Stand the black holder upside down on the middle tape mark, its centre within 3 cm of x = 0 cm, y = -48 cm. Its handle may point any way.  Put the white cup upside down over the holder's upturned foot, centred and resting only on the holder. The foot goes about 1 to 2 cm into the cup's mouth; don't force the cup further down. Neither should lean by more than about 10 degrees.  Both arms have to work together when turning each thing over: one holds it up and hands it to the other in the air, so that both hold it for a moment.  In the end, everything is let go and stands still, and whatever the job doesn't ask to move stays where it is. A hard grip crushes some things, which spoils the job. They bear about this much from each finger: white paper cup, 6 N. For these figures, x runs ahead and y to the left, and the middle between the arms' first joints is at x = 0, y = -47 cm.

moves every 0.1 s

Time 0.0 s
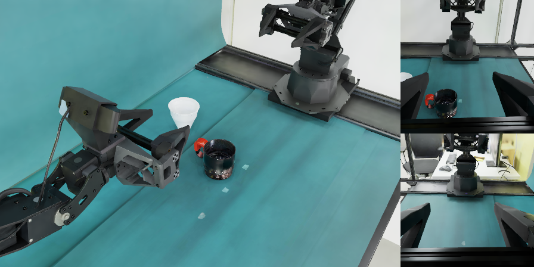C538 R540590445442499418418498558067 L492592378559498580580499441067

R498506498503500497469
R496511496507501494469
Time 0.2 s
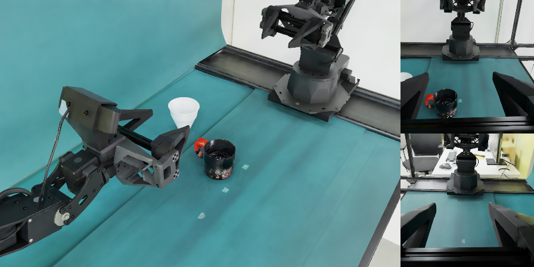C538 R540592445442502418418497558047 L492592378559498580580499441067

R490522491515501488482
R486528487519502483500
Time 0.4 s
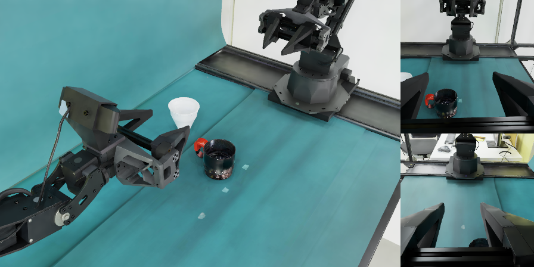C538 R539595444442510419419498558037 L492592378559499580580499441067

R483536485524503479500
R481537484525503478500
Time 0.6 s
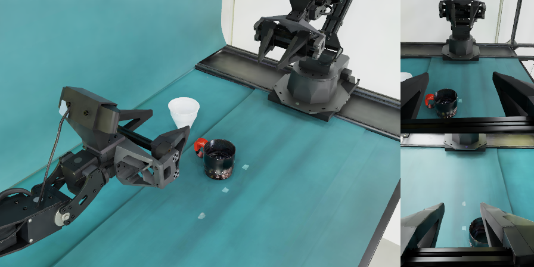C538 R536605440445535424419499558037 L492592378559499580580499441067

R480538484526504477500
R480538485527504477500
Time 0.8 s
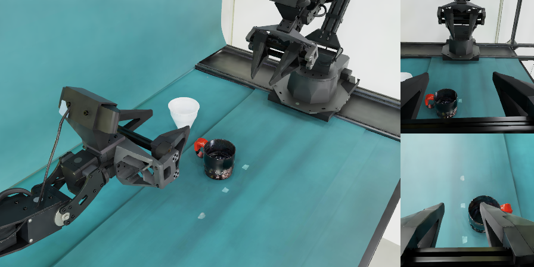C538 R534611438449550430419500559037 L492592378559499580580499441067

R481537485527504477500
R480536485526504478500
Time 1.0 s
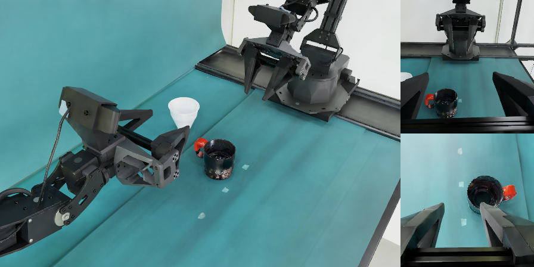C538 R530621435459573445421500561037 L492592378559499580580499441067

R480536485526505478500
R480535485525505478500
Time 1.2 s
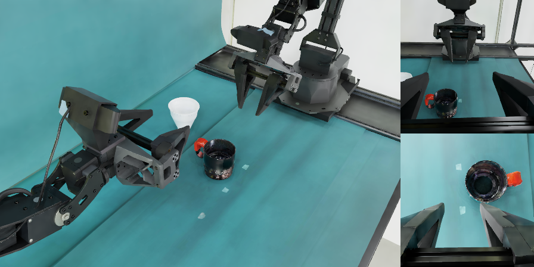C538 R528629433469586460422501562037 L492592378559499580580499441067

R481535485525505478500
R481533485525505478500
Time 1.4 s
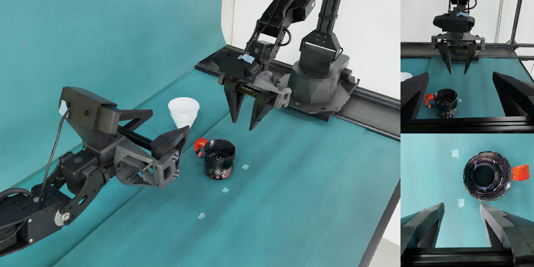C538 R525637430481595477423501564037 L492592378559499580580499441067

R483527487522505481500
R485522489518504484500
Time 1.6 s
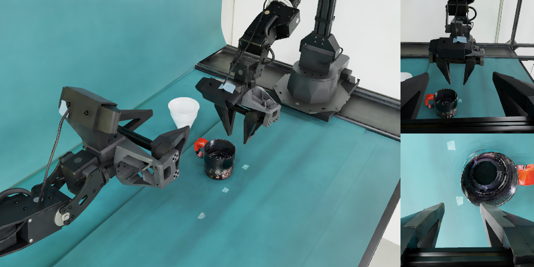C538 R523644428493599491424500565037 L492592378559499580580499441067

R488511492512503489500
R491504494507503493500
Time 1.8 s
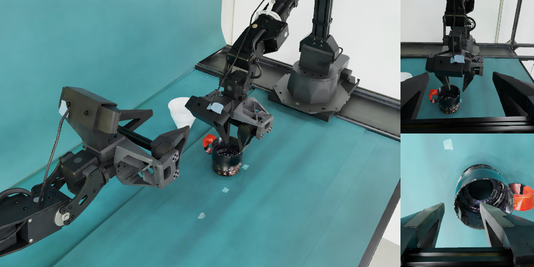C538 R522648427500600500425500566037 L492592378559499580580499441067

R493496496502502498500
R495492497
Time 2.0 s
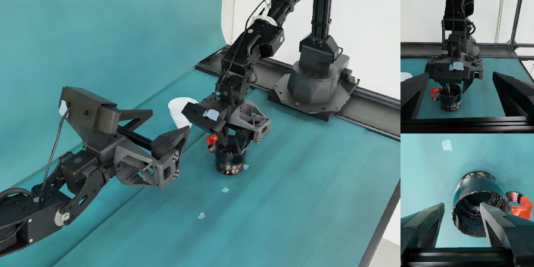C538 R521649427502600502425500566037 L492592378559499580580499441067

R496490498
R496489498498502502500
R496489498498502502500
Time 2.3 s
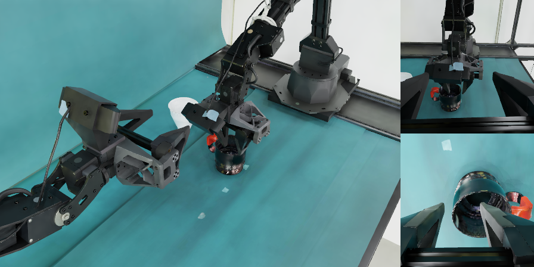C538 R521649427502600502425500567037 L492592378559499580580499441067

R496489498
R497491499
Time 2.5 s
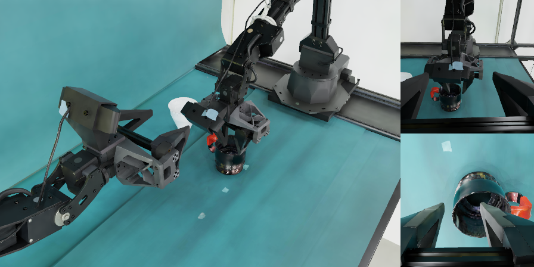C538 R521648427502600502426500567037 L492592378559499580580499441067

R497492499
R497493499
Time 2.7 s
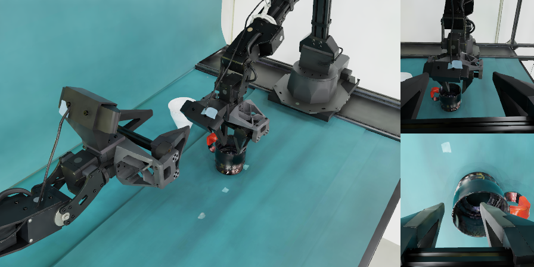C538 R520647427501600502426500567037 L492592378559499580580499441067

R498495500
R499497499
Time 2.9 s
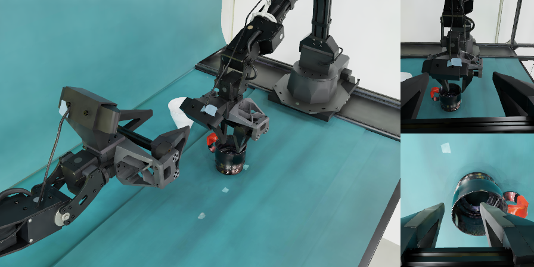C538 R520646427501600501426500568037 L492592378559499580580499441067

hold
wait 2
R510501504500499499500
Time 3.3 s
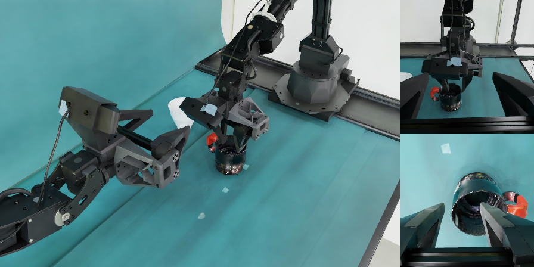C538 R520646427500600501426500568037 L492592378559499580580499441067

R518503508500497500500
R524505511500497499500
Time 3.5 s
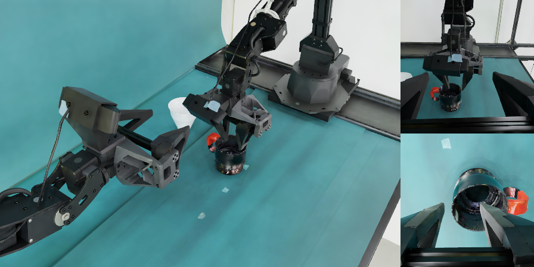C538 R522646428500600500426500567037 L492592378559499580580499441067

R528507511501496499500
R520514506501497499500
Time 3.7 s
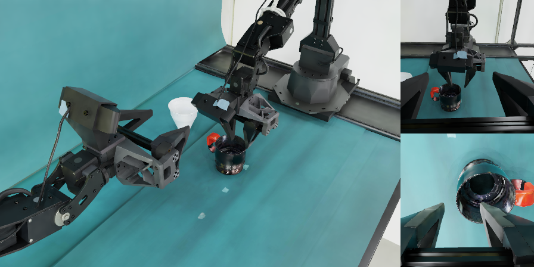C538 R526646430500600500425500566037 L492592378559499580580499441067

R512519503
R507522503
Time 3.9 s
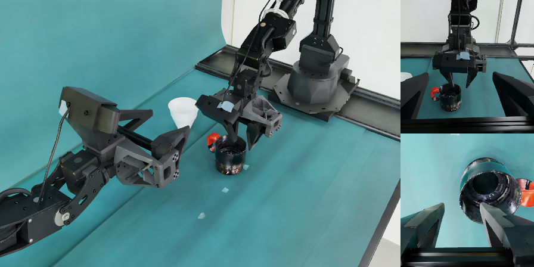C538 R527648430499600499424500565037 L492592378559499580580499441067

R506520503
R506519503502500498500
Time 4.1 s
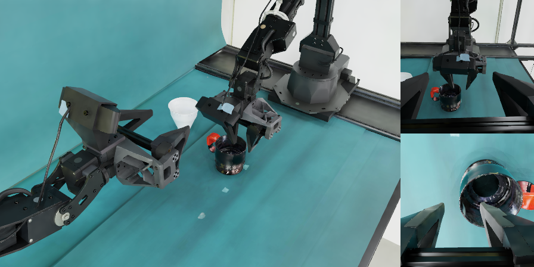C538 R526649430499600498424500565037 L492592378559499580580499441067

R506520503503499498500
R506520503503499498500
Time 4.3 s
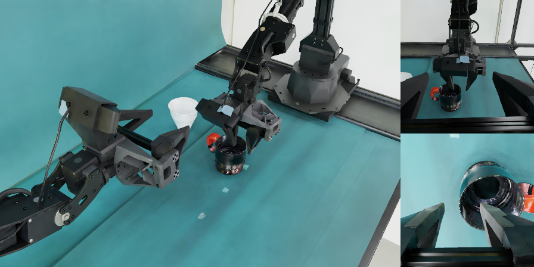C538 R526650429498600498424500566037 L492592378559499580580499441067

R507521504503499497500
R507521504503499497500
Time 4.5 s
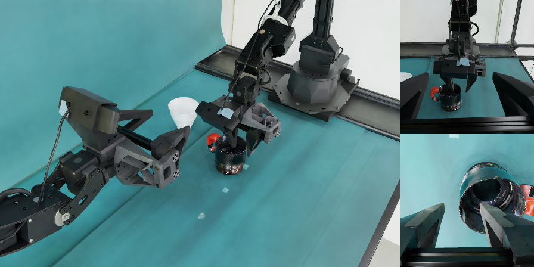C538 R526652429499600498424500566037 L492592378559499580580499441067

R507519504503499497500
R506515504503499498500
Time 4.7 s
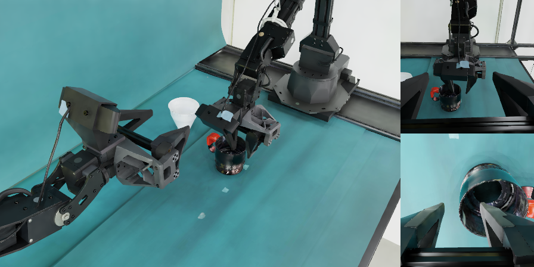C538 R526653429499600498424500566037 L492592378559499580580499441067

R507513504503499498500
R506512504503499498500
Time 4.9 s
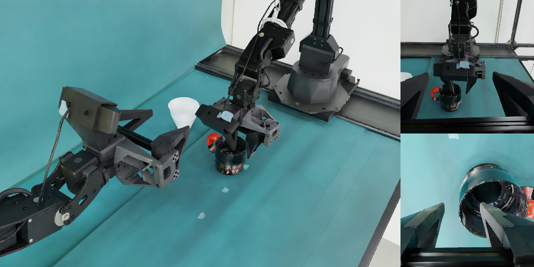C538 R526653430499600498424500566037 L492592378559499580580499441067

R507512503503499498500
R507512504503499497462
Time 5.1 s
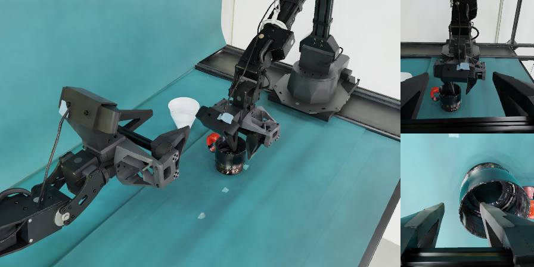C538 R527655430499600499424500565030 L492592378559499580580499441067

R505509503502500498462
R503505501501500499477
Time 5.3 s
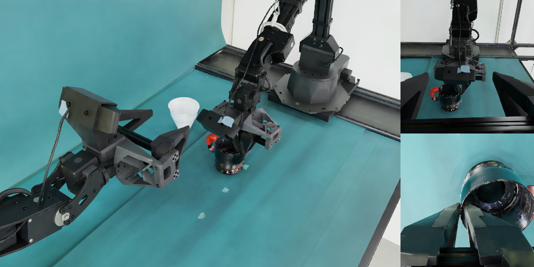C538 R528656430500600500424500565003 L492592378559499580580499441067

R502503500
R501502501
R501502500
R501502500
R501502500
R501502501
R502502500
R501502500
R501502500
R501502500
R501502500
R501502501
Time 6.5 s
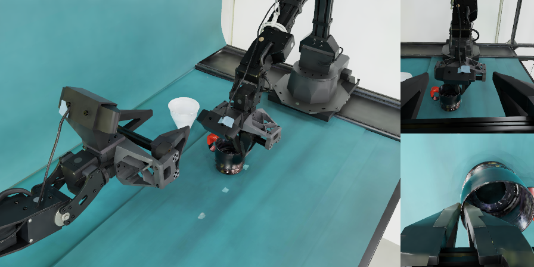C538 R528656430500600500424500565003 L492592378559499580580499441067

R501485500500499500498 L501501502500500500476
R500468499499499501498 L501502504500500500476
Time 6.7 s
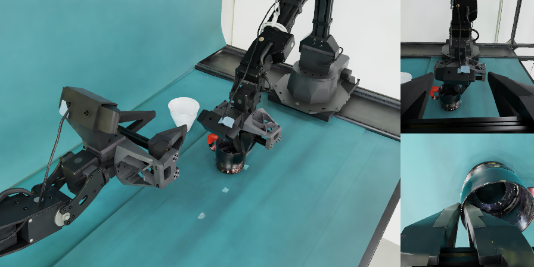C538 R528655431501600502424500565002 L492592378560499580580498440051

R496459495491490508498 L502504507499499499487
R489455486481480516498 L502505509
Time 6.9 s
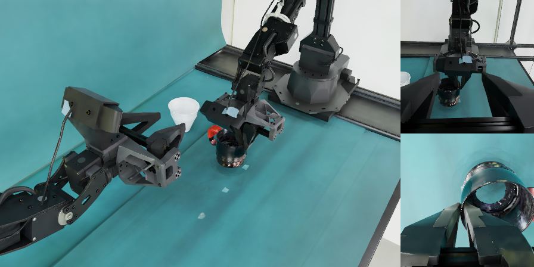C538 R528649430497600496419500559002 L493593379560499580580497440044

R489465485479475522498 L503506512499499499500
R490474486479475523498 L504507513499499498500
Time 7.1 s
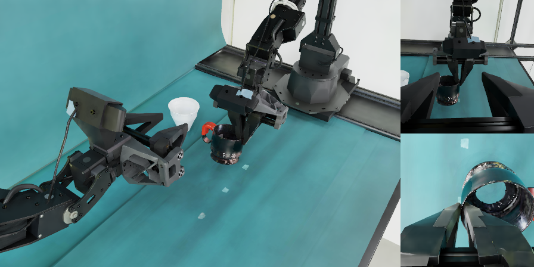C538 R526644427486597482411496546002 L494594381559499581580496441044

R490480487481475525498 L504507516499499498500
R489482487481476527498 L504507516499499497500
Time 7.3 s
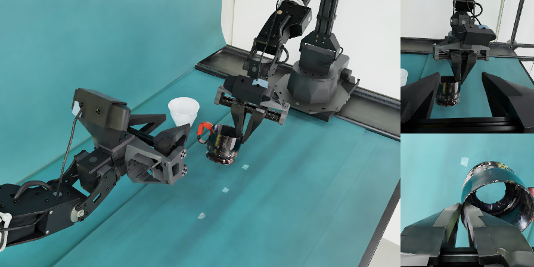C538 R525642425477592469406487532002 L495596383559500581581494441044

R489482487482478529498 L504507518498499497500
R489482487483479530498 L505506519498500497500
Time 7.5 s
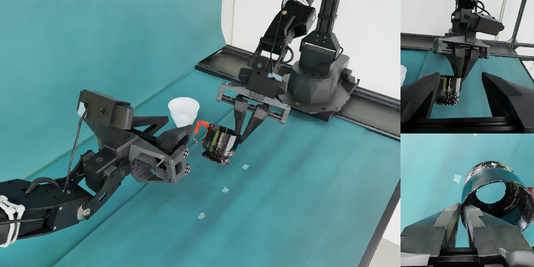C538 R523640423467583456406473520002 L495599386559501581581491441044

R490482487485480532498 L506504519499500497500
R489482487486481533498 L507502520499500496500
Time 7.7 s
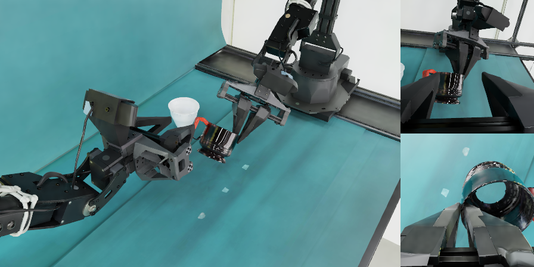C538 R521638421458572445410457512002 L496601389559502581580488442044

R491482487487483534498 L507501519499500496500
R491481487488484535498 L507501519499500496500
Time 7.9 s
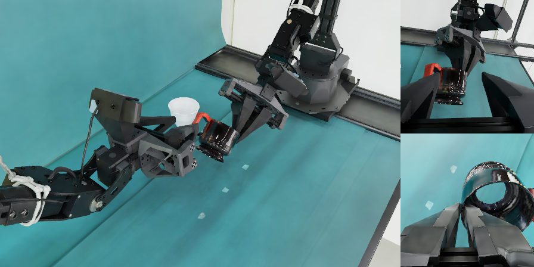C538 R520635418452558434421439504002 L498603392559503580580485442044

R489483489487489535498 L507500518500500497500
R490486490488490535498 L507500516501501497500
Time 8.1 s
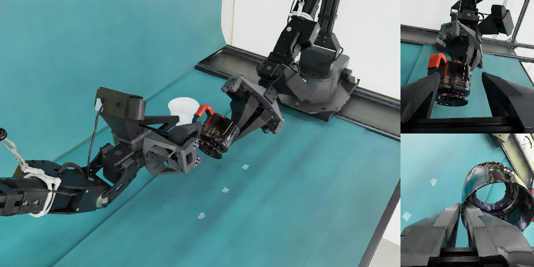C538 R518633416447542427435424503002 L499604395560503580579484441044

R491487489490492536498 L506498514
R491487490490494536498 L506497513
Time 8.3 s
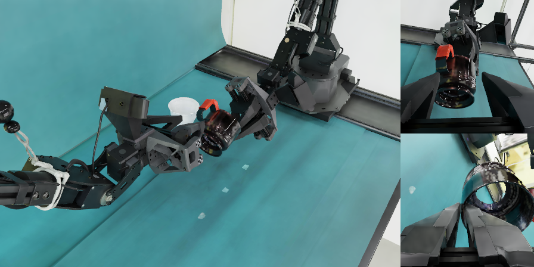C538 R517631414443525422454411505002 L500606397560503580579483441044

R492488492491497530498 L506496511
R494491495493498524498 L505495511
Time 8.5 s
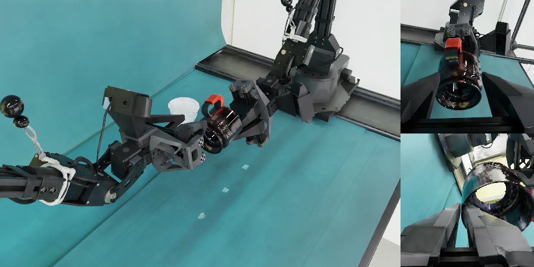C538 R516629412442511419471405508002 L501606398560503580579482441044

R495494497495500516498 L504495509
R496495498496500512498 L503494507
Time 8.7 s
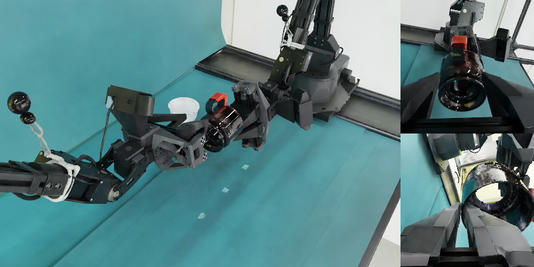C538 R515628412442505419478403510002 L502607399560503580579482441044

R497496499498500506498 L503493505
R498496500498500503498 L501492503
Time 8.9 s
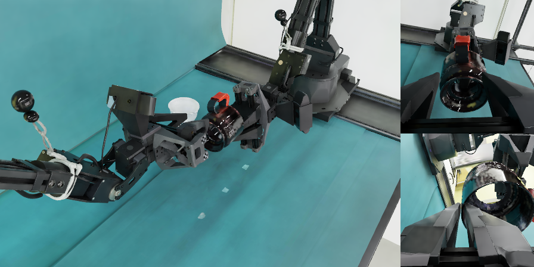C538 R515628412442501419483402511002 L502607400560503580579482441044

R496495500 L501491502
R497496500 L501492501
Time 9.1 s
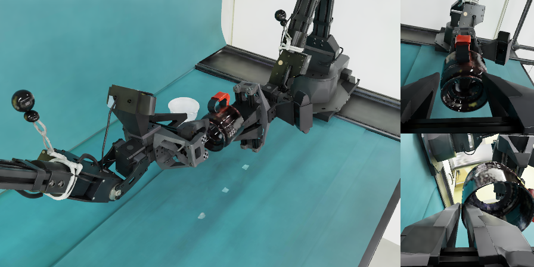C538 R515628412442501419483402511002 L502607400560503580579482441044

R497496500 L501492501
R497497500 L501492501
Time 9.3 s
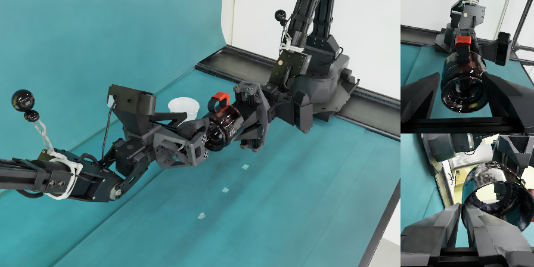C538 R515628412442501419483402511002 L502606400560502580579482441044

R497497500 L501493501
R497497500 L501494500
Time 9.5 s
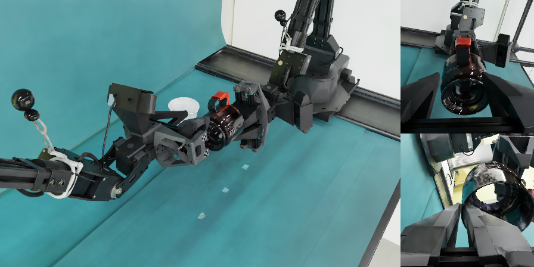C538 R515628411442500419484402512002 L502606401560501580579483441044

R498498500 L500496500
R498499501 L500498499
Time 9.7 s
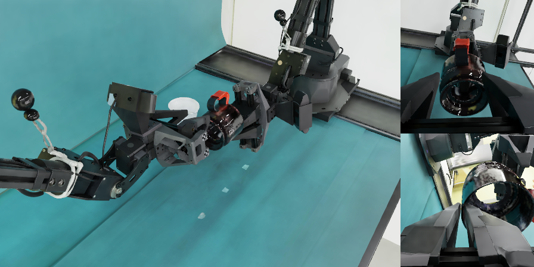C538 R515627412442500419484402512002 L503605401560501580579483441044

L500498499
hold
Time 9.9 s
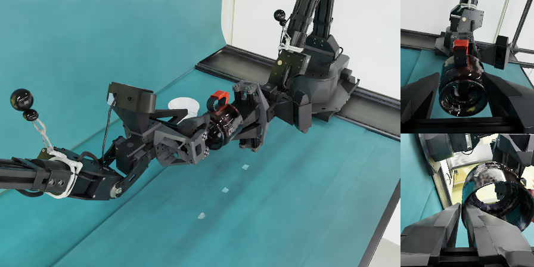C538 R515627412442500419484402512002 L503605401560500580579483441044

hold
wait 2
L507500510
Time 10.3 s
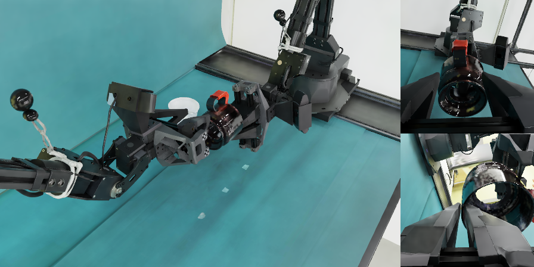C538 R515627412442500419484402512002 L503605401560500580579483441044

L514501520
L518502525
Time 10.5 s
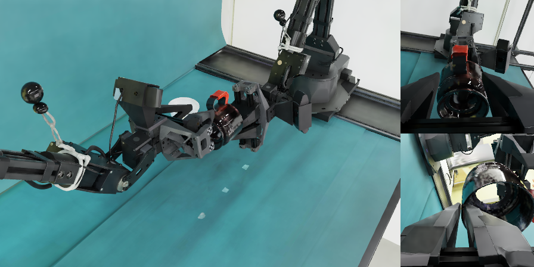C538 R515627412442500419484402512002 L505604404560500580579483441044

L516502524
L514501520
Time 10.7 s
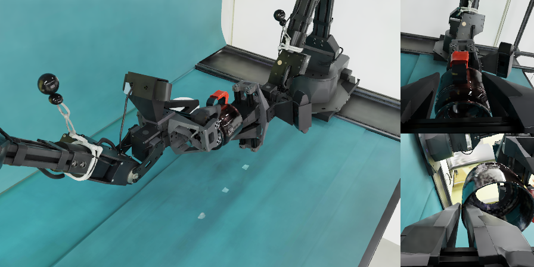C538 R515627412442500419484402512002 L508604408560500580579483441044

L512501517
L508502511
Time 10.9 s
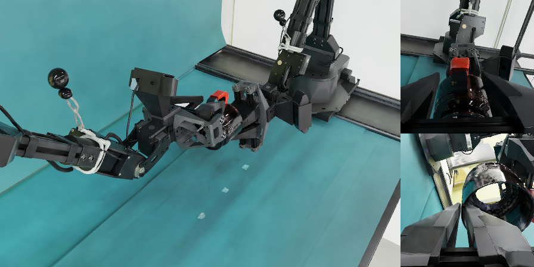C538 R515628412442500419484402512002 L510604411560500580579483441044

L506502509499499501500
L505503508
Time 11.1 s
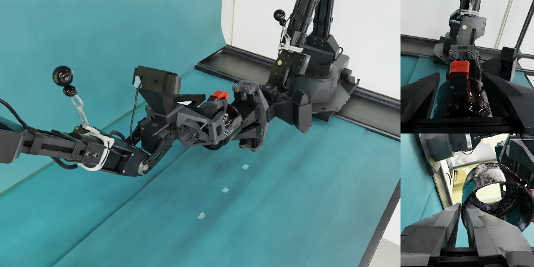C538 R515628412442500419484402512002 L511604412560500580579483441044

L506502508
L505503508
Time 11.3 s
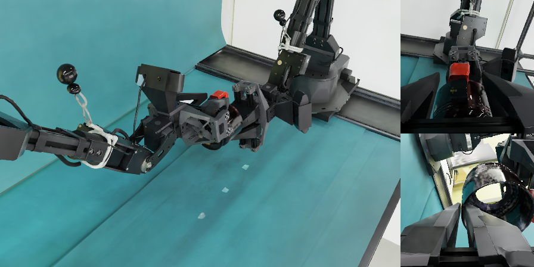C538 R515628412442500419484402512002 L512604413559501580579483442044

L505503508
L505502508
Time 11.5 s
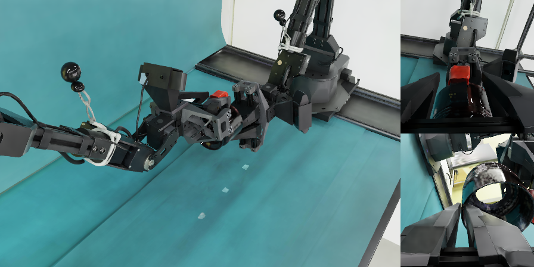C538 R515628412442500419484402512002 L513604415559501580579483442044

L504502506
L503502504
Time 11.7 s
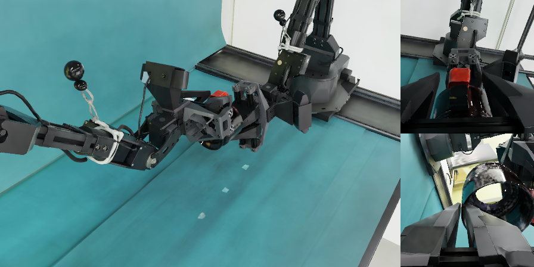C538 R515628412442500419484402512002 L513604415559501580579483442044

L501501502
L501502501
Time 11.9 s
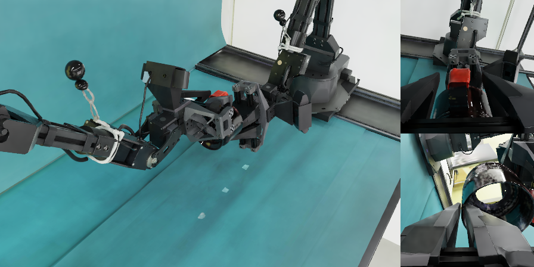C538 R515628412442500419484402512002 L513604416559501580579483442044

L500502501
L500502501500500501460
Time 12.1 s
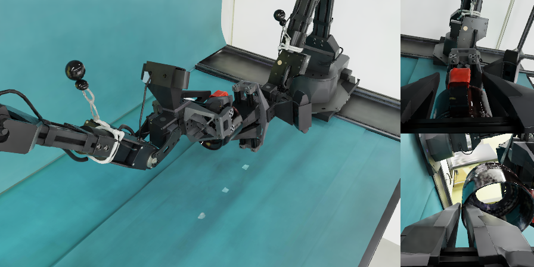C538 R515628412442500419484402512002 L513605416559501580579483442037

L501501501500500500460
L500501501499500500471
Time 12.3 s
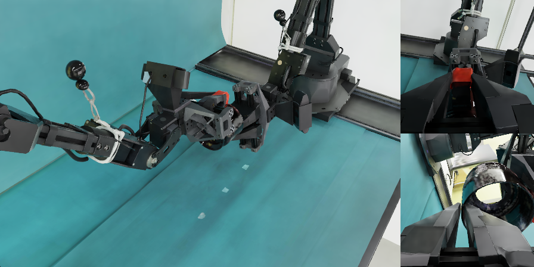C538 R515628411442500419484402512002 L513605416559501581580483442017

L501500499500500500484
L500500500500500500484
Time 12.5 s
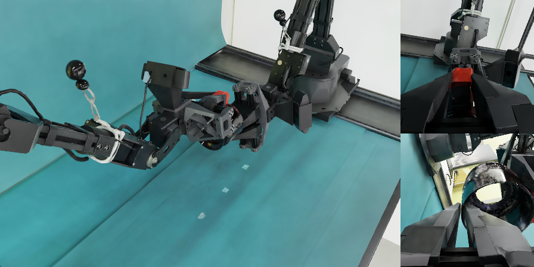C538 R515628411442500419484402512002 L513605416559501581580483442017

L500500500500500500484
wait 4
R499499500500501500535
R500500500500501500535
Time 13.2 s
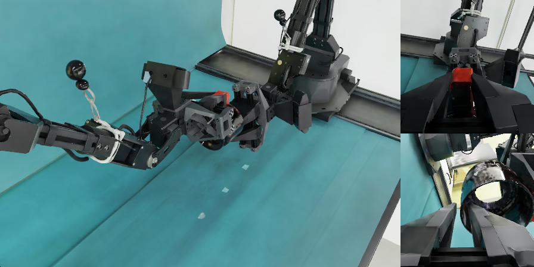C538 R515627412441500419484402512020 L513605416559501581580483442017

R501501499501500500525
R502501499501499500506
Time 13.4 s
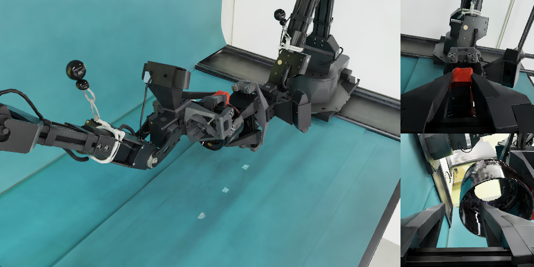C538 R514627412441500419483402512035 L514605416559501580579484442017

R502501499
hold
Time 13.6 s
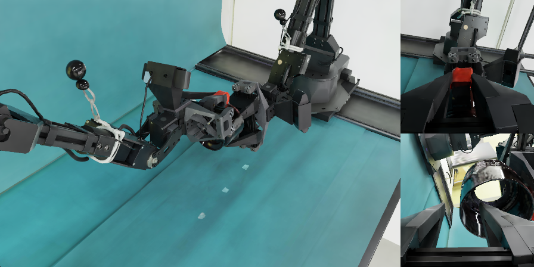C538 R514627412441500419483402512036 L514605416559501580579484442017

hold
R509501512
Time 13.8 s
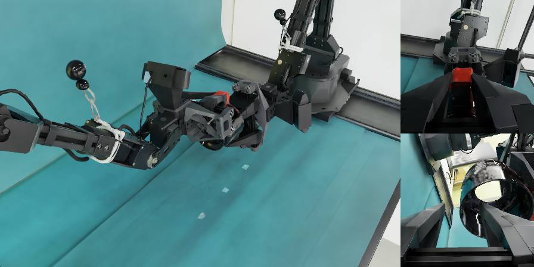C538 R515627412441500419483402512036 L513605416559501580580483442017

R519501524
R520504539503502492500
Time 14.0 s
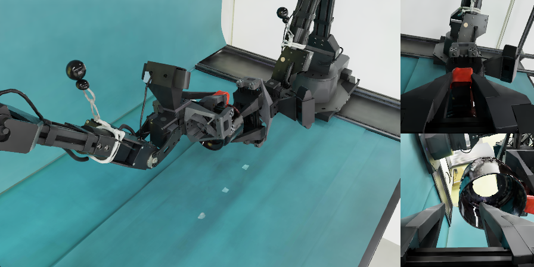C538 R518627416441500419483402512036 L513605416559501581580483442017

R517505546506503483500
R504507541507506475500 L502504499499500504490
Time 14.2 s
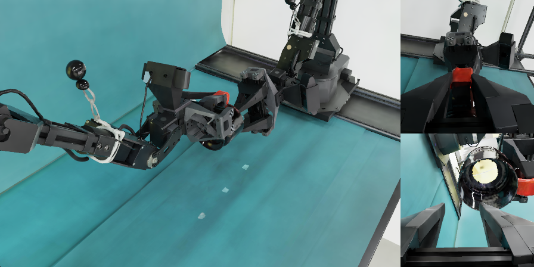C538 R520626424440509420473404510036 L513605416559502581580484442017

R494510534509509472500 L503507499497500508490
R490512528510511471500 L507516499494502519490
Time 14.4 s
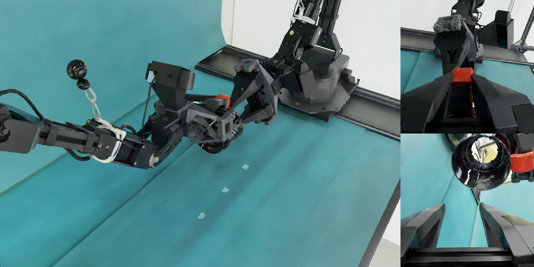C538 R519627429439523424457410507036 L514608416559509580581487442017

R488510524510512471500 L511520498493503527490
R485508523509515471500 L512523497492506533490
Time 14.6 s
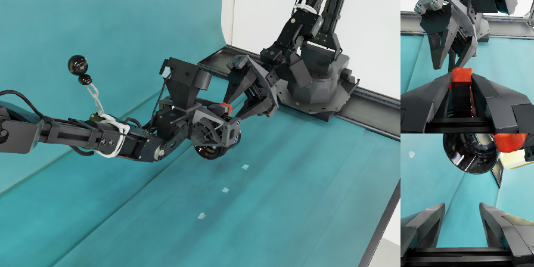C538 R517629434439538431442419506036 L516613416558524578580499441017

R484508524509517471500 L513524496490507534490
R483507525509520470500 L513524497489510535490
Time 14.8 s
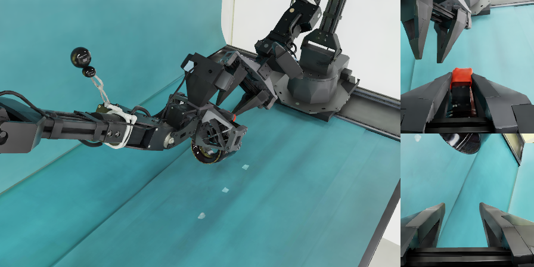C538 R514630438440552440430429509036 L518617415555540573576513436017

R483506525509522470500 L513528497487511534490
R483505525510524472500 L513530497487513534490
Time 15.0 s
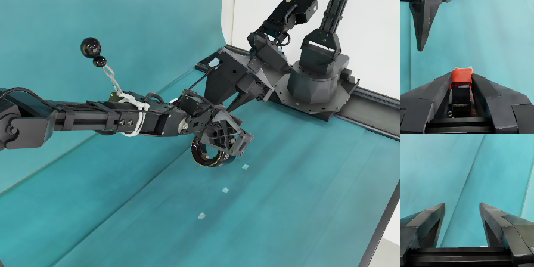C538 R512630442443566451420443517036 L521623415549557566567523430017

R483506525511524473500 L512530497486515533490
R483507525511525474500 L513529497485517531490
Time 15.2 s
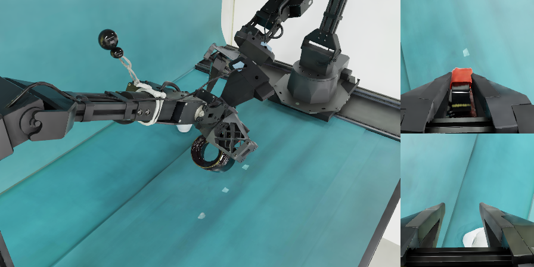C538 R509630447448577463415455526036 L523629414542572556554530421017

R483508526511527475500 L512528496484518530490
R484507525511528476500 L513527496483519528490
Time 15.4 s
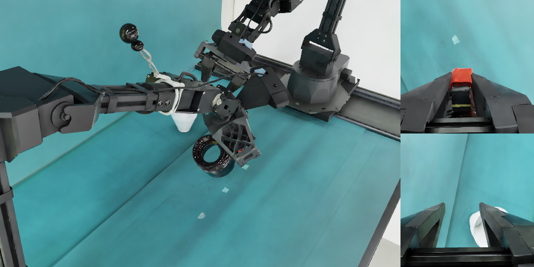C538 R506631451455586476414466538036 L525634414533584543538530413017

R484507525512528477500 L513526496482520527490
R484507525513529479500 L513527497481521525490
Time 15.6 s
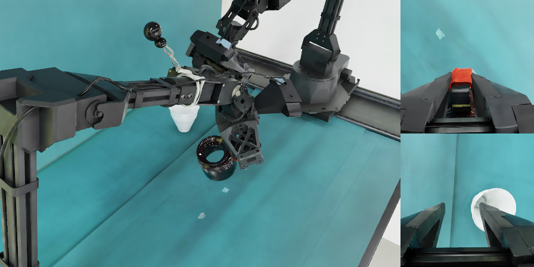C538 R504632455464593490418474551036 L527640413522593529521525405017

R484508524513529480500 L512528496480522524490
R485513523513529482500 L511532496480522521490
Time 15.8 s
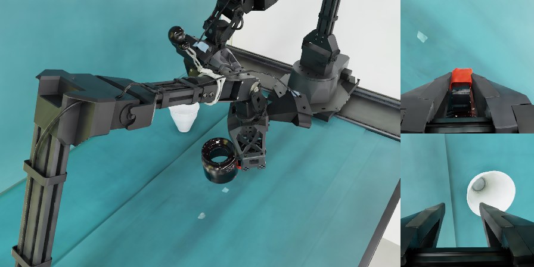C538 R502633459474597502426479564036 L529646413511598515504515401017

R485519523514528484500 L511537496480521518490
R490527515510518490500 L508538497487513511490
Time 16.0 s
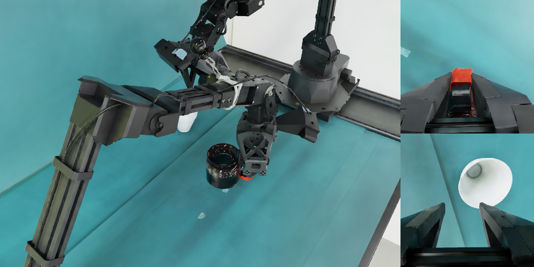C538 R499636463484598513435480574036 L531654412501600503491503400017

R495533507505508495500 L503536498494505505490
R498523502502502498500 L501524500
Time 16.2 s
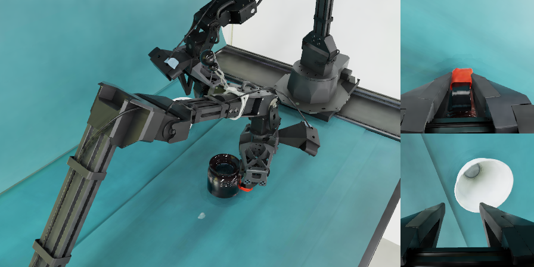C538 R498641464486598515438480576036 L531661412498600499489499401017

R500514502 L501516500
R501507502 L500507499
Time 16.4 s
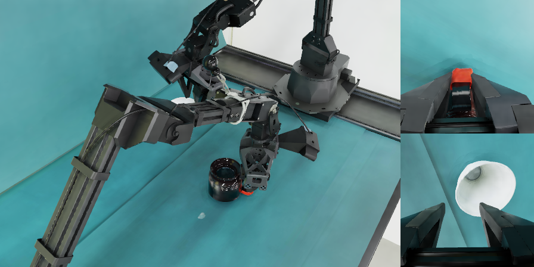C538 R498642464486598515438480576036 L532664413499600500489500401017

R501507503 L498502497
R501507503 L497498497
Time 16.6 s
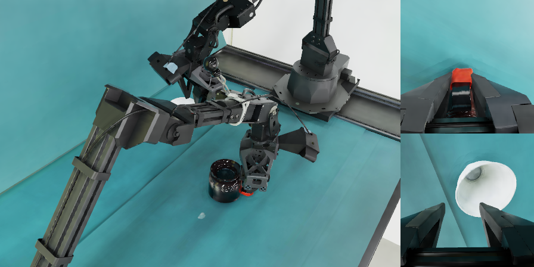C538 R498642464487598515438480576036 L532664413499600500489500401017

R501505503 L498498497
R501502501 L498498497
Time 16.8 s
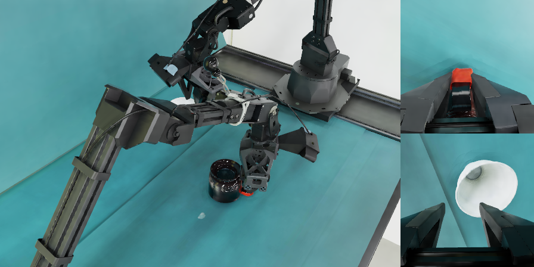C538 R498643464487598516438479576036 L532664413499600500489500401017

L498498498
L498498497
L498498498
L497498497
L498498498
L498498498
R501504499500503500500 L498498497499501500528
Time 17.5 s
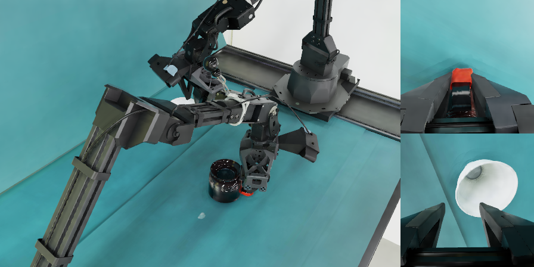C538 R498643464488598517439479576036 L532664413499600500489500401019

R503509499500506500500 L498498497499501500528
R502516500500505500500 L498498498500500500522
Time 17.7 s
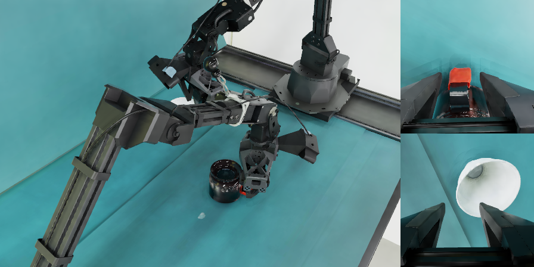C538 R499645465489598517442479579036 L531665412499600499488499401041

R499522501 L498497499
R497524502 L500479501
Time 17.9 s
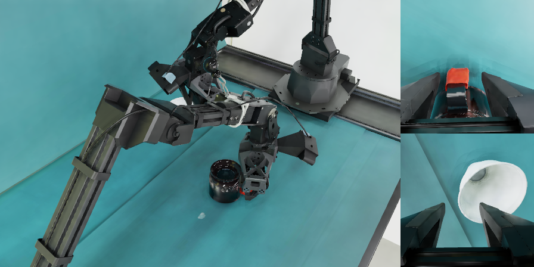C538 R499649465489598518443479579036 L531665411498600499488498401043

R497523502 L501462502
R498515503 L503438504
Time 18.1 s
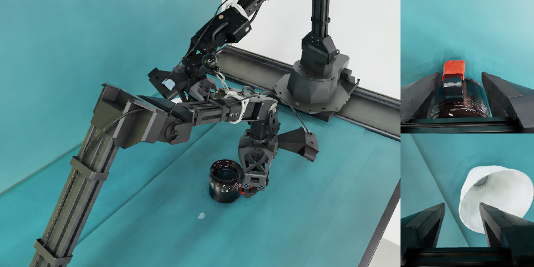C538 R499653465489598518443479579036 L530660411497600497488497401043

R498507501 L505422506503499498500
L505429505503500497500
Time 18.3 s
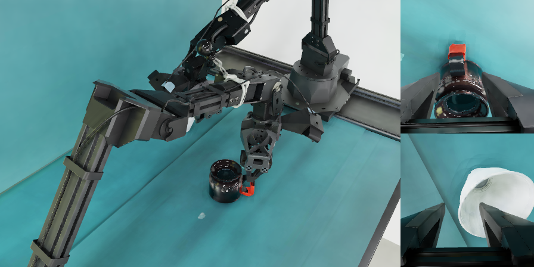C538 R498654465489598518443479579036 L531649412497600498488497401043

L504443504503499498500
R499500499500500500469 L503464503502500498500
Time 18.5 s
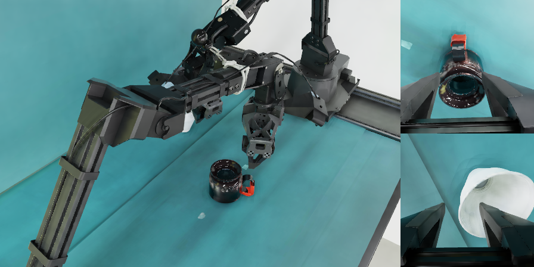C538 R498654465489598518443479579029 L531642412497600498489498401043

R499500499500500500469 L503479503
R499499499500500501482 L503487503502500498500
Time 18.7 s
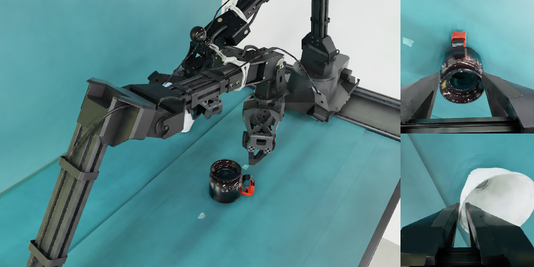C538 R498654465489598518443479579003 L531640412497600498489497401043

L503488503503500498500
L503488503503499498500
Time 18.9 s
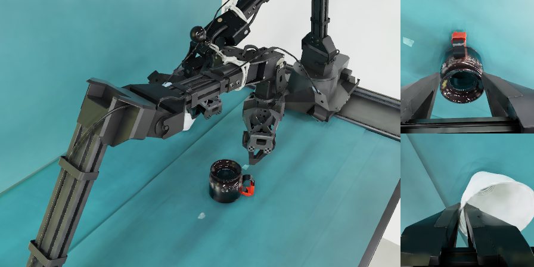C538 R498654465489598518443479579001 L531640412497600498489498401043

L504489502502500498500
L503491502
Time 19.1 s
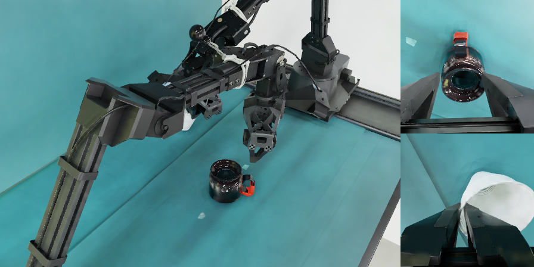C538 R498654466489598518443479579001 L532639412498600499489499401043

L502493501
L501496500
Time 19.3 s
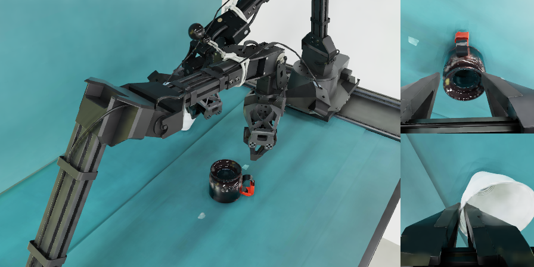C538 R498654466489598518443479579001 L532638413499600499489499401043

hold
hold
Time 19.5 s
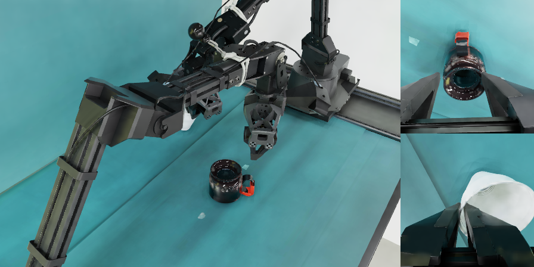C538 R498654466489598518443479579001 L532637413499600500489499401043

hold
hold
R500484500 L497498499502498499524
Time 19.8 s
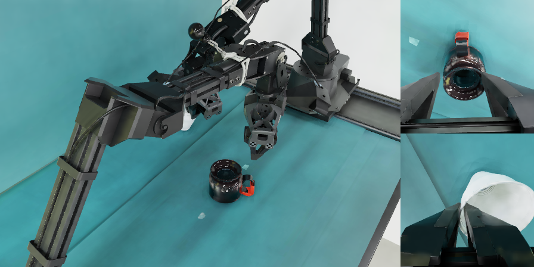C538 R498654466489598518443479579001 L532637413499600500489500401049

R500469500 L495497499505495497524
R502455489492496507500 L489496496509491494513
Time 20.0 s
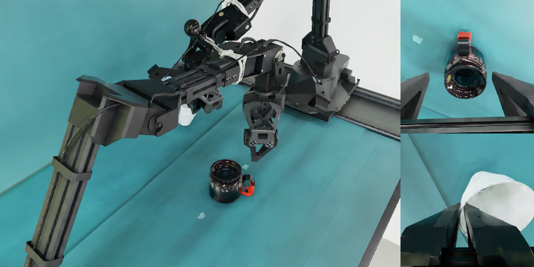C538 R498649466488598517443479580001 L531635413502600504493504400066

R504449479484493515500 L484495495511488492500
R508458469478491521500 L478493494514485489500
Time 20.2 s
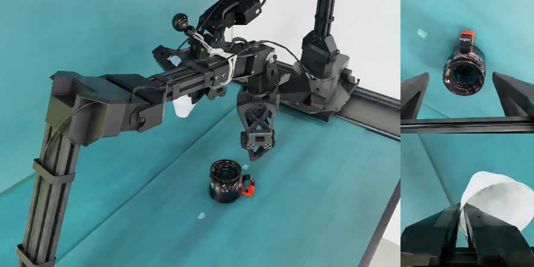C538 R498640462477597506442482580001 L529633411508599513501512401067

R511470466476489523500 L474492494516482486500
R512480464475489523500 L471491494517482484500
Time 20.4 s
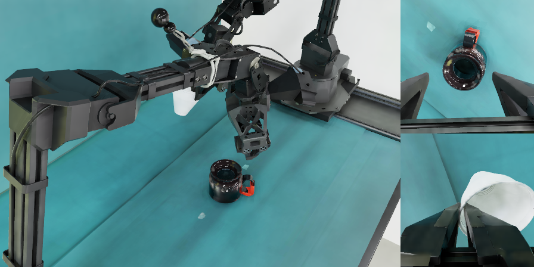C538 R500634456463593490440485579001 L526630410516596524514522403067

R512484465474490523500 L470492495516482483500
R512485465473491523500 L470494495515482481500
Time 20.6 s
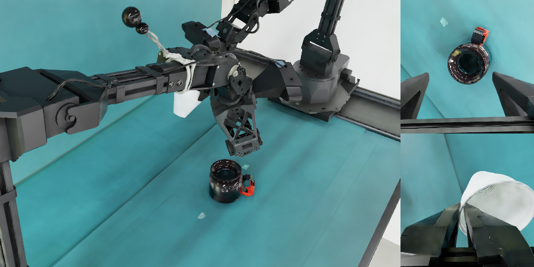C538 R502631450452583473438489577001 L522626409524590536528530409067

R512486465473491523500 L471494495514483480500
R511486466474491523500 L471496495513484479500
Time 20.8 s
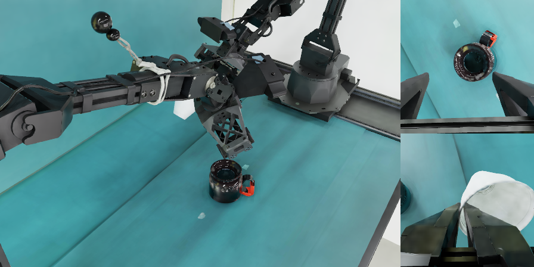C538 R503628444442570457435492576001 L518623408532582548541533415067

R511486468474492522500 L470497494512484479500
R512487470475493520500 L470497494511485478500
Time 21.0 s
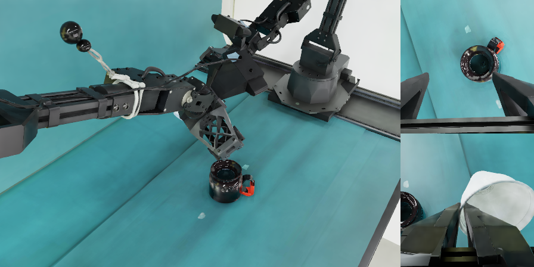C538 R505625438436553444432496573001 L513619406538572558554533423067

R511487471476494519500 L471498494511486478500
R511489472477495518500 L471498495510487476500
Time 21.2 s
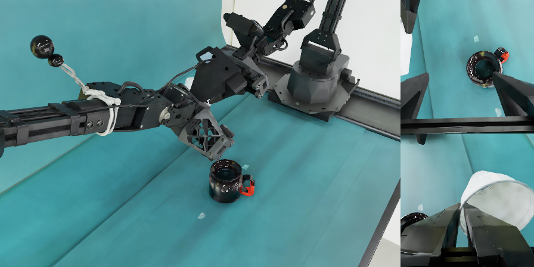C538 R507621433433536435430499572001 L509616405544561567566529431067

R510492474479495517500 L472499494510489476500
R510493475480495517500 L472499494509489475500
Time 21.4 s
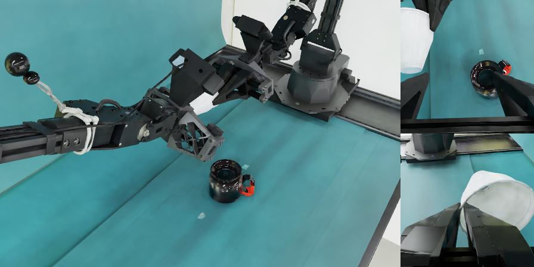C538 R508618428432519429428501569001 L504613404548547574574522437067

R510494476480496517500 L472499495508489475500
R510495478482497516500 L475501499507491476500
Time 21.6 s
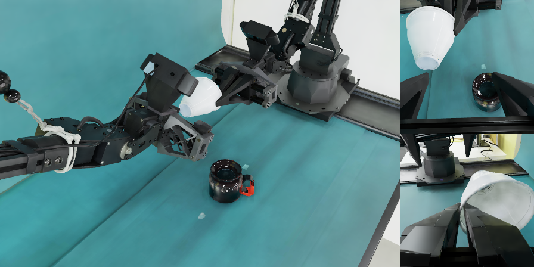C538 R510615424433502426426502568001 L500609403550534580582512443067

R509497480484497514500 L479504502507494477500
R507500486489498510500 L491512511503496486500
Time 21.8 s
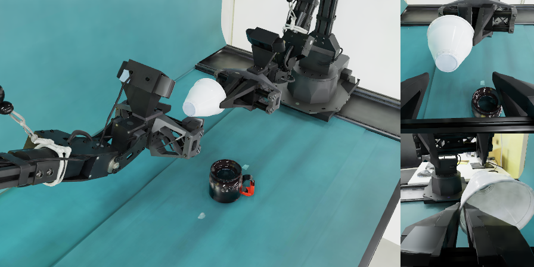C538 R512614421434489425425503566001 L497606404551521583585503447067

R504500489492499507500 L502519518500498496500
R501502494496500504500 L506524514496500501500
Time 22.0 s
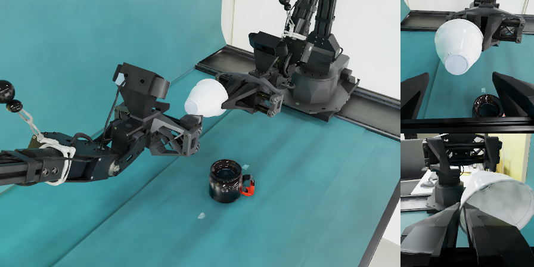C538 R512613420435483426424503565001 L497608406551519584585500448067

R501504496 L504519509497500502500
R500505498 L502516505497500502500
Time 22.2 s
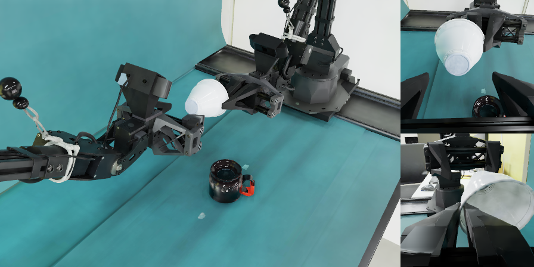C538 R512613419435482426424503565001 L498608407551518584585500448067

R500505498 L501516504497500502500
R500505498 L501516504497500503500
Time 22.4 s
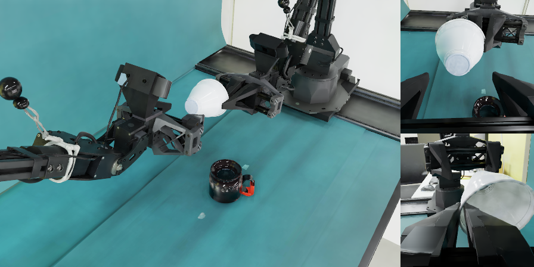C538 R512613419435482426424503565001 L498609407551519584585500448067

R500506498 L501516504497500503500
R500504499 L501511503
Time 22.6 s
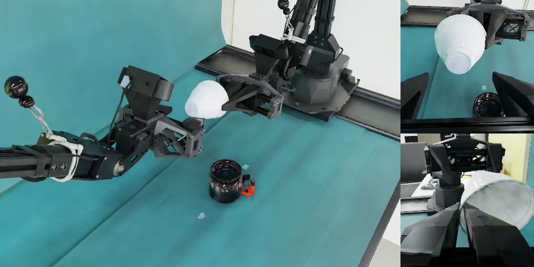C538 R512614419435482426424503565001 L498611408551521584585500448067

R500502499 L500506502
L500503501
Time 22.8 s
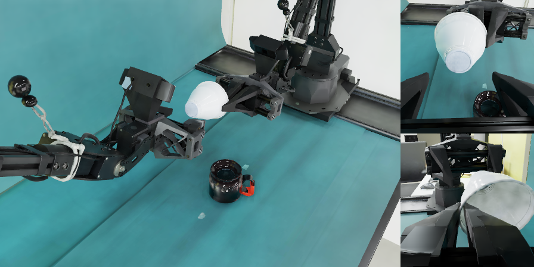C538 R512614419435482426424503566001 L498612408551522583585501448067

hold
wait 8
L502500505
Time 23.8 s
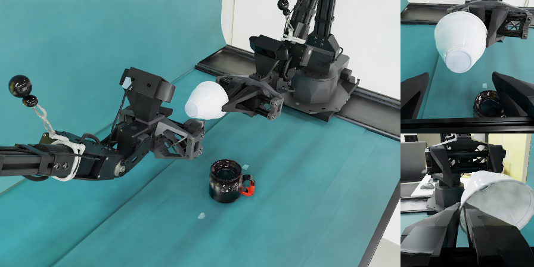C538 R512614419435482426425502566001 L498612408551522583585501448067

L504498509
L506499512499500500494
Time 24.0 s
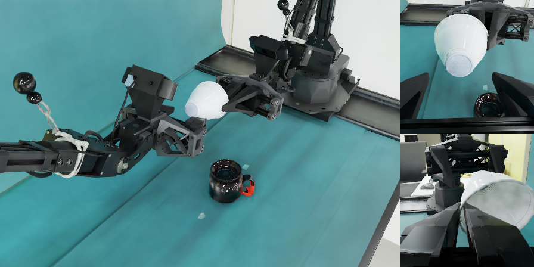C538 R512614419435482426424502566001 L499611410551522583585501448066

L507500513499500501494
L505500510
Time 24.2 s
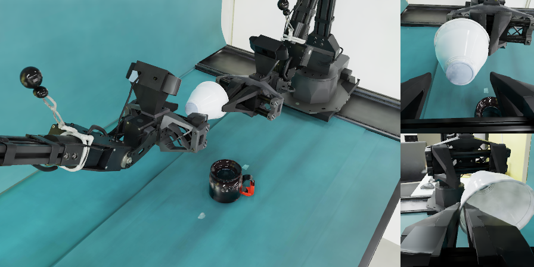C538 R512614419435482426424502566001 L500611412551522583585501448061

L505501508
L505502507
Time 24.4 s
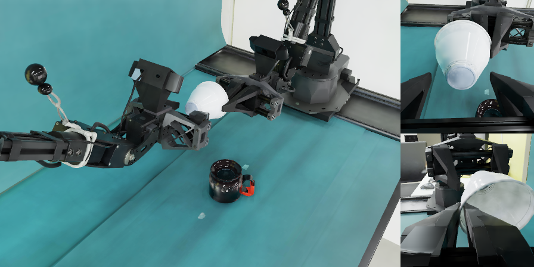C538 R512614419435482426424502566001 L501612414550523583586501448061

L505502507
L505502506
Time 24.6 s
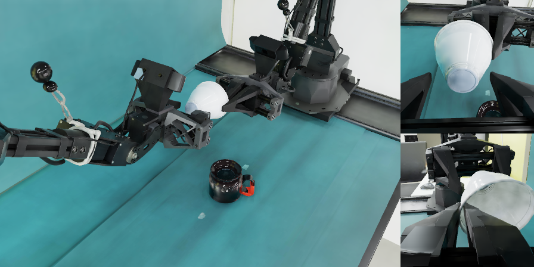C538 R512614419435482426424502566001 L501612415550523583586501448061

L505501506
L506501506
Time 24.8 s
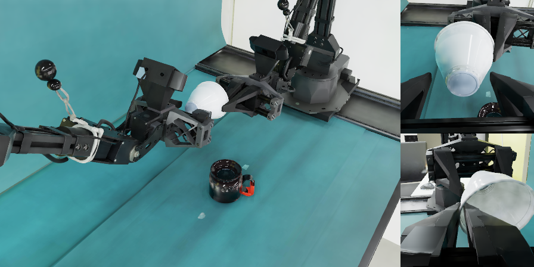C538 R512614419435482426424502566001 L502613416550523584586501449061

L505501504
L504500501
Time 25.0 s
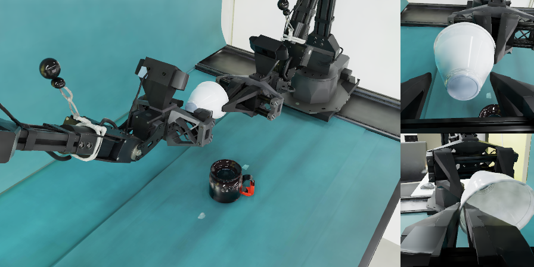C538 R512614419435482426424502566001 L502613417550523584586501449061

L502499499
L502499499
L502498499
L502498499
L501499499
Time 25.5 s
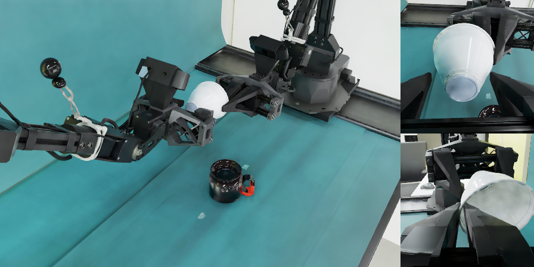C538 R512614419435482426424502566001 L503613417550523583586501448061

hold
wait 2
L500500499500500500495
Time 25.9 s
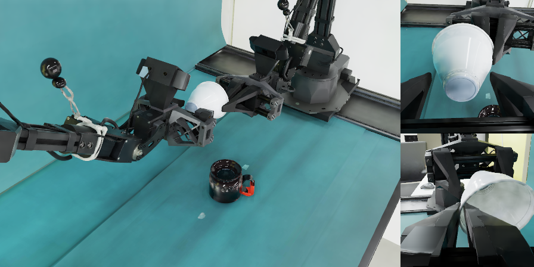C538 R512614419435482426424502566001 L503613417550523583585501448060

L500500499500500500495
L500500499500500500495
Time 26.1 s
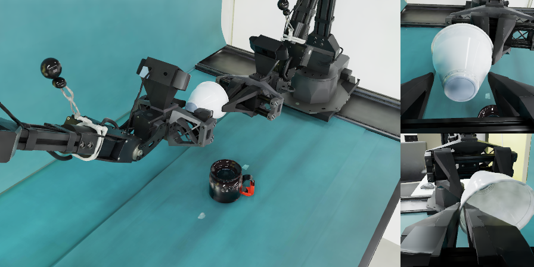C538 R512614419435482426424502566001 L503613417550523583585501448056

L500499500500500500495
L500499500500500500495
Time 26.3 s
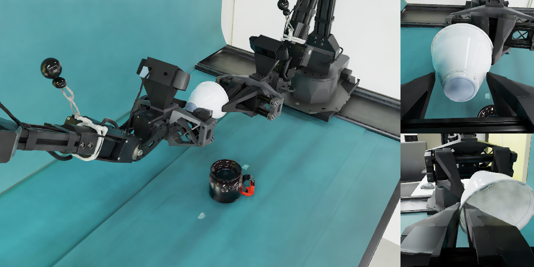C538 R512614419435482426424502566001 L503613417550523583585501448054

L499499500500500500495
hold
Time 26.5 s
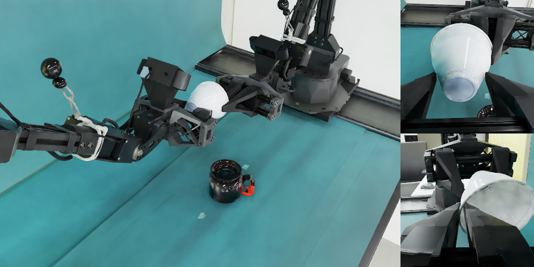C538 R512614419435482426424502566001 L503613417551523583585501448051

hold
hold
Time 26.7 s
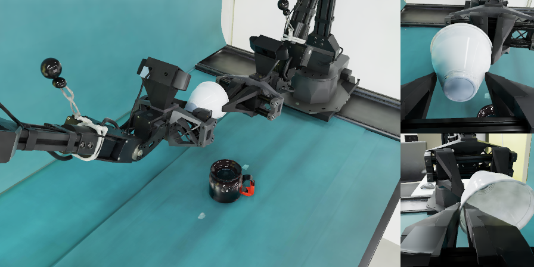C538 R512614419435482426424502565001 L503613417551523583585501448051

hold
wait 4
R500500500500500500522
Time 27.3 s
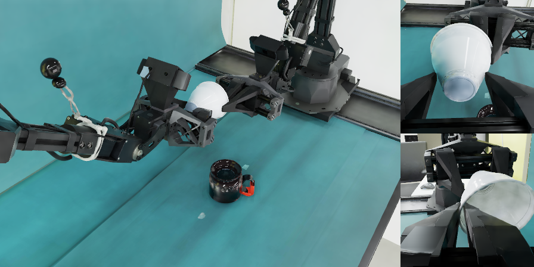C538 R512614419435482426424502565005 L503613417551523583585501448051

R500500500500500500522
R500500500500500500513
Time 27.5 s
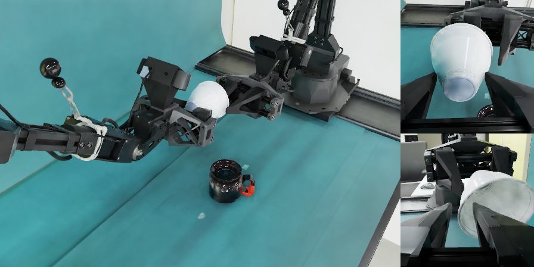C538 R512614419435482426424502565022 L503613417551523583585501448051

hold
hold
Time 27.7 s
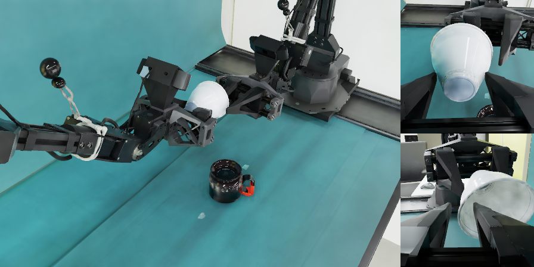C538 R512614419435482426424502565022 L503613417551523583585501448051

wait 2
R508503510
R517505520
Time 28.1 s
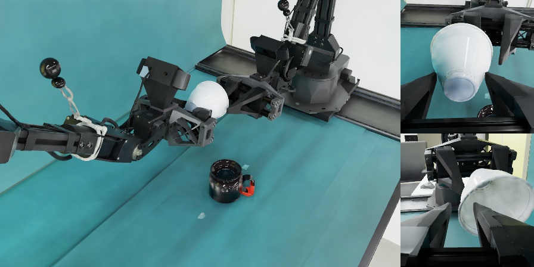C538 R514615420435483426425502566022 L503613417551523583585501448051

R531507535503499498540
R541507543505498496540
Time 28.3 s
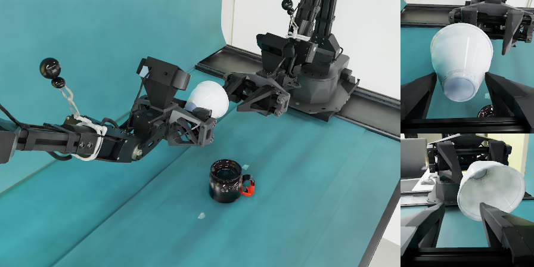C538 R517616425435484426425502566036 L503613417551523583585501448051

R543506542509497493530 L500504500495499504500
R541508539512496490511 L500508499490499508500
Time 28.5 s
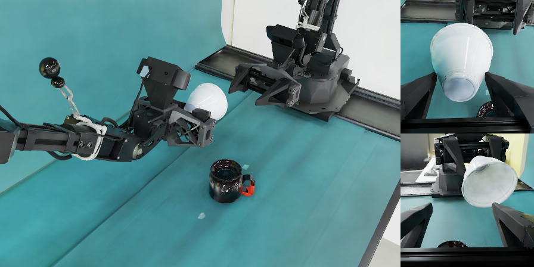C538 R526616434436491424423502564064 L502614417549528583586501449051

R536508533514496489500 L501512499483499513500
R532509529514496490500 L503514498478499517500
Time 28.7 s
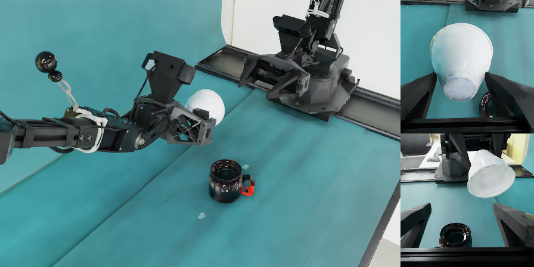C538 R531616440437500422422502563066 L502617417545541579587503450051

R529509525513496491500 L503516497474500519500
R527511524513496492500 L503518496471501520500
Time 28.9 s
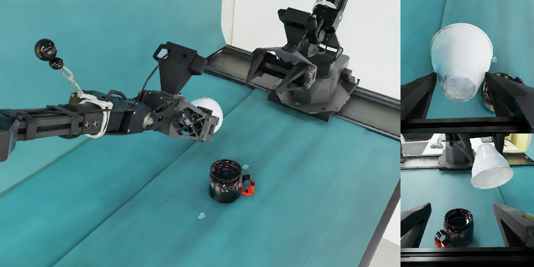C538 R536616444439508421421501561066 L501619417538558572586505450051

R523511520513496493500 L503521495468501519500
R520511518512497494500 L503523494466502519500
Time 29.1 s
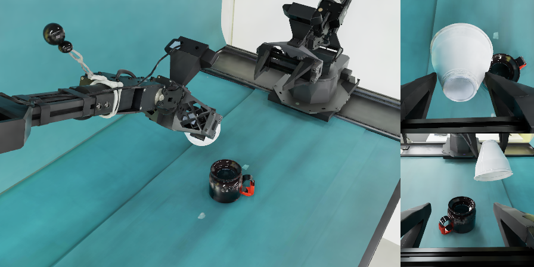C538 R540617448441515420419499559066 L501623416530575559586505449050

R512510512508499495500 L504520495467503517500
R506509505505500497500 L503519495469503515500
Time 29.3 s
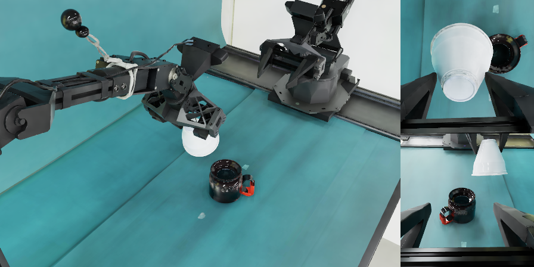C538 R542617450442519421419498559066 L501627415523588542585503447050

R502508501502500498500 L503514496476503511500
R502507500 L502509498484502507500
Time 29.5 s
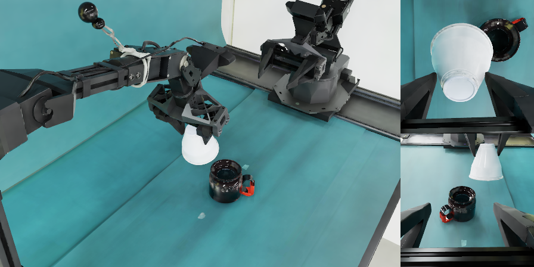C538 R542618450442519421419498559066 L502629414517594529584501446050

R501507500 L501504500492502504500
R500505500 L500501501496501502500
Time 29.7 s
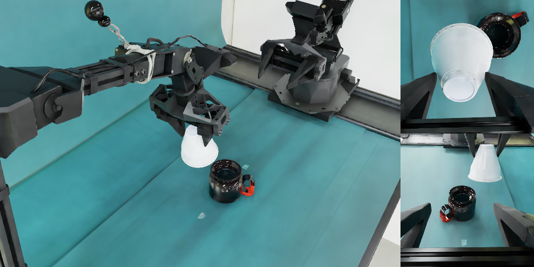C538 R542618450442520421419499559066 L502630414515596524584500445050

R500505500
R500504500
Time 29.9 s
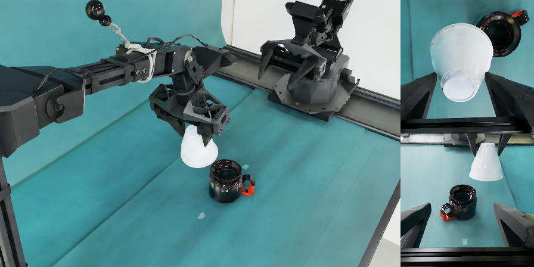C538 R543619450442520421419499559066 L502630414515596524584500445050

R500503500 L502499501
L501498502
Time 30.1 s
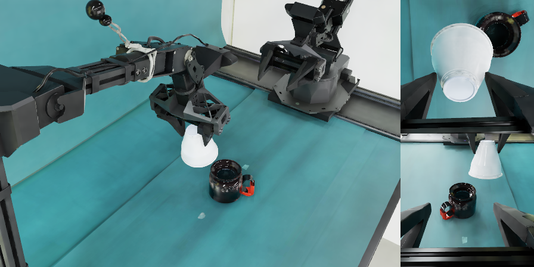C538 R542619450442521421419499559066 L502630414515596524584500445050

hold
hold
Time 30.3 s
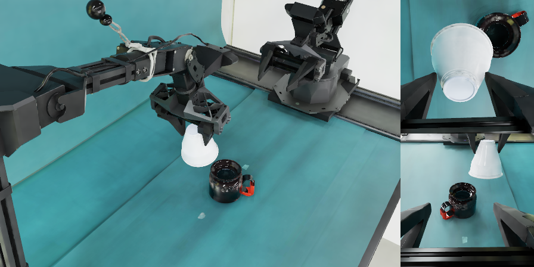C538 R542619450442521421419499559066 L502630414515596523583500445050

hold
hold
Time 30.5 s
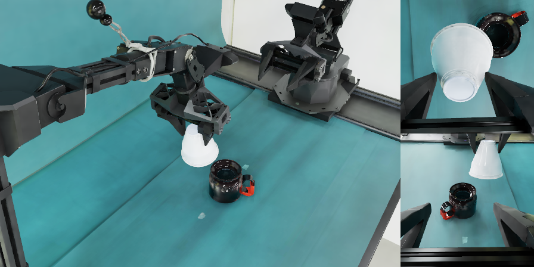C538 R542619450442521421419499559066 L502630414515596523583500445050

hold
hold
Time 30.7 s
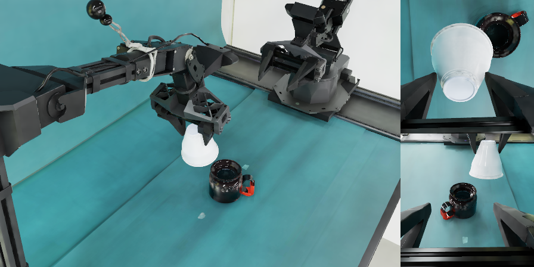C538 R543619450442521421419499559066 L502630414515596523583500445050

L511504498496501502500
L521507498492502505500
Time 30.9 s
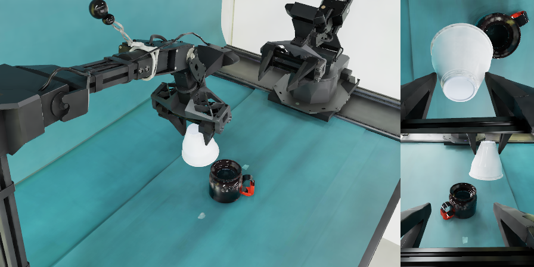C538 R543619450442521421419499559066 L503630415514597521583500445050

L527509496489503507500
L527508495490504507500
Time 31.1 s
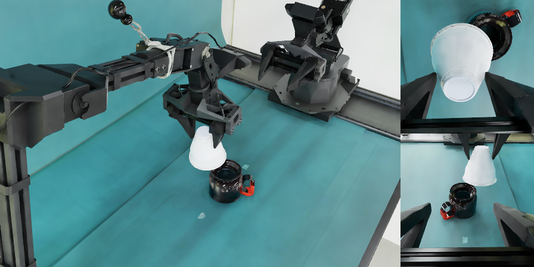C538 R543619450442521421419499559066 L508632414510599514582500443050

L522506496492502506500
L517504497494502505500
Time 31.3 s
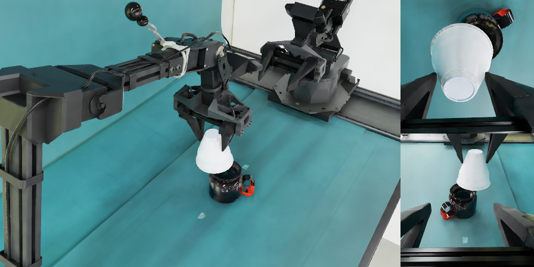C538 R543619450442521421419499559066 L511633414507599509581499442050

L510502498497501503500
L509501498498501503500
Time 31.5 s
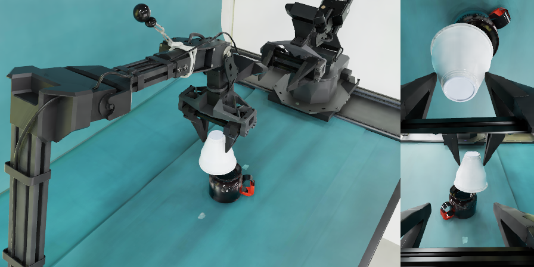C538 R543619450442521421419499559066 L513634414505600506581500441050

L509500498498500502500
L510501497497500503500
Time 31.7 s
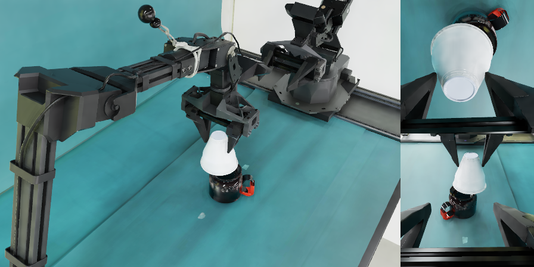C538 R543619450442521421419499559066 L514634414504600505581500441050

L511501497497501503500
L510501497497501503500
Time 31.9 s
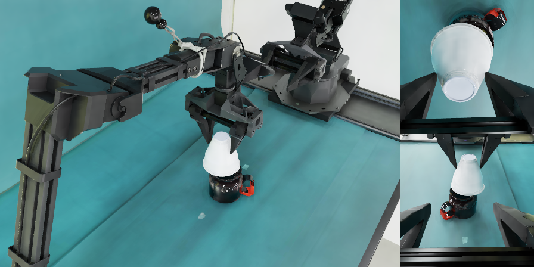C538 R543619450442521421419499559066 L515635414502600503581500441050

L510501497498501503500
L507499497
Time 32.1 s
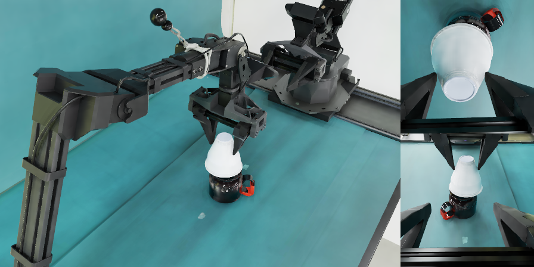C538 R543619450442521421419499559066 L517635414500600501580500440050

L505498497
L502498498
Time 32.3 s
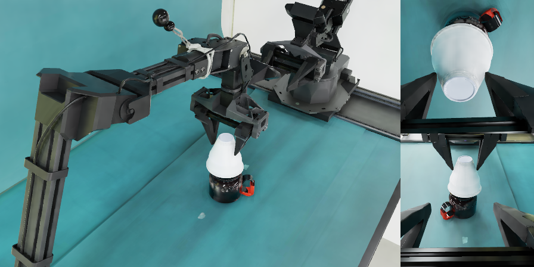C538 R543619450442521421419499559066 L517635413500600501580501440050

L502498498
L502498498
L502498497
L502498498
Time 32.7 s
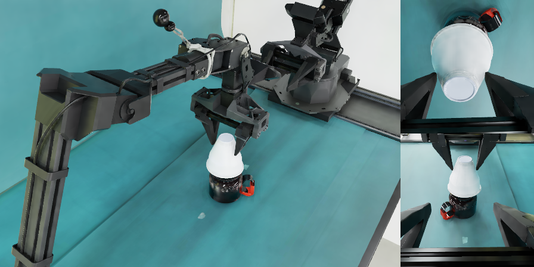C538 R543619450442521421419499559066 L517635413500600501580501440050

L502498499
L500499499
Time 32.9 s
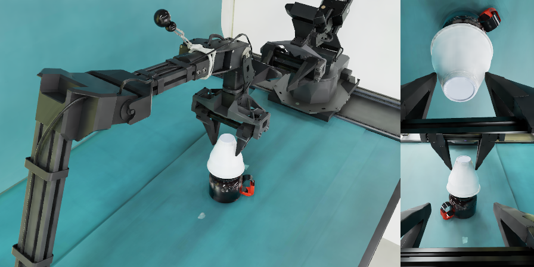C538 R543619450442521421419499559066 L518635413499600501580501440050

L499498500
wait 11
L500500500
L502502500
L501506499
L501509499
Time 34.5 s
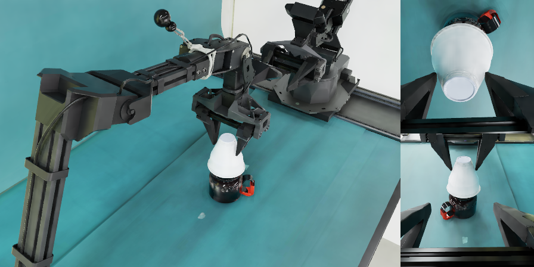C538 R543619450442521421419499559066 L518635413500600502580501440050

L500512498
L499514498
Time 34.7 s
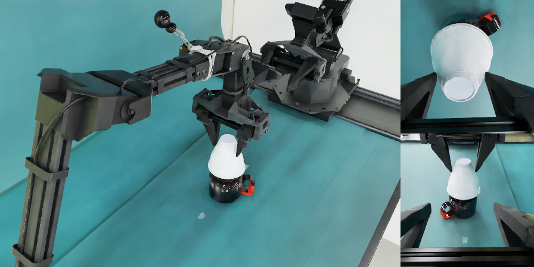C538 R543619450442521421419499559066 L518636414500600503580501440050

L500512498
L500513497
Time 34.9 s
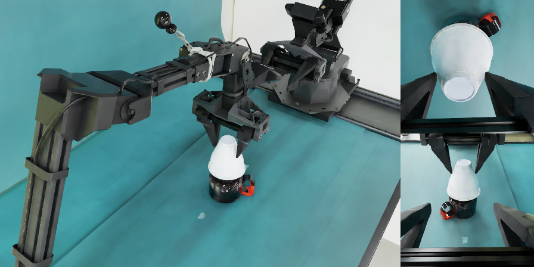C538 R543619450442521421419499559066 L518637414501600503580501440050

L499515497
L498516497
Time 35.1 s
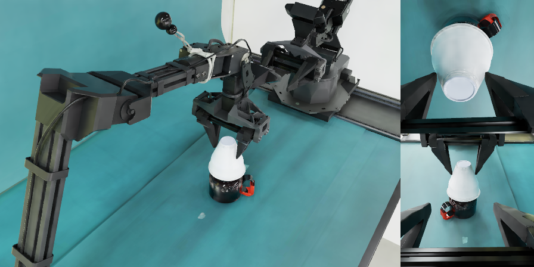C538 R543619450442521421419499559066 L518638414501600503580501440050

L499514496
L499513497
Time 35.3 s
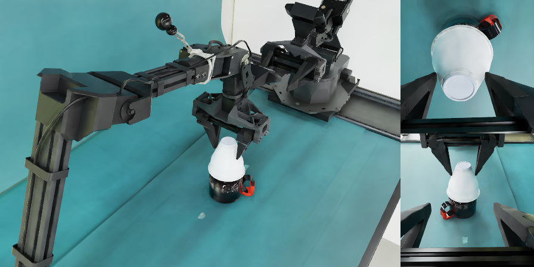C538 R543619450442521421419499559066 L518638414501600504580501440050

L498512496497500502500
L498512496497500502500
L498512496497500502500
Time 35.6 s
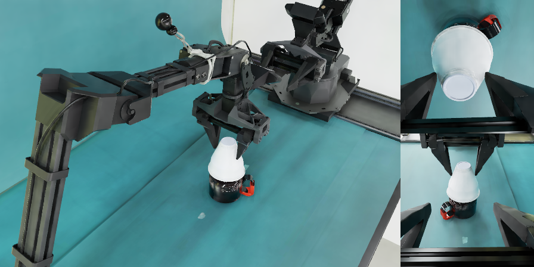C538 R543619450442521421419499559066 L518638414501600503580501440050

L498512496497500502500
L499510497
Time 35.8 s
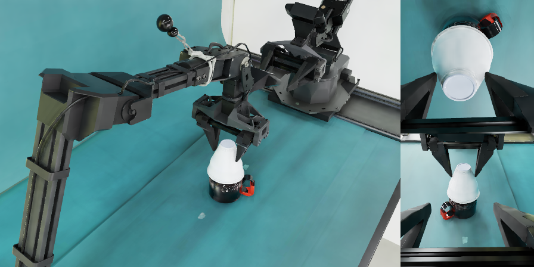C538 R543619450442521421419499559066 L518640413500600502580501440050

L500506498
L500503499
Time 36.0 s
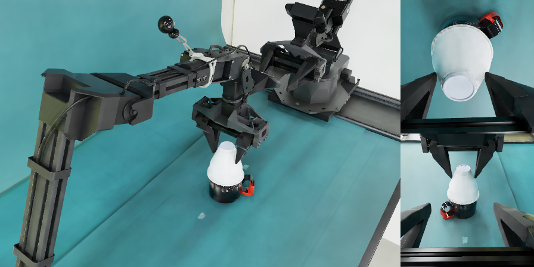C538 R543619450442521421419499559066 L518641413500600502580501440050

L500502499
hold
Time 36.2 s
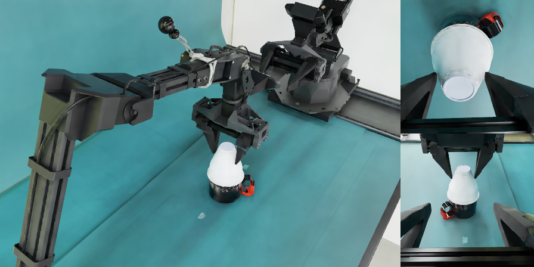C538 R543619450442521421419499559066 L518641413500600501580501440050

hold
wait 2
L500500501501500499517
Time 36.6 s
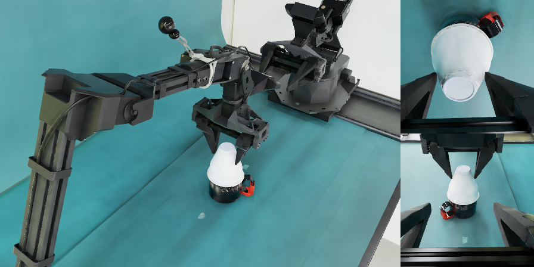C538 R543619450442521421419499559066 L518641413500600501580501440053

L500500500500500499517
L500499500500500500510
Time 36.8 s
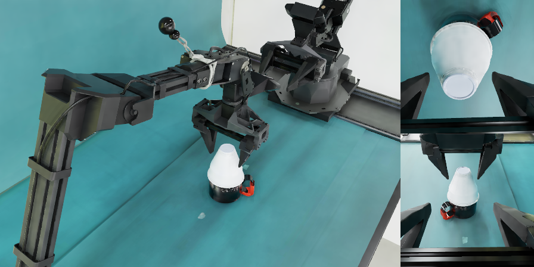C538 R543619450442521421419499559066 L518642413500600501580501441066

L500498501
L500498501
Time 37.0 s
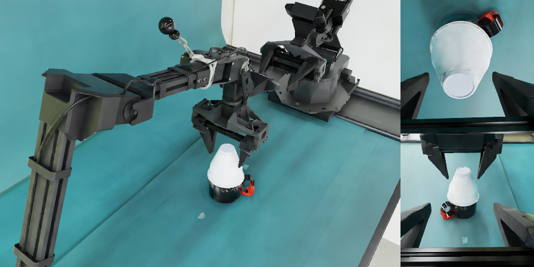C538 R543619450442521421419499559066 L518642412500600501580501441066

L500498502
L501487502
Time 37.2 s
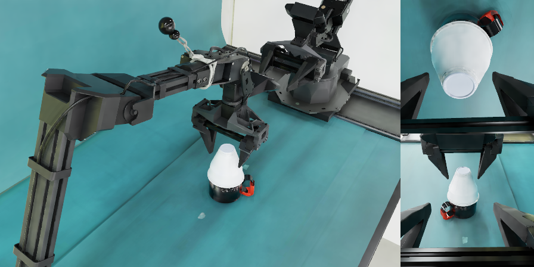C538 R543619450442521421419499559066 L518641412499600500580501441066

L501476501
L500461501
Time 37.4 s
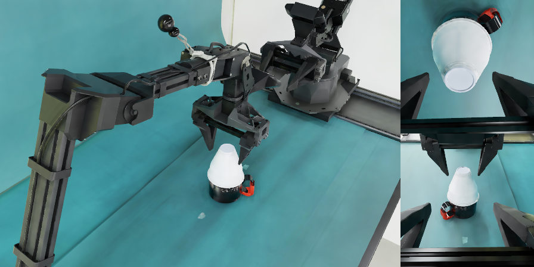C538 R543619450442521421419499559066 L517638412498600499580501441066

L501450500
L501451501
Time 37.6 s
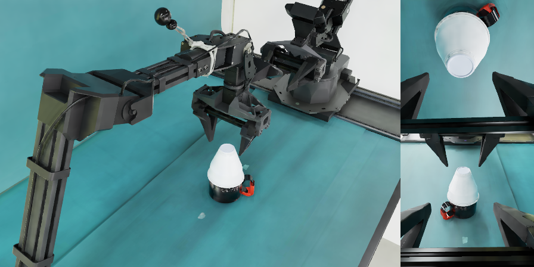C538 R543619450442521421419499559066 L517632412498600499580501441066

L501457501
L501472501
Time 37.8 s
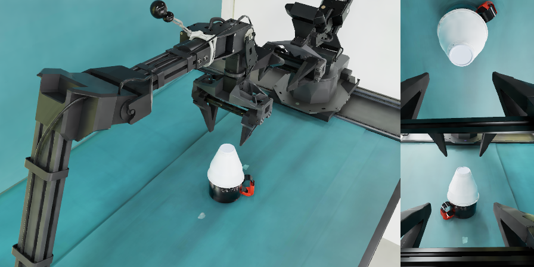C538 R543619450442521421419499559066 L517627413498600499581501441066

L501481500
L501488500
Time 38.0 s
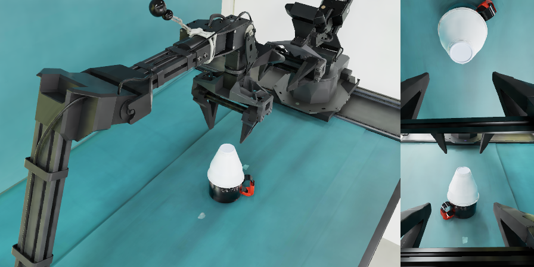C538 R543619450442521421419499559066 L517626412498600499581501441066

L501488501
L501488501
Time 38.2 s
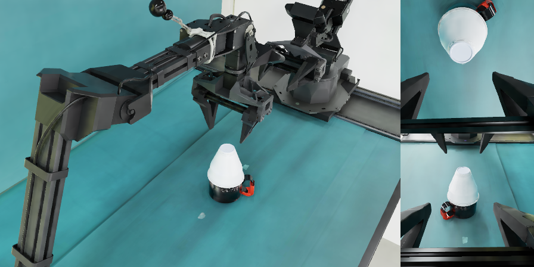C538 R543619450442521421419499559066 L517625413498600499581501441066

L501488501
L501491500
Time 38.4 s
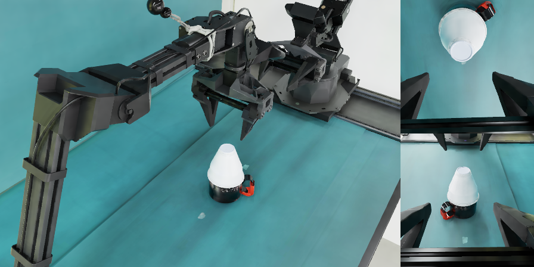C538 R543619450442521421419499559066 L517624413499600500581501441066

L500495500
L500498500
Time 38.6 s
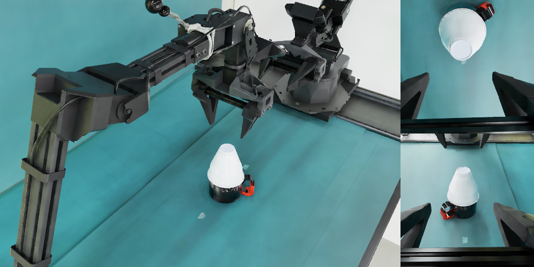C538 R543619450442521421419499559066 L518623413499600501580501441066

hold
hold
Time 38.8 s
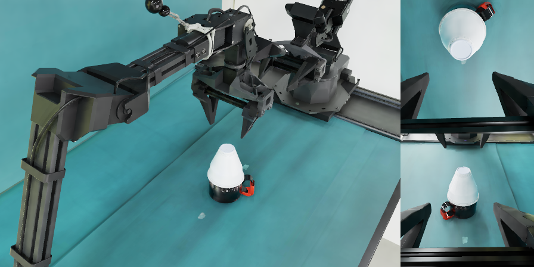C538 R543619450442521421419499559066 L518623413499600501580501441066

hold
hold
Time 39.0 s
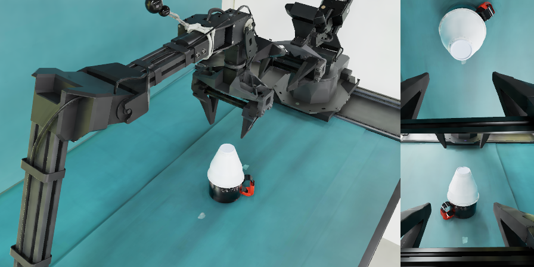C538 R543619450442521421419499559066 L518623413499600501580501441066

hold
hold
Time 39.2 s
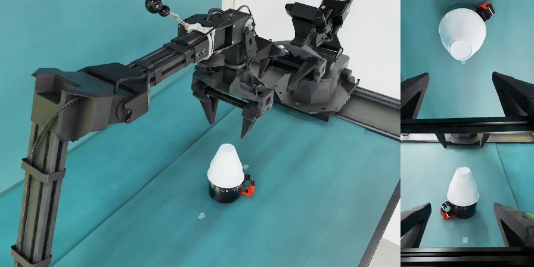C538 R543619450442521421419499559066 L518623413499600501580501441066

hold
hold
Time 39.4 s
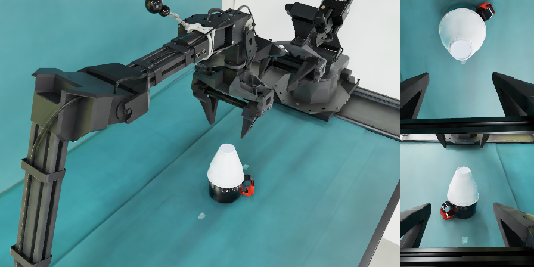C538 R543619450442521421419499559066 L518623413499600501580501441066

hold
hold
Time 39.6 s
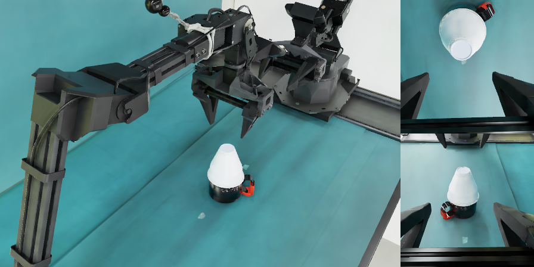C538 R543619450442521421419499559066 L518623413499600501580501441066

hold
hold
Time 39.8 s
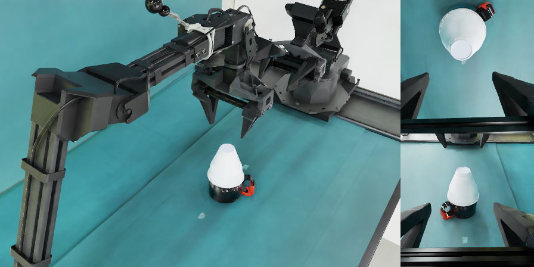C538 R543619450442521421419499559066 L518623413499600501580501441066

done
